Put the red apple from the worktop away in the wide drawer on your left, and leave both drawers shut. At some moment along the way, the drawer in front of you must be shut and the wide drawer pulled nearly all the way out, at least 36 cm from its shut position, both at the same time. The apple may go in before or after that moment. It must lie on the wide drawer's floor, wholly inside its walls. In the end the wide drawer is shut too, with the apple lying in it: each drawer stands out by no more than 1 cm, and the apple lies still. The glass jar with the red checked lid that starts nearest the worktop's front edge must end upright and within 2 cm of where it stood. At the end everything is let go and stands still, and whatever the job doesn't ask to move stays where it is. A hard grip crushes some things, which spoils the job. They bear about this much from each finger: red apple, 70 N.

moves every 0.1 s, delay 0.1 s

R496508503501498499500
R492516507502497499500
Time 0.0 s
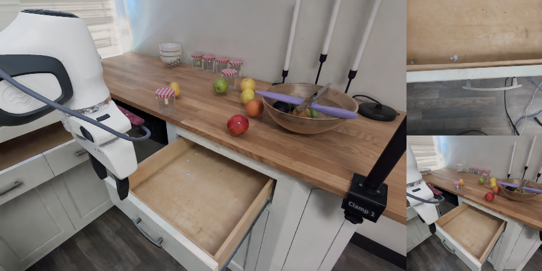C533 R448594339500600505575503434088e383480250

R482533515504493497500
R474548522505489496500
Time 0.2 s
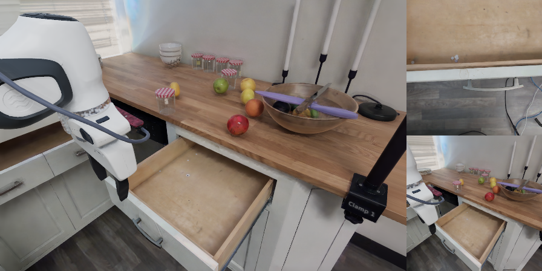C533 R447596340501600506576503435088e383480250

R464564528507485495500
R459573531508483495500
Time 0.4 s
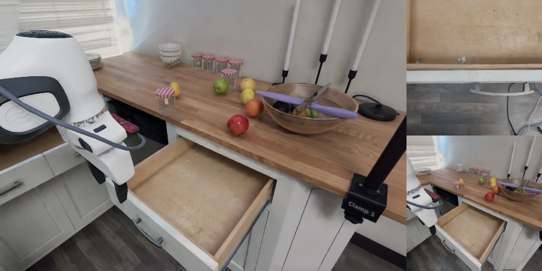C533 R444602343503600508579503439088e385480253

R457578532508483495500
R458579533508483495500
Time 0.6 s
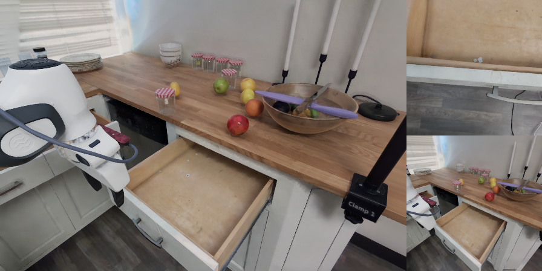C533 R438613348506599513584502446088e388480258

R461576532508483495500
R463573532508484495500
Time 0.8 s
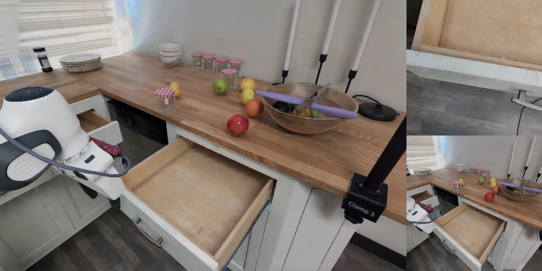C533 R431624352508598518589501454088e394482267

R473559531507488497500
R485546530506491497500
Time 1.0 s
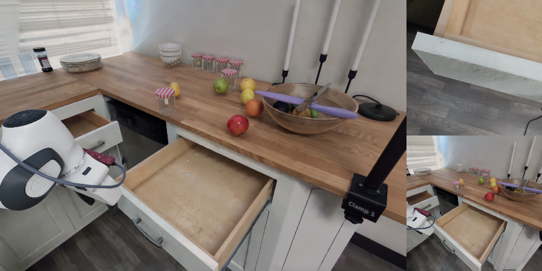C533 R425635356509597522592501462088e399485278

R501527533505495497500
R511512535505498497500
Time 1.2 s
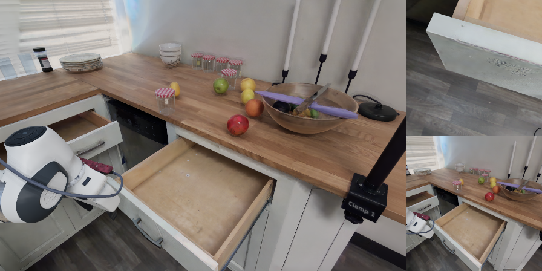C533 R422642359508597525594501466088e401489287

R518502534505500498500
R522497531505501498500
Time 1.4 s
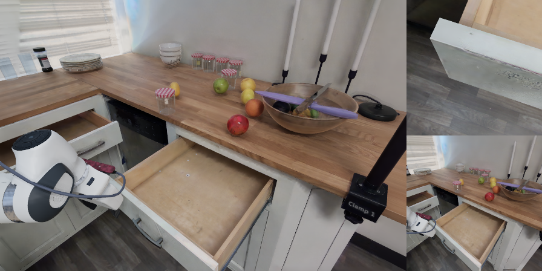C533 R423645364509596527594500467088e401492292

R525497532506501498500
R526498533507501498500
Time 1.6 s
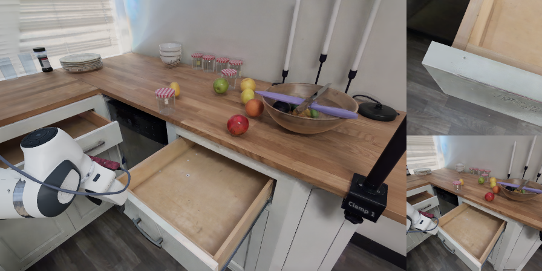C533 R426644368510595528594500466088e402493294

R531501541508502497500
R538501551510502496500
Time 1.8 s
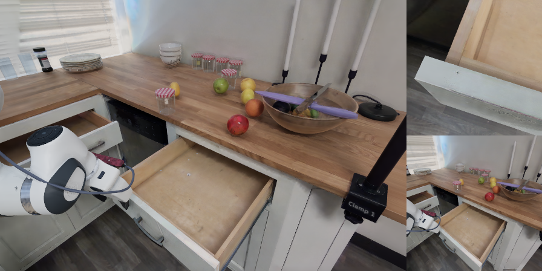C533 R429644371511595530594500466088e403494295

R549502565513503495500
R557502575515503494500
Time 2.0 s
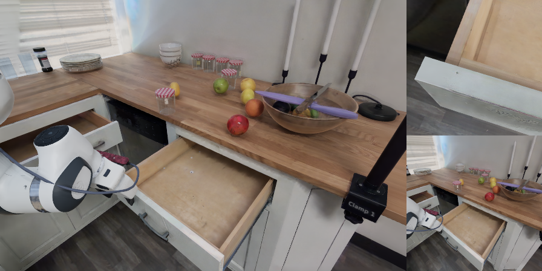C533 R433644376513593534594500465088e404496298

R563502583516504493500
R566503586516504493500
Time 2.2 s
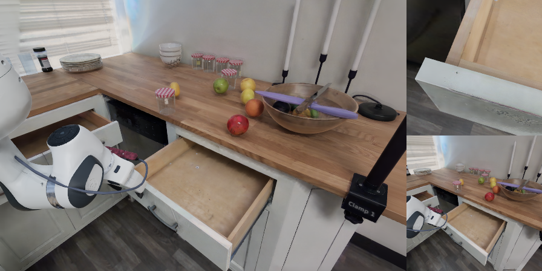C533 R439644384516591539593500463088e406500302

R567503587516505493500
R567503587517504493500
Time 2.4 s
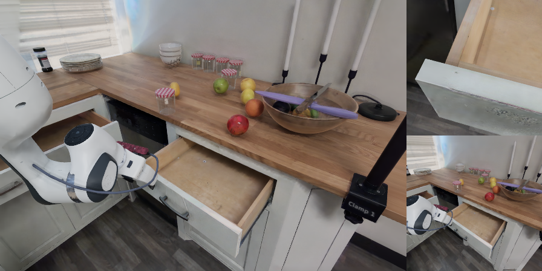C533 R447644395519588544592499461088e409506307

R566503585517504493500
R565503584517504493500
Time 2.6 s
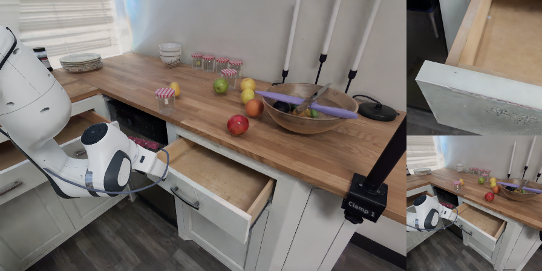C533 R456645405523584550591499460088e411512312

R560503578516504493500
R555502574515504494500
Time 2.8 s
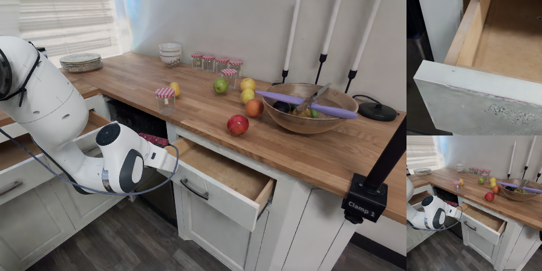C533 R464645415526579555591499458088e414520316

R547501564513503495500
R541499555512502495500
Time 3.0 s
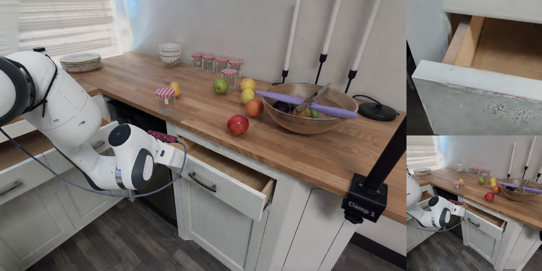C533 R471646424530576558590499456088e416527319

R532498544510501496500
R525497535508501497500
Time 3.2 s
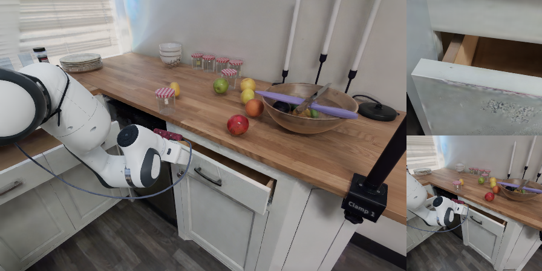C533 R476647430532572561589499455088e418533321

R520496529507501498500
R516495525506501499500
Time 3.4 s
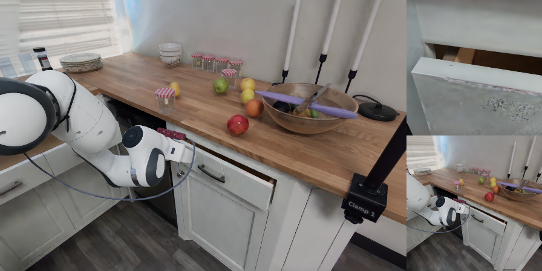C533 R479647434533570563589498455088e419537322

R512495519505501499500
R509495515504500500500
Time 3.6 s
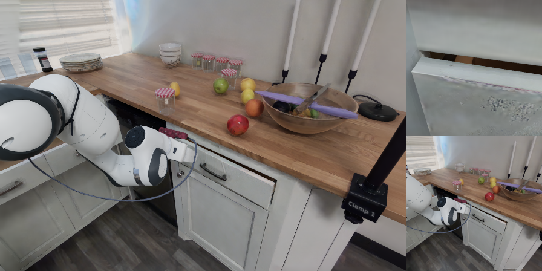C533 R481647436534569564589499455088e420539323

R507495512503500500500
R506495511
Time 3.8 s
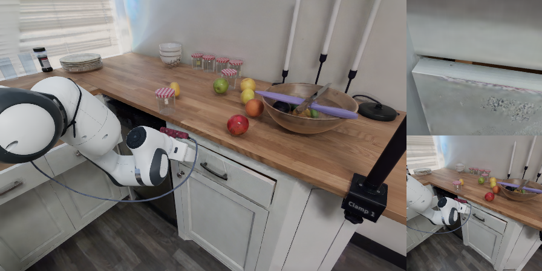C533 R481647437534569564589499454088e420540323

R506495510
R505495509
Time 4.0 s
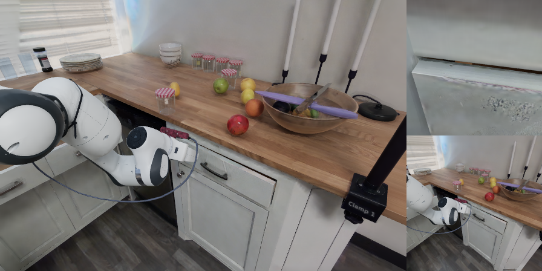C533 R481647437534568565589500454088e421541323

R505495509
R504495507
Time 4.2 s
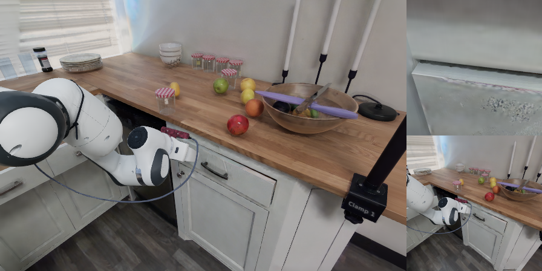C533 R482647438534568565589500454088e421541323

R503496505
R501497502
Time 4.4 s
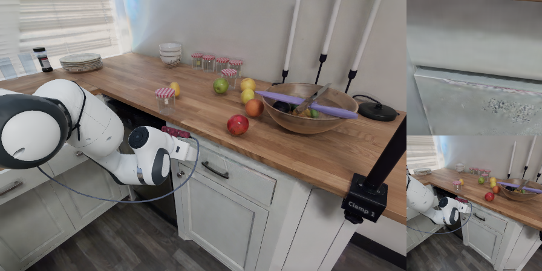C533 R482646439534567566589500455088e422542323

hold
R499501498
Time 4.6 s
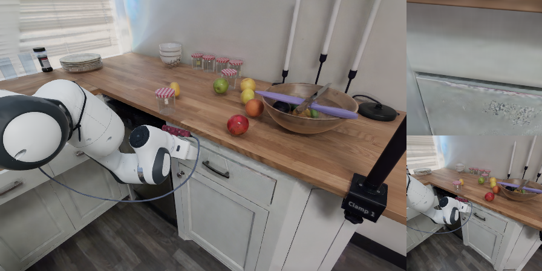C533 R483646440534567566589500455088e422542323

R499501498
R499501498
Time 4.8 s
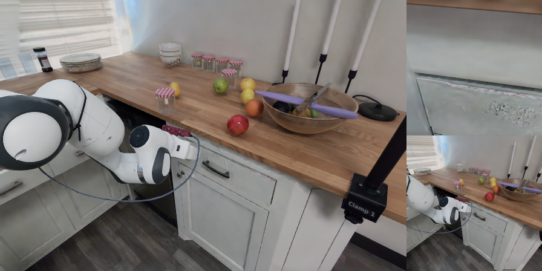C533 R483645440534567566589500455088e422542323

R499501498
R499501498
R499501498
R499501498
R499501498
R499498490499501500500
R498494482499502501500
R497486463497503501500
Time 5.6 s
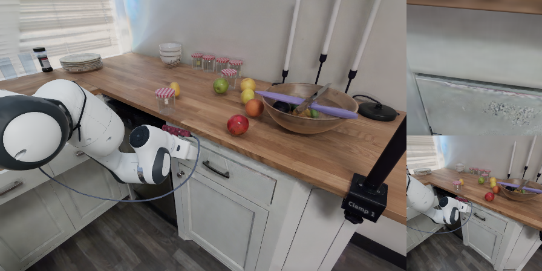C533 R483646440534567566589500454088e422542323

R496478445496504502500
R501463433495505503500
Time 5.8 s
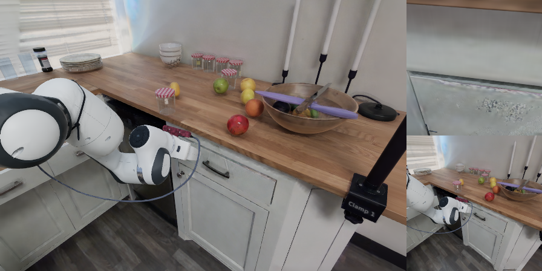C533 R484645437535567565588500453088e422540322

R505451425494507504500
R517437432493508505500
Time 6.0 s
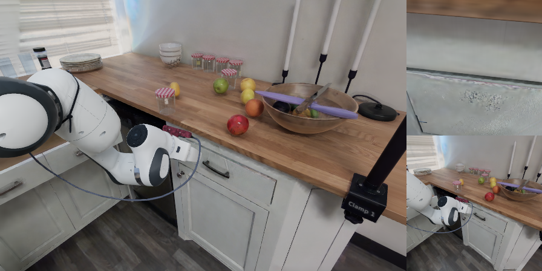C533 R486641430536569563587500451088e421533320

R526430440492508506500
R533427449491507507500
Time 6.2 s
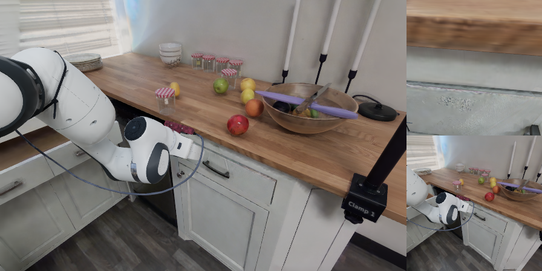C533 R490632423538571560585500447088e422523314

R535427456491506507500
R537429460492505506500
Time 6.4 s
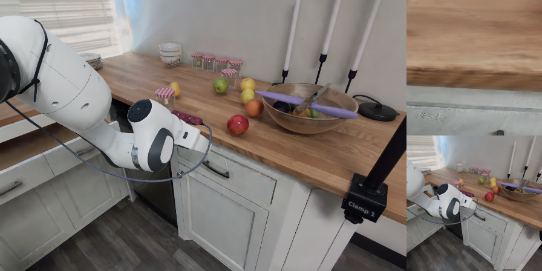C533 R497621417538575555582500443088e423514307

R537432463492505505500
R534440468493505505500
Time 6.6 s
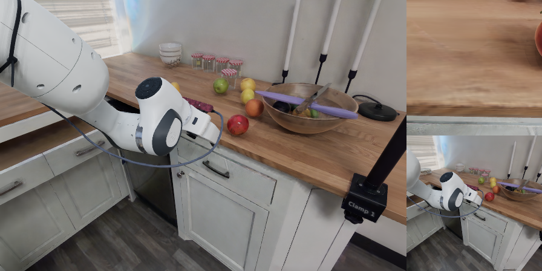C533 R504610411537578550580501440088e426507299

R533446474494505504500
R526459483496504503500
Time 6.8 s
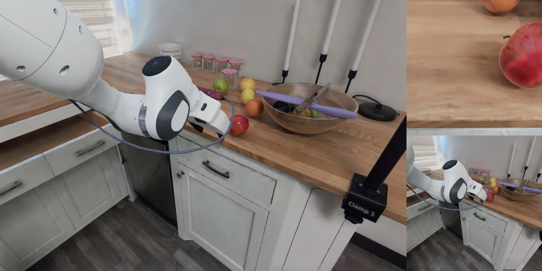C533 R509600406537581546578500438088e426503293

R520471488497504503500
R510486494498502502500
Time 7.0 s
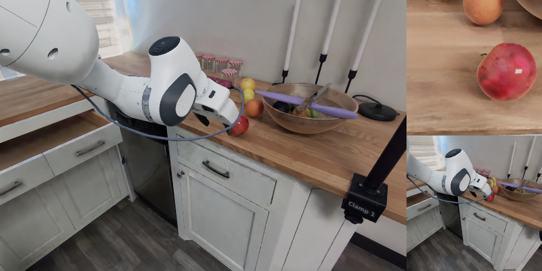C533 R514592403537582544577499436088e426501290

R504496497
R501501498
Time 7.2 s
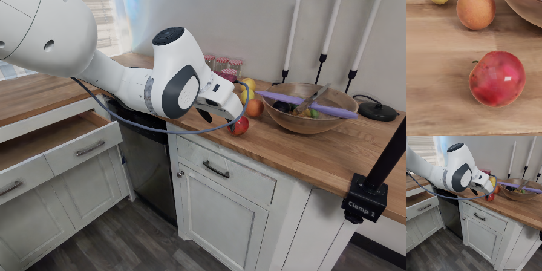C533 R515590403537583542576499436088e426500289

R501502498
R501502498
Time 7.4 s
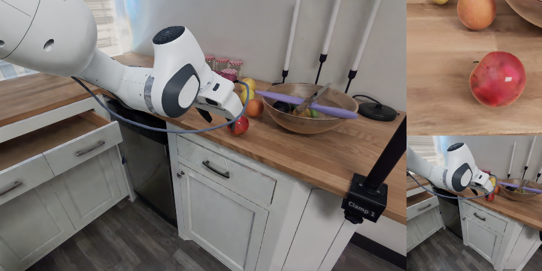C533 R515590403536583542577499436088e426500289

R502501498
R502501499
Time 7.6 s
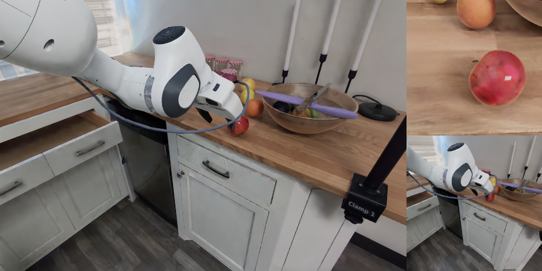C533 R515590403536583542576499436088e426500289

hold
hold
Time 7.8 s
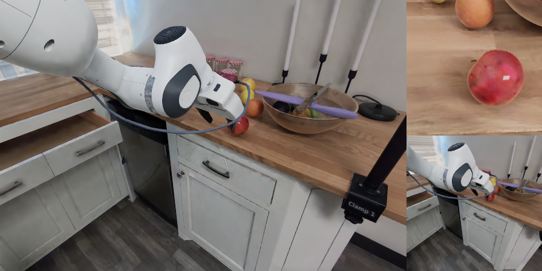C533 R516590402536583542576500435088e426500289

hold
hold
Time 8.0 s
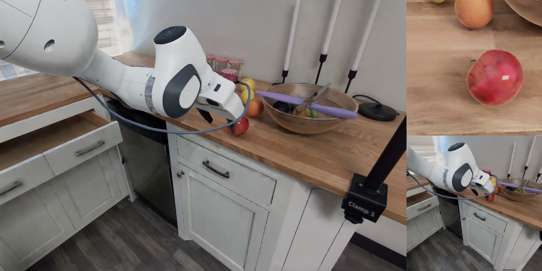C533 R516590402536583542576500435088e427500289

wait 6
R505502505
R508506510
R517513520
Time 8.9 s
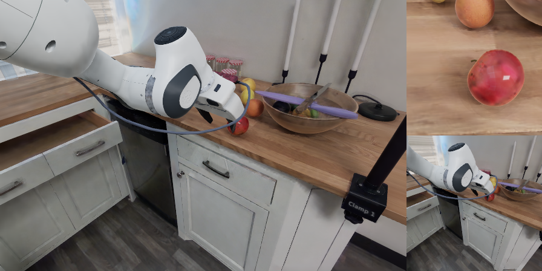C533 R516590403536583542576500435088e427501289

R525519529
R531524538
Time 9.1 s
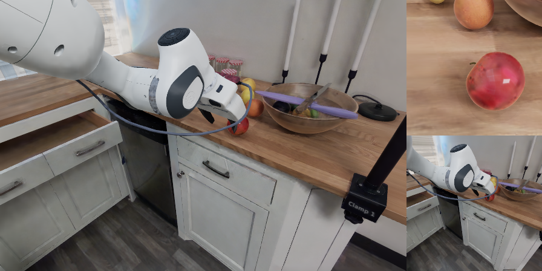C533 R518592404536583542576500435088e429503290

R535527543
R533524541
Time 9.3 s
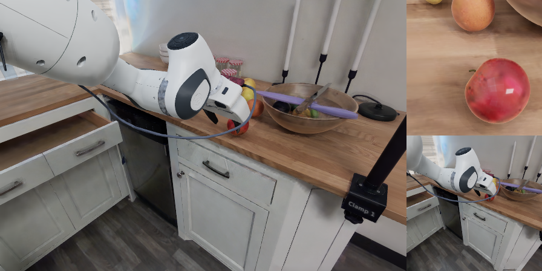C533 R522595409535584542576501435088e432508294

R530520536
R524514529
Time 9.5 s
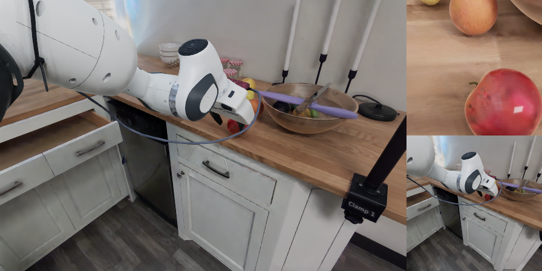C533 R526599414534584542575502434088e436515298

R520509524499499497500
R513503517499499497500
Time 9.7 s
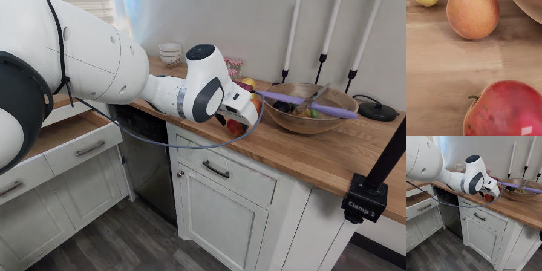C533 R529602418534584543575503434088e438521301

R508500511498499497500
R504498507498498497500
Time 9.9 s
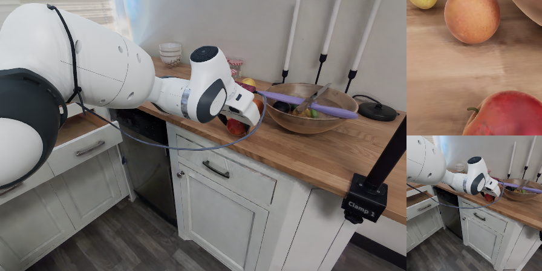C533 R531603420535583543575503434088e439525302

R501497504498498497500
R500498503498498497500
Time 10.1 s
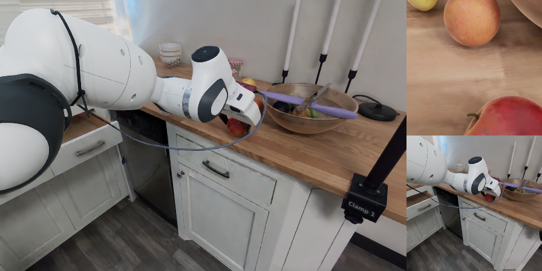C533 R532603420535583543575503434088e439526303

R499499502498498497500
R499499502498499498462
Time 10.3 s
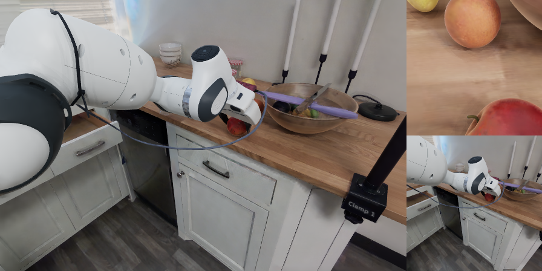C533 R532602421535583543575502434088e439526303

R500499501499499499462
R501499500499500499476
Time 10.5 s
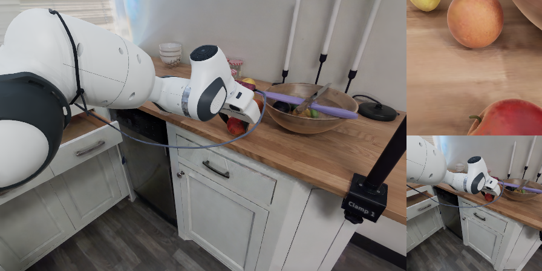C533 R532602421536583542576501435073e439526304

R501499500500500499478
R501499500500500500478
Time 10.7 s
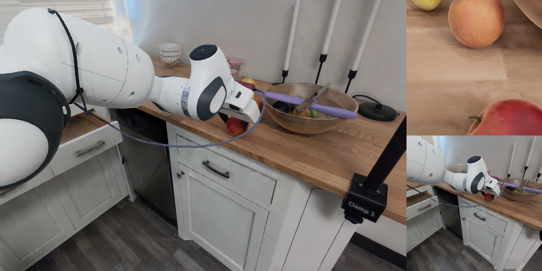C533 R532602421536583542576500435072e438526304

R501499500500500500478
R501494500
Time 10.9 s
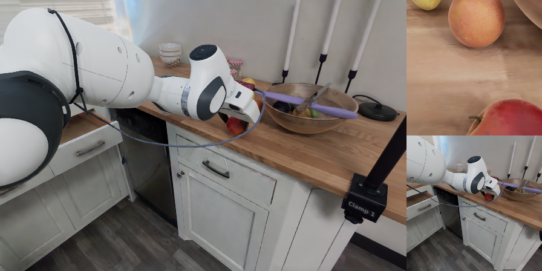C533 R532602421536583542576500435072e438526304

R501488500
R501478500
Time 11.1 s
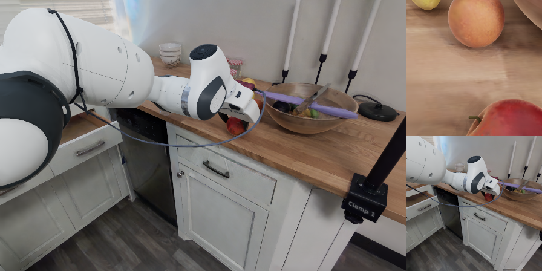C533 R532602421536583542576500435072e438526304

R500470500
R499469499
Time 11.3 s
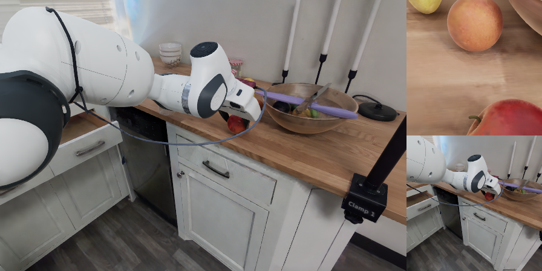C533 R532600421536583542576500435072e438526304

R496470498
R494479498
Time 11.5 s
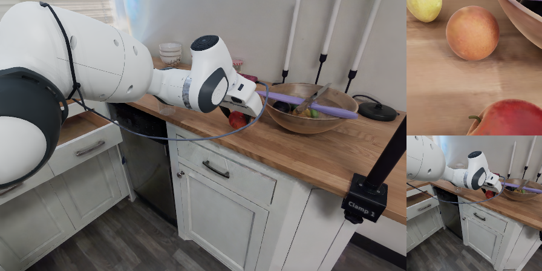C533 R533596421537583542576499435072e438525304

R493487499
R493493499
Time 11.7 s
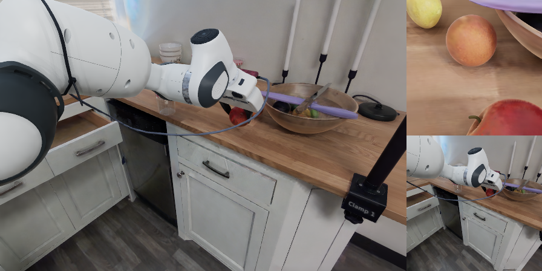C533 R534593421537583541576499435072e438524303

R493496499
R494496499
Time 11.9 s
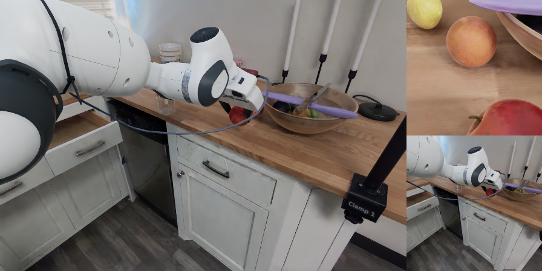C533 R533593421537583541576499435072e438524303

R494496499
R494496499
R495496498
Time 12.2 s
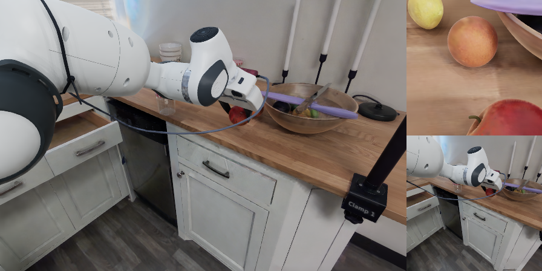C533 R533593422537583541576499435072e437524303

R496497497
R497499497
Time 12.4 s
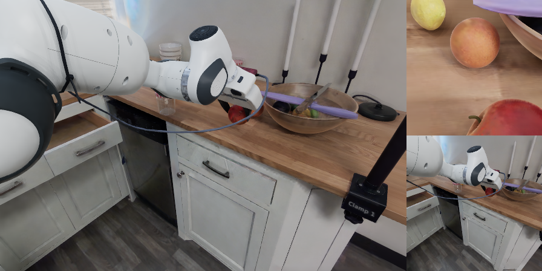C533 R532592422537583542576499435072e437524303

R498501496
R498503497
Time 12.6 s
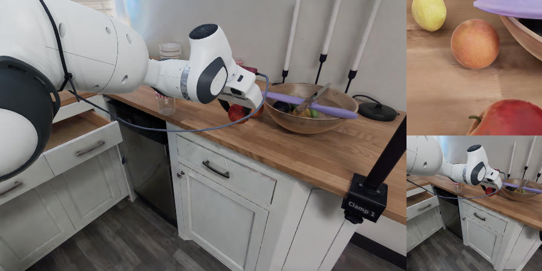C533 R532591422536583542576499435072e437523303

R499502498
hold
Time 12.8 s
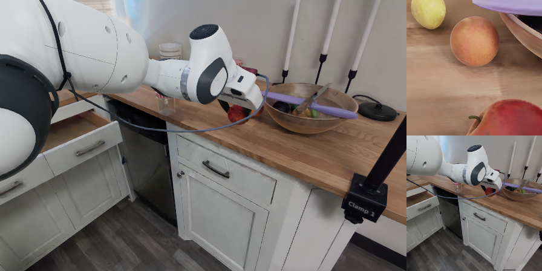C533 R532592421536584542576500435072e437523303

hold
hold
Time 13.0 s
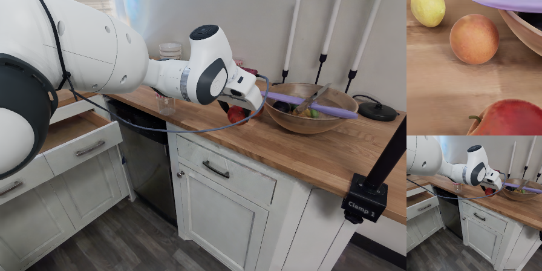C533 R532592421536584541576500435072e437522302

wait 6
R492500497501499499490
R484500493501498499490
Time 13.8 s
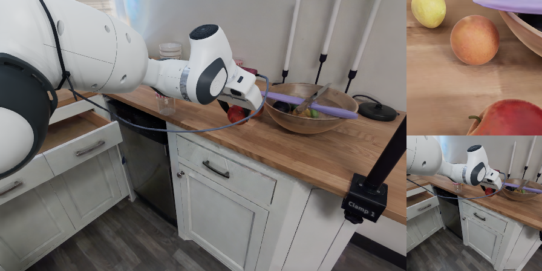C533 R532592421536583542576500435072e437522302

R463501484500495500490
R445501476499492501490
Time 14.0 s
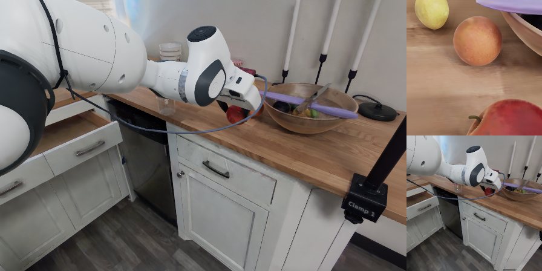C533 R530592421536583543577500436072e436520302

R425502475499489501490
R412504476498486501490
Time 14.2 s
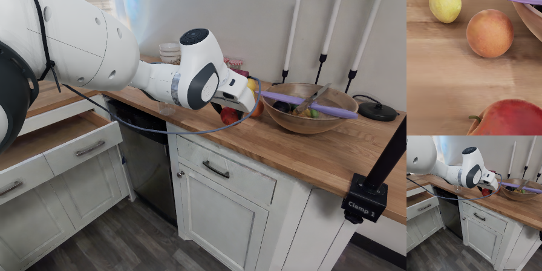C533 R523592420534582545580500439072e434515299

R404507483498484500490
R402510490498482500490
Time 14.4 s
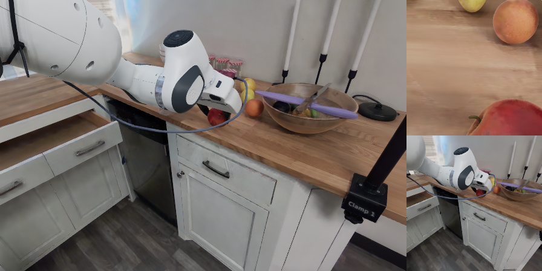C533 R511593419530582548584501446072e430508296

R405512496498481500490
R409512500499481500490
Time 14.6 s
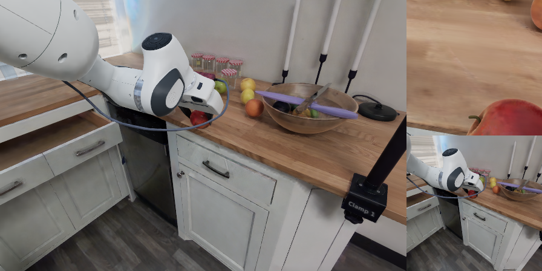C533 R495594419525583550589500454072e426503293

R414512503499482500490
R416511505500482500490
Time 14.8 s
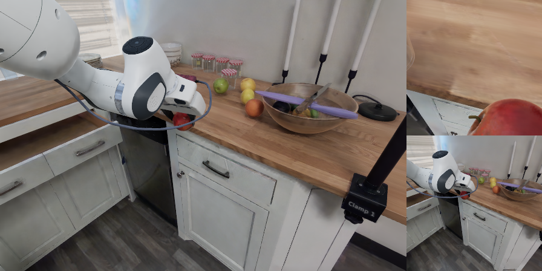C533 R480597420519583552593500464072e423500291

R417510506500482500490
R417510507500482500490
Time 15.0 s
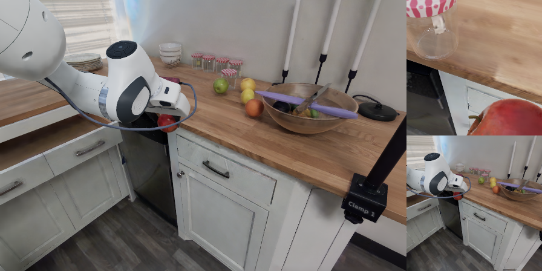C533 R466599421514583553597500474072e421498291

R418509507500482499490
R418509508500482499490
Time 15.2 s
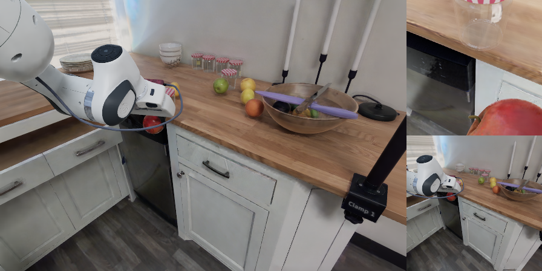C533 R452601423508583554599501484072e419498291

R418508509501482499490
R416508511501482499490
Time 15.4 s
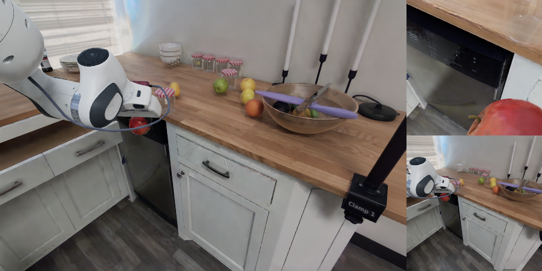C533 R439603424502584555600501495072e417497292

R416508513501482499490
R416509514501482499490
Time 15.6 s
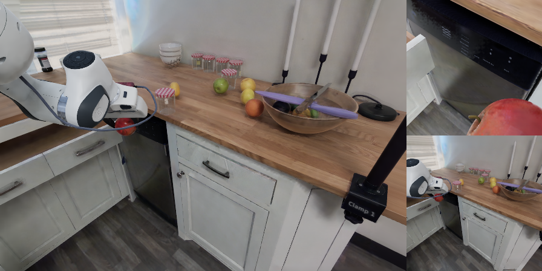C533 R425605425497583555600501505072e416497293

R416511517501482499490
R416513519501482500490
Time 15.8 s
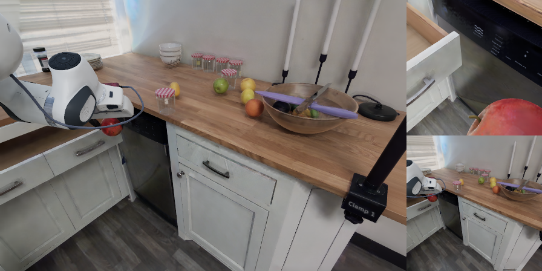C533 R411606426492584554599500514072e413497294

R416515521501481500490
R416515523501481500490
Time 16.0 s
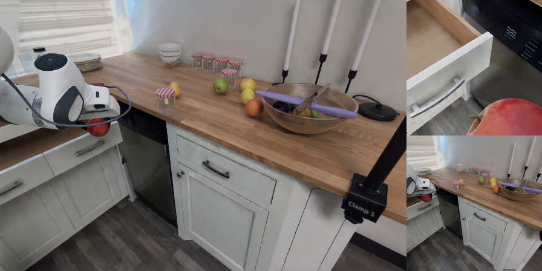C533 R397607427487584553597500524072e411498297

R417514526502481501490
R416514529502481501490
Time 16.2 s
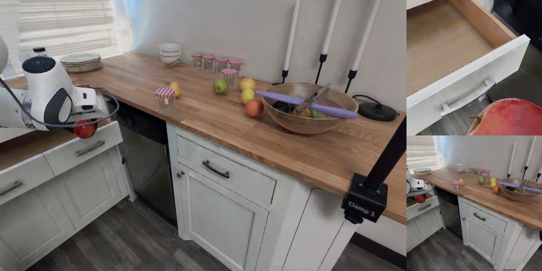C533 R384609428482584551594500534072e409499299

R416514530502481501490
R415516531501481501490
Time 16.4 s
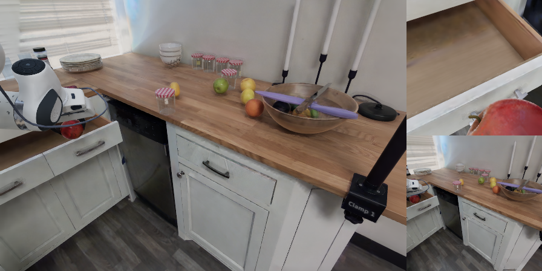C533 R370611429477584550590500543072e407501303

R415517530500481501490
R415517530499481500490
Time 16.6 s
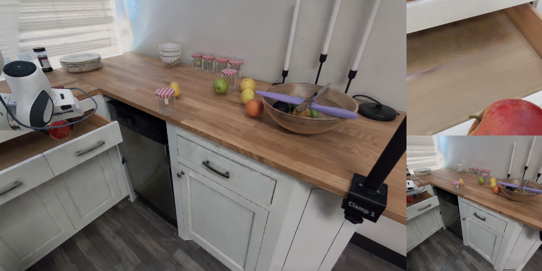C533 R357613431471583548585500552072e405505308

R414517530500481500490
R414518531500481500490
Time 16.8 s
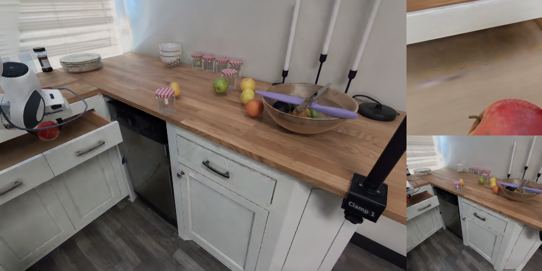C533 R343614433466583544579500561072e402509312

R418523530500482500490
R422529530499483500490
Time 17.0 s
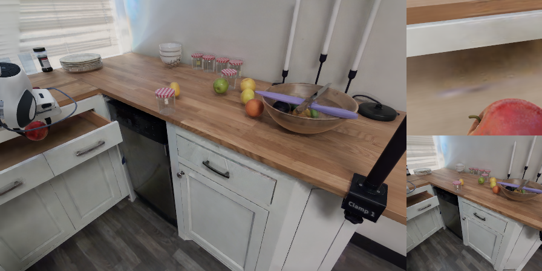C533 R330616435462583541573499569072e398514317

R438548528499488500490
R452566527499492500490
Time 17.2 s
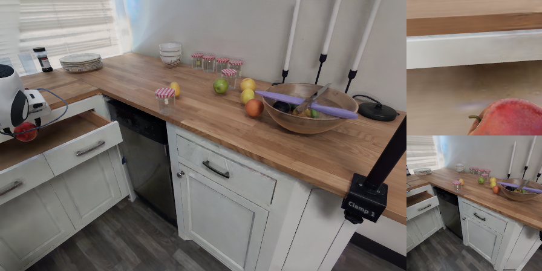C533 R317619437458583537566500575072e394520321

R471578524500496500490
R483584522
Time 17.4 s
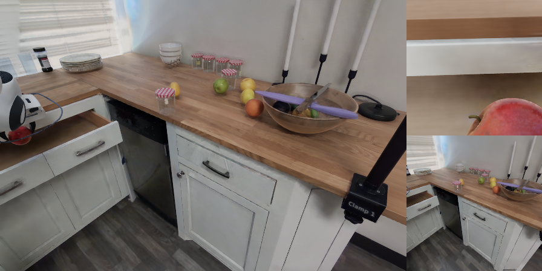C533 R309626438456583534562501578072e390527325

R492571520
R496556519
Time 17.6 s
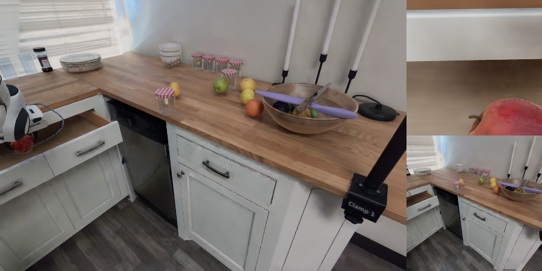C533 R307638439455583533561502579072e388536329

R498540517
R499530515
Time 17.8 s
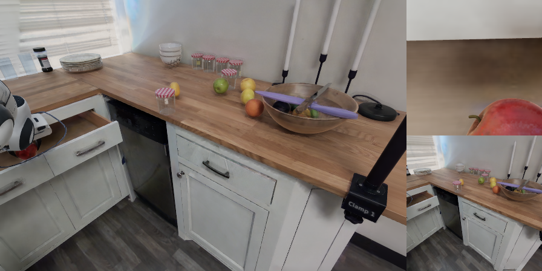C533 R306646440455583533561502579072e386542331

R500520513
R500514511
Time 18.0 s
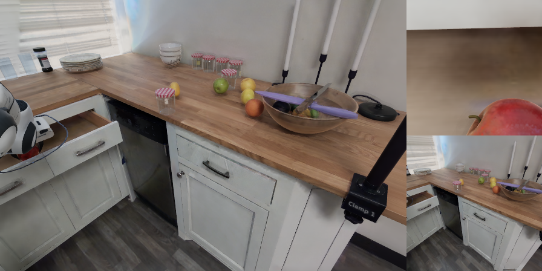C533 R306649441455583533562502579072e386545331

R500511510
R500510508
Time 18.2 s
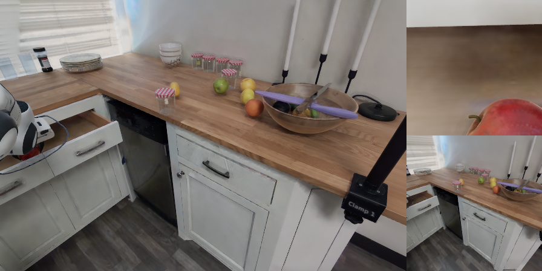C533 R306650442455583533562502579072e385546332

R500510507
R499508505
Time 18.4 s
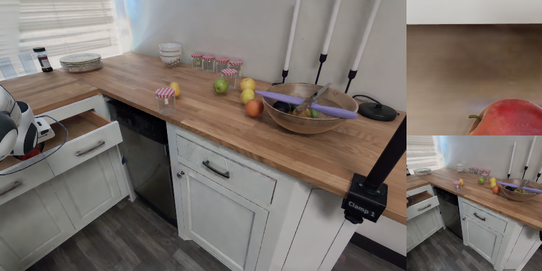C533 R306651442456583534561500579072e385547332

R500504504
R500500502
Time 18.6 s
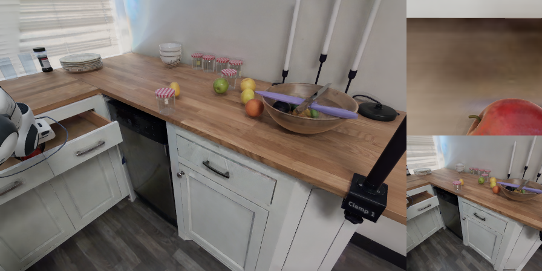C533 R306652443456583534561500579072e384549332

hold
R502499499
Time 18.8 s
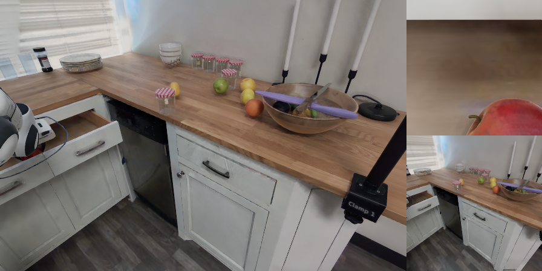C533 R306652444456583535562499579072e384550332

R502499498
R501499498
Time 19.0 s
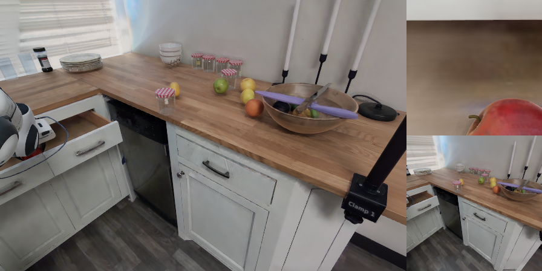C533 R306652444456583535562500579072e384550332

R501499498
R501499498
R501499498
R501499498
R501499498
R501499498499500500516
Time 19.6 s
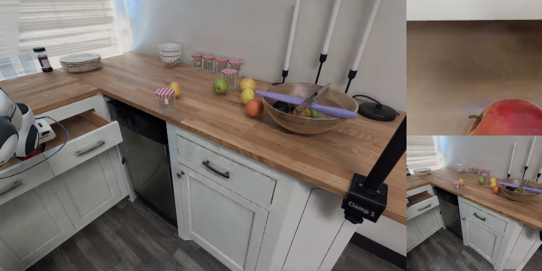C533 R306652444456583535562500578072e384550332

R501499498499500500516
R501499498499500500512
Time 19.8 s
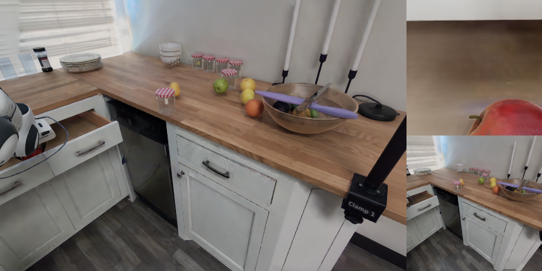C533 R306652444456583535562500578081e384550332

R501500498
R501501498
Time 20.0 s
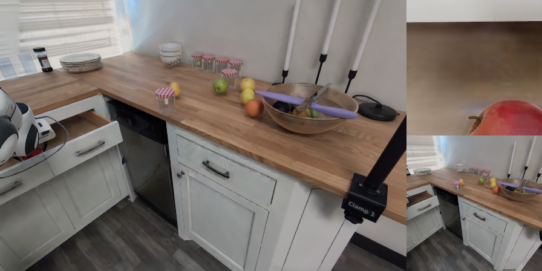C533 R306652444456583535562500578087e384550332

R501501498
R507499493498500497500
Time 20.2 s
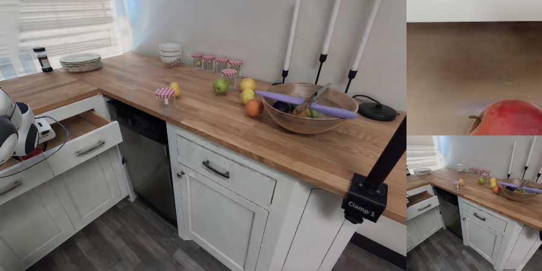C533 R306652444456583535562500578087e384549332

R512497489496500495500
R525493478491500489500
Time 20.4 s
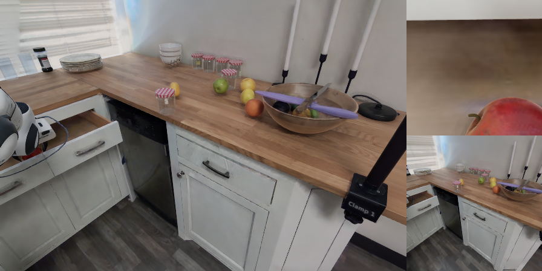C533 R306652444457584534562500578087e384549332

R537488469488499484500
R544485463486499481500
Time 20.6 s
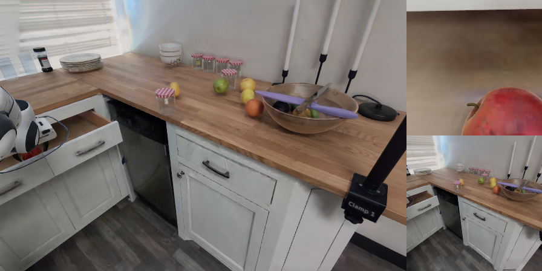C533 R310652442461587530562501578087e384546331

R546482460486500479500
R540485464489500483500
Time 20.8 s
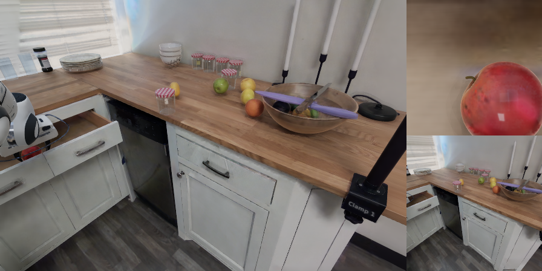C533 R316650437469592522562502579087e385540330

R532490468492500487500
R526496473496500492500
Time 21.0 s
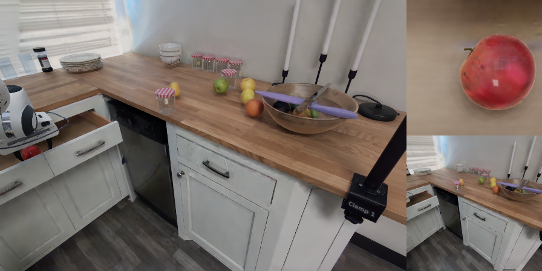C533 R322647432477596516562501578087e385534328

R523502475497499494500
R525503474499499496500
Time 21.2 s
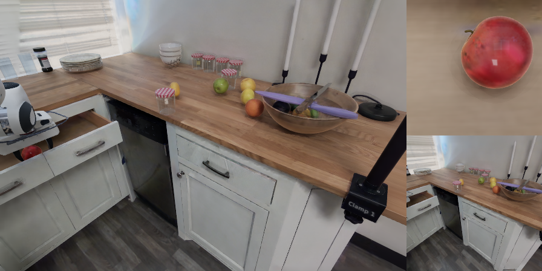C533 R326646429481597514562501578087e385530327

R528502473
R538500466
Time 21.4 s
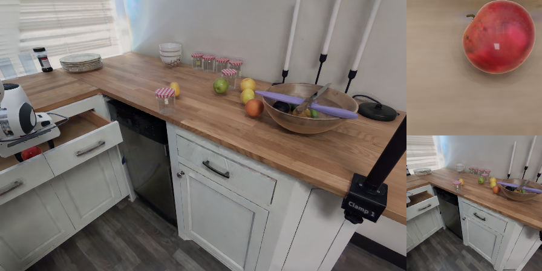C533 R329647427483598513562500578087e386528326

R550500457
R561500448
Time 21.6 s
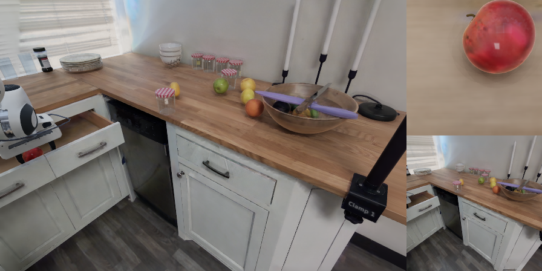C533 R332647424483598513562500578087e388525324

R569500442
R568499443
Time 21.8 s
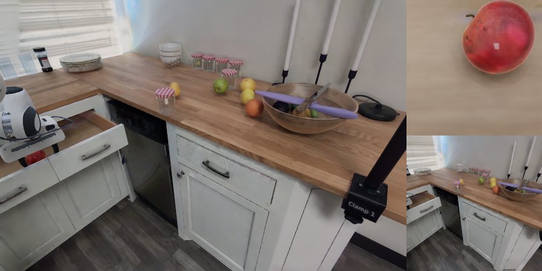C533 R339647418483598513562500578087e392520322

R564499446
R549494457500499500500
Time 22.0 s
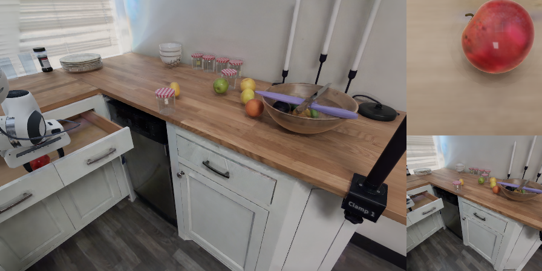C533 R349647411484598513562500578087e397515318

R534488467501499502500
R516470481504499505500
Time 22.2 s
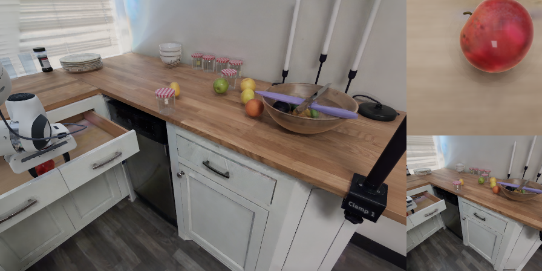C533 R357647405485598511563501578087e401511314

R503453491507499507500
R498439496509499509500
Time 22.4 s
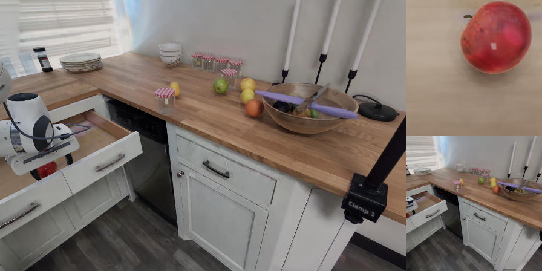C533 R361644402483598512563501578087e404508311

R498431496510499510500
R512444487510499509500
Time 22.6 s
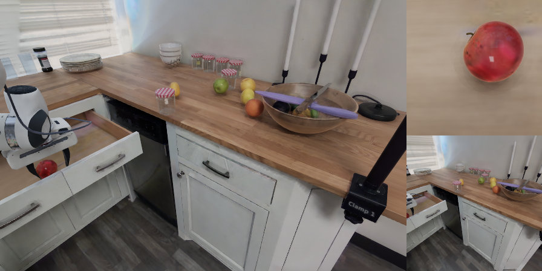C533 R360636402479597515563502578087e406504306

R525460478509499508500
R541481466509499508500
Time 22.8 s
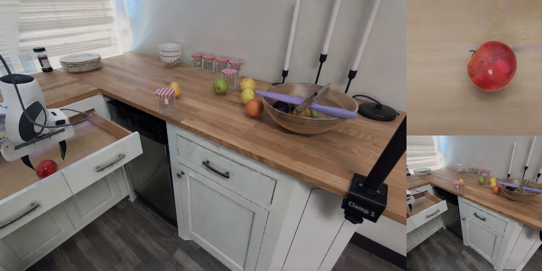C533 R361627400474595518562502578087e408499300

R549495460509500509500
R543515466509500508500
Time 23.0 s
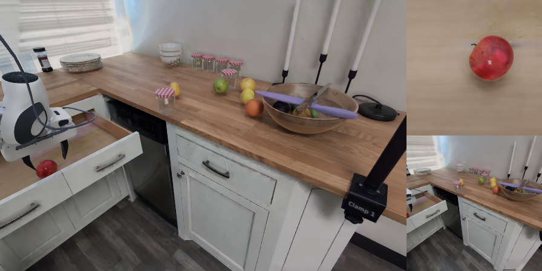C533 R367624395471593520562502579087e412496293

R534530475509501508500
R514546490509501508500
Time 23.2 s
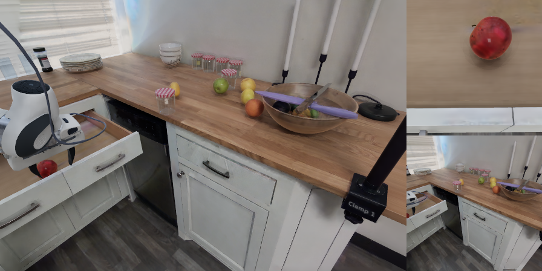C533 R376627388469592523562502579087e418496289

R497557502509500509500
R491554509508500508500
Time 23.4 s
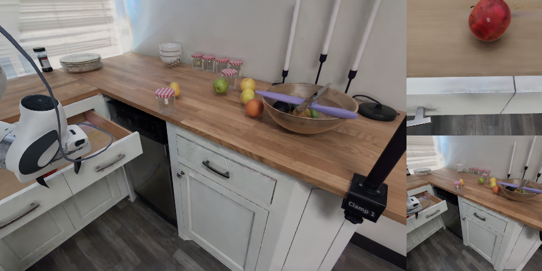C533 R380633384467591525562501578087e422498289

R489547513507499507500
R492529515506500505500
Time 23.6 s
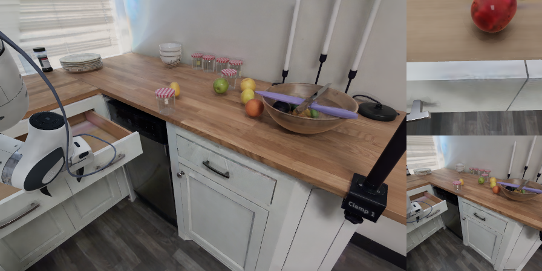C533 R379642383464589527562502578087e426504294

R497513518505500503500
R501502519505500501500
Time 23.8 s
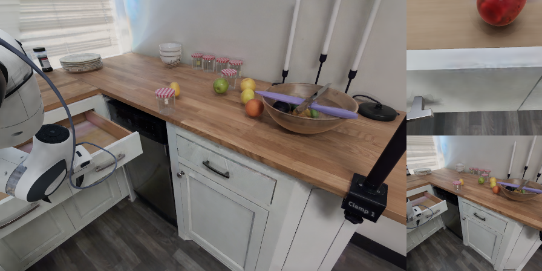C533 R377647383461588527562503578087e429508297

R502498518505500500500
R502497515505500499500
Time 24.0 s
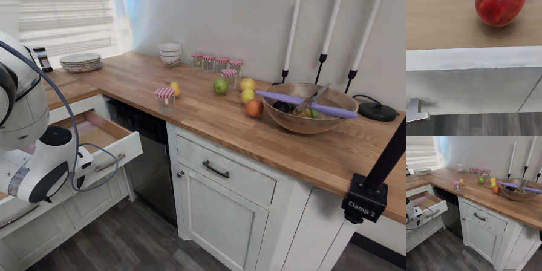C533 R377648384460588528562504578087e430510298

R501498514504499499500
R500499511504499500500
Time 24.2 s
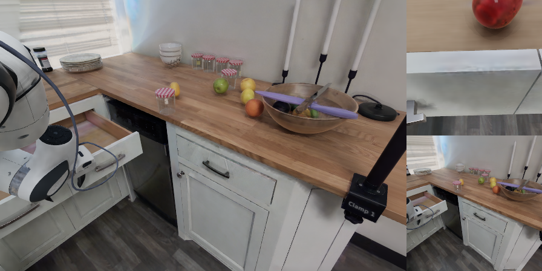C533 R377647385461587529562502578087e430510298

R500501508
R500502504
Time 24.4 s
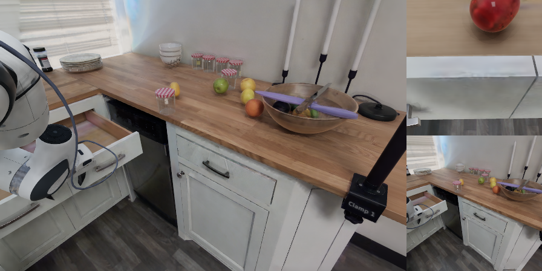C533 R377647386461587530562500579087e430510298

R500503502
R500502500
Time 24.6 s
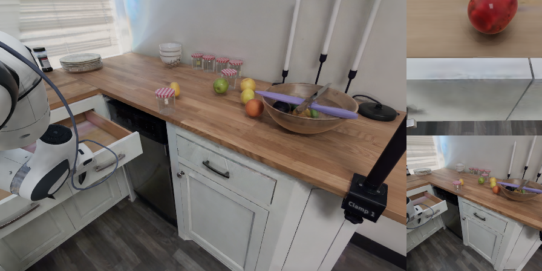C533 R378647387461587531562500579087e430510298

hold
hold
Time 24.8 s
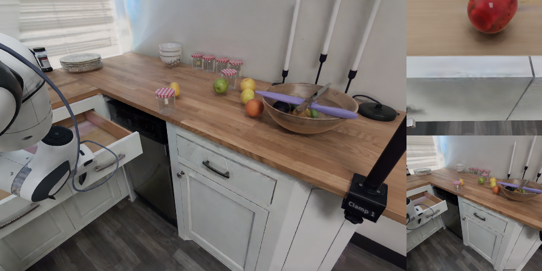C533 R378647387461586531562500579087e430511299

hold
hold
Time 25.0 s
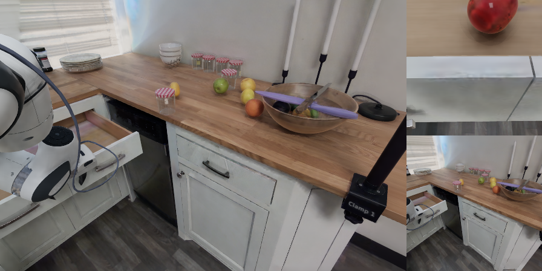C533 R378648387460586531562500579087e431511299

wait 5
R495499503
R489499507
R484499511
R480499515
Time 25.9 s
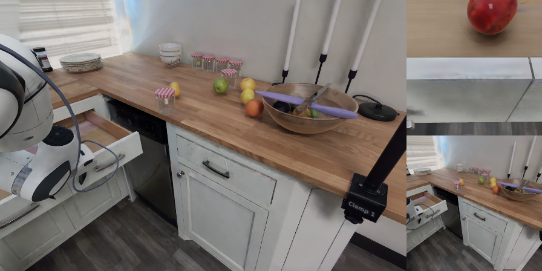C533 R377647388460586531561499579087e430511299

R478501517500502501500
R479503517
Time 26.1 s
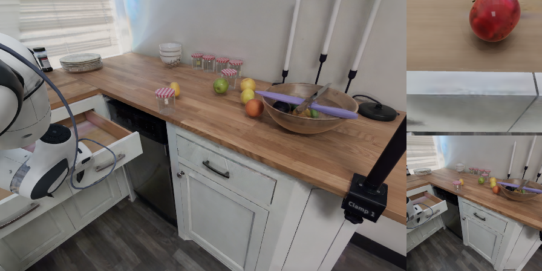C533 R374646390460586532560499580087e429511300

R478505518499503502500
R477506520500503502500
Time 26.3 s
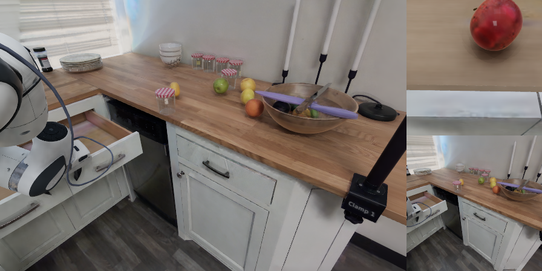C533 R371646392460586532560499580087e427512302

R467505527501502503500
R458504533501502504500
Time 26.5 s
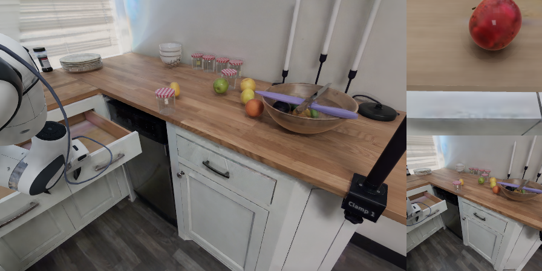C533 R370646393460586532561499580087e426512304

R447504541502502505500
R439504548502502506500
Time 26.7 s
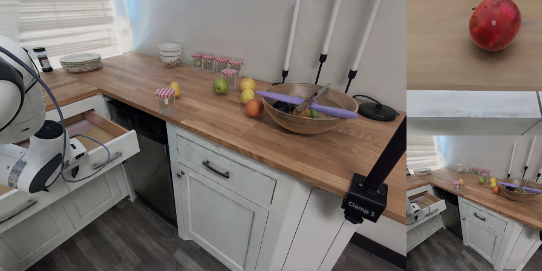C533 R366646396459585533561498580087e424513306

R431504554503502507500
R426504558503502507500
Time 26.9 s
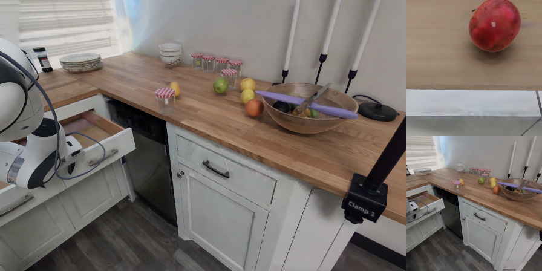C533 R359646402458584533561499580087e420516310

R424505560504502508500
R423505560504502508500
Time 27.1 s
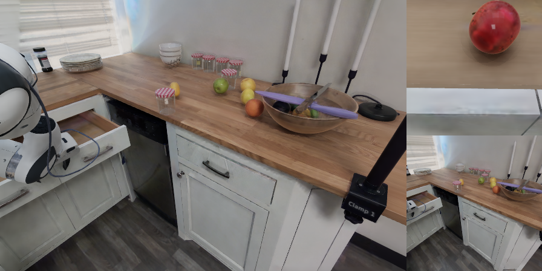C533 R350646409456583535560499580087e416520315

R423505560504502508500
R424505559503502507500
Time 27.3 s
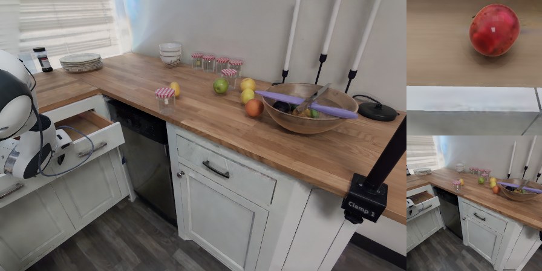C533 R340646417454581537560499580087e411525320

R424505559503502507500
R425506559503502507500
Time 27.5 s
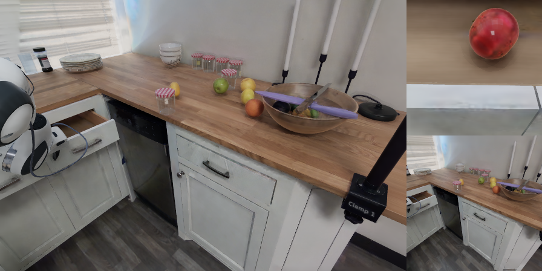C533 R331647424451578539561498580087e406530324

R427506557502502506500
R430506555502502506500
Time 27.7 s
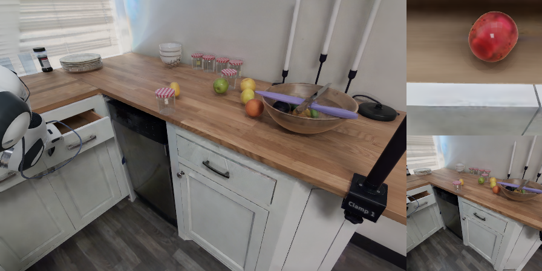C533 R321647432450576541561498579087e399535328

R436506550501502506500
R442506545501501505500
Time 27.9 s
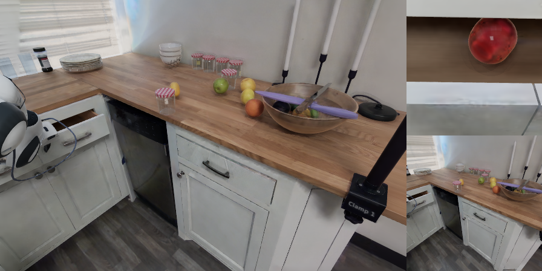C533 R312647439448574542561498579087e393541330

R451506538500501505500
R457506533500502504500
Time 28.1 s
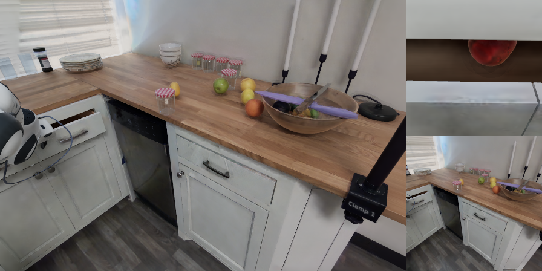C533 R305647444446573543561498579087e388547332

R466506526500502504500
R470505521500502503500
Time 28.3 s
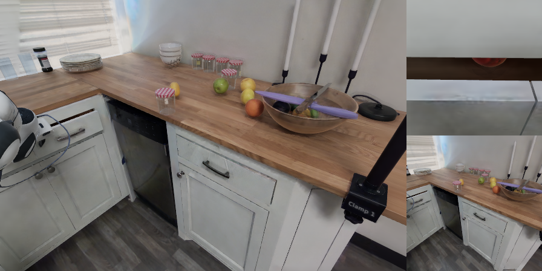C533 R301647449445572544561498579087e383552332

R474504516500501503500
R476503513
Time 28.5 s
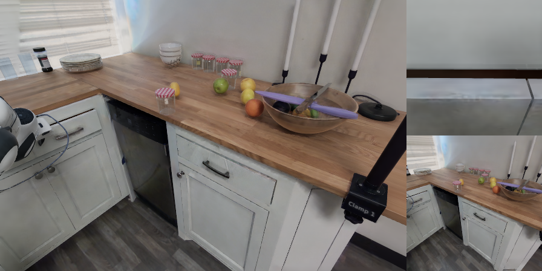C533 R298648452445571545562498579087e380556333

R479502508
R481501505
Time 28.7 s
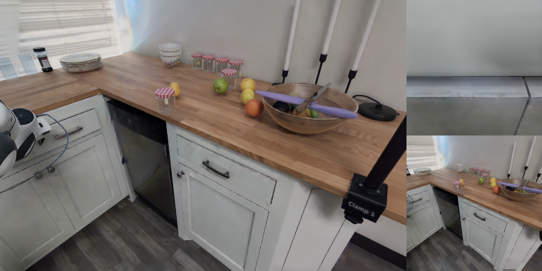C533 R297648453445570545562498578087e379558333

R483501502
R485501500
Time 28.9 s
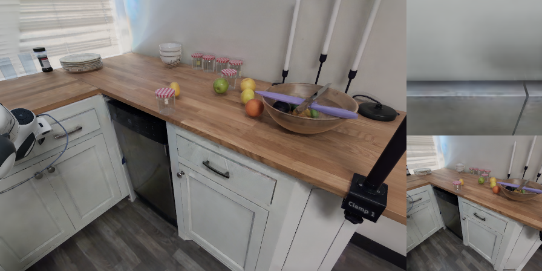C533 R296648454445570546562498578087e378559332

R485500499
R485500499
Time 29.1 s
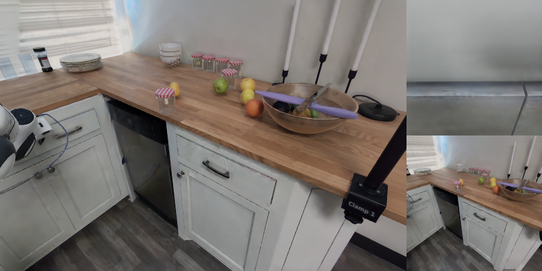C533 R296648454445570546562498578087e377560332

R485500498
R487500498
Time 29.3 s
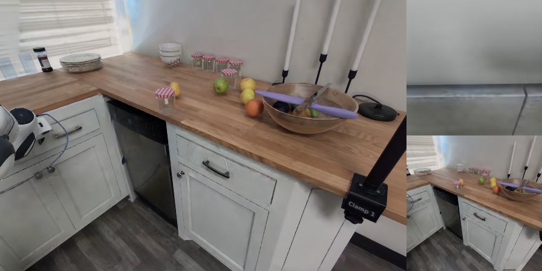C533 R295648455445570545562499578087e377560332

R491501498
R496501499
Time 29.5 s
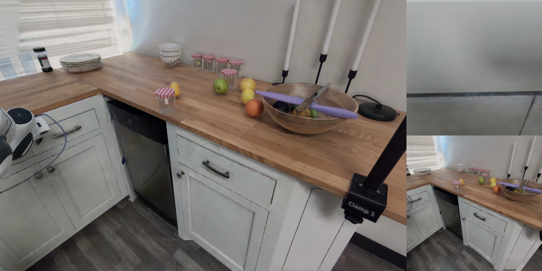C533 R293648454444570545562500578087e375561332

hold
hold
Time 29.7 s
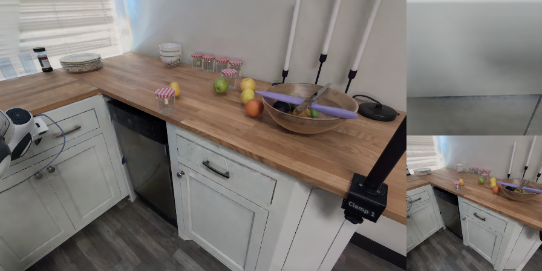C533 R292648454444570544562500578087e374561332

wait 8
R507496496
R512493492
R525485482
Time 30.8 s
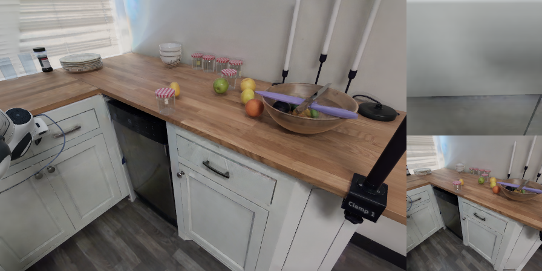C533 R292648454444570544562500579087e375561332

R537477472
R547471461
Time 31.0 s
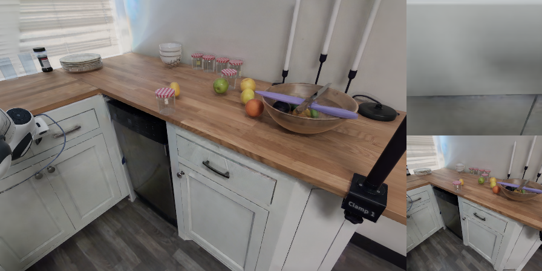C533 R294647454444569545562499578087e376560332

R553468453
R548472452
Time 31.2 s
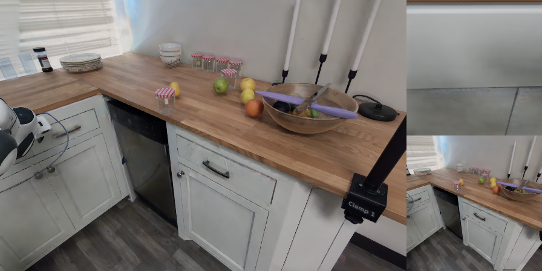C533 R299644452443568546563499578087e382554332

R540477454498498498500
R527486462
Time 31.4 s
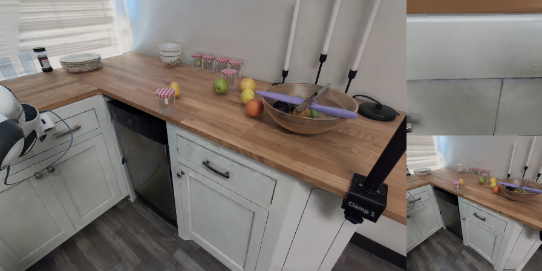C533 R305640449443568546563500578087e389548332

R516493470
R510497477
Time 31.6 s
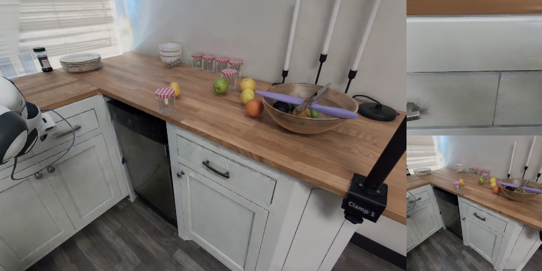C533 R308638446443569545562500579087e393543331

R508498482
R509498484
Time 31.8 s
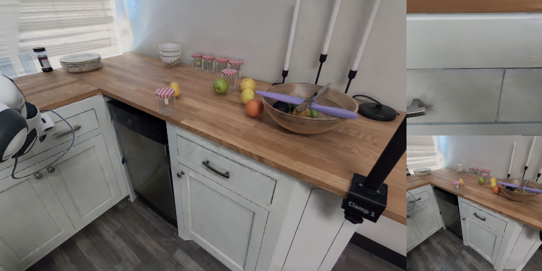C533 R308638444443569544561500579087e394542330

R510497486
R508499485
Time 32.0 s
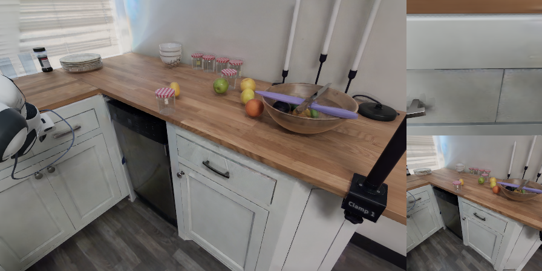C533 R309637444443569545562499578087e394542330

R504502483
R499506482
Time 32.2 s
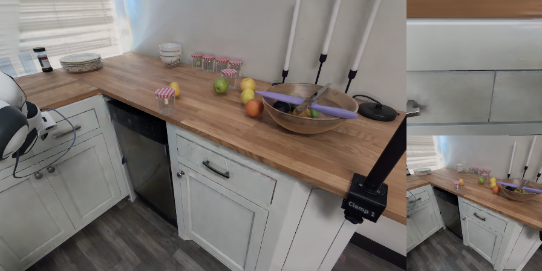C533 R311635444444568547563498578087e395540330

R495508484
R494508490
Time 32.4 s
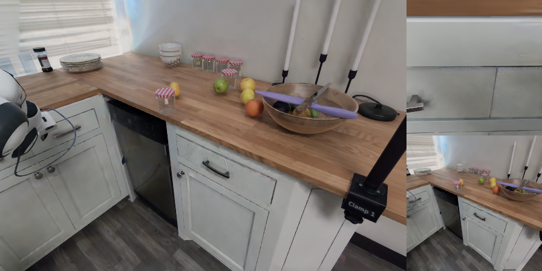C533 R312635442444569545562499578087e396539329

R495505496
R498502501
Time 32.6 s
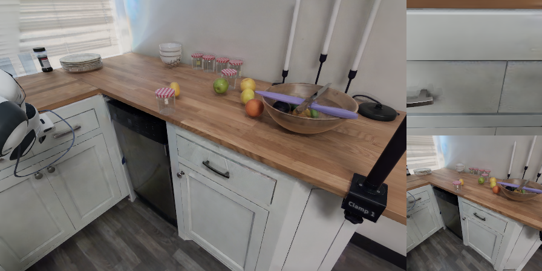C533 R311637440444570544561499579087e396538329

R499501504
R500500505
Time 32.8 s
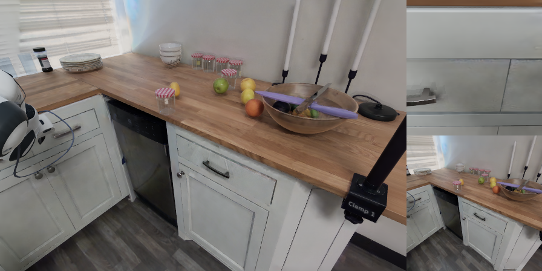C533 R310637439444570544561500579087e396538329

R500501505
R500501505
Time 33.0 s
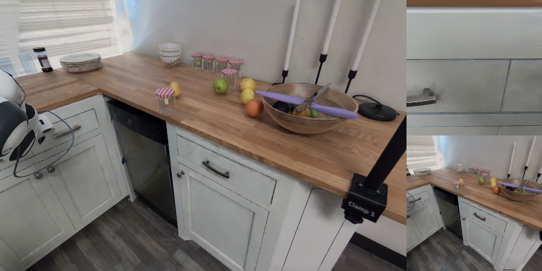C533 R310637439444570544561500579087e396538329

R500501505
R500501505
R499501504
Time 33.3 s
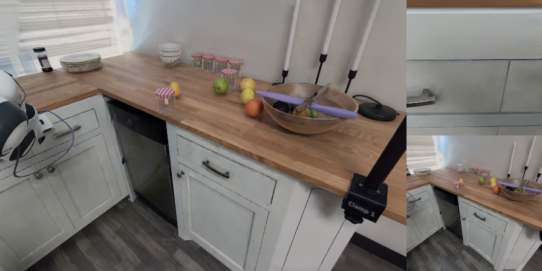C533 R310637439444570544562500579087e396538329

R499502503
R498503502
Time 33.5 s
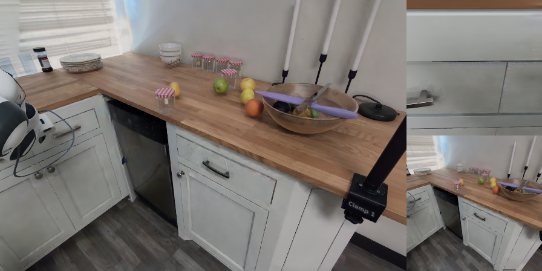C533 R311636440444570545562500579087e396538329

R498503501
R498502500
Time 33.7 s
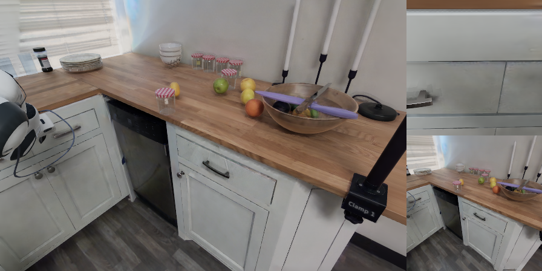C533 R311637440444570545562500579087e396539329

R498501500
hold
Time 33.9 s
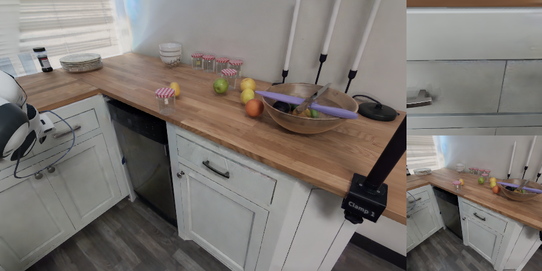C533 R311637440444570545562500579087e396539329

hold
hold
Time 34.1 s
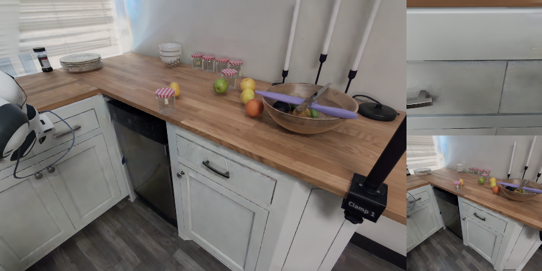C533 R310637440444570545562500579087e396539329

hold
hold
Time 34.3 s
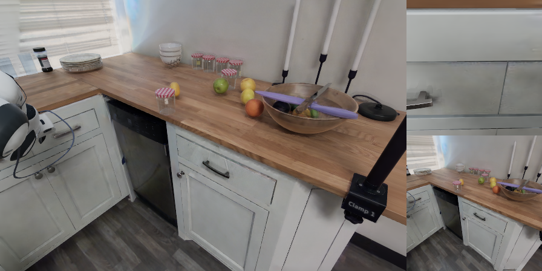C533 R310637440444569545562500579087e396539329

hold
hold
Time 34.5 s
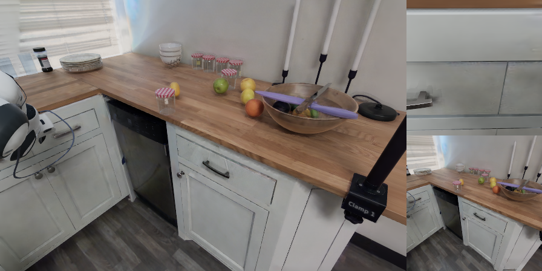C533 R310637440444569545562500579087e396539329

hold
hold
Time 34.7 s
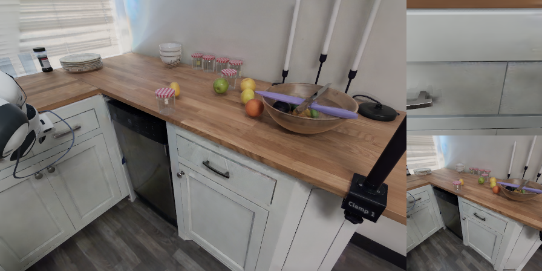C533 R310637440444569545562500579087e396539329

hold
hold
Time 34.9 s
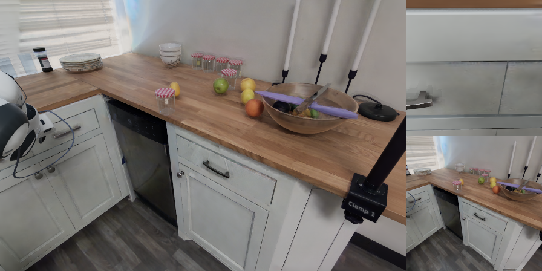C533 R310637440444569545562500579087e396539329

hold
hold
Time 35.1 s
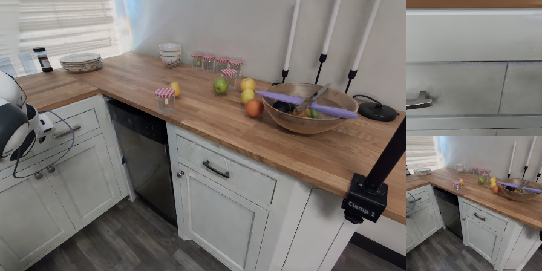C533 R310637440444569545562500579087e396539329

hold
hold
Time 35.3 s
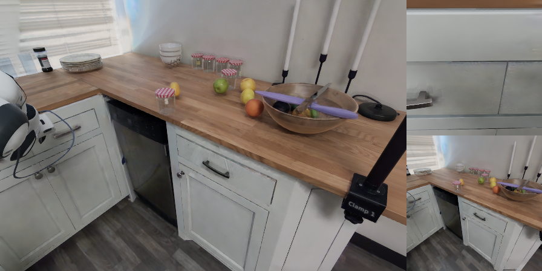C533 R310637440444569545562500579087e396539329

done
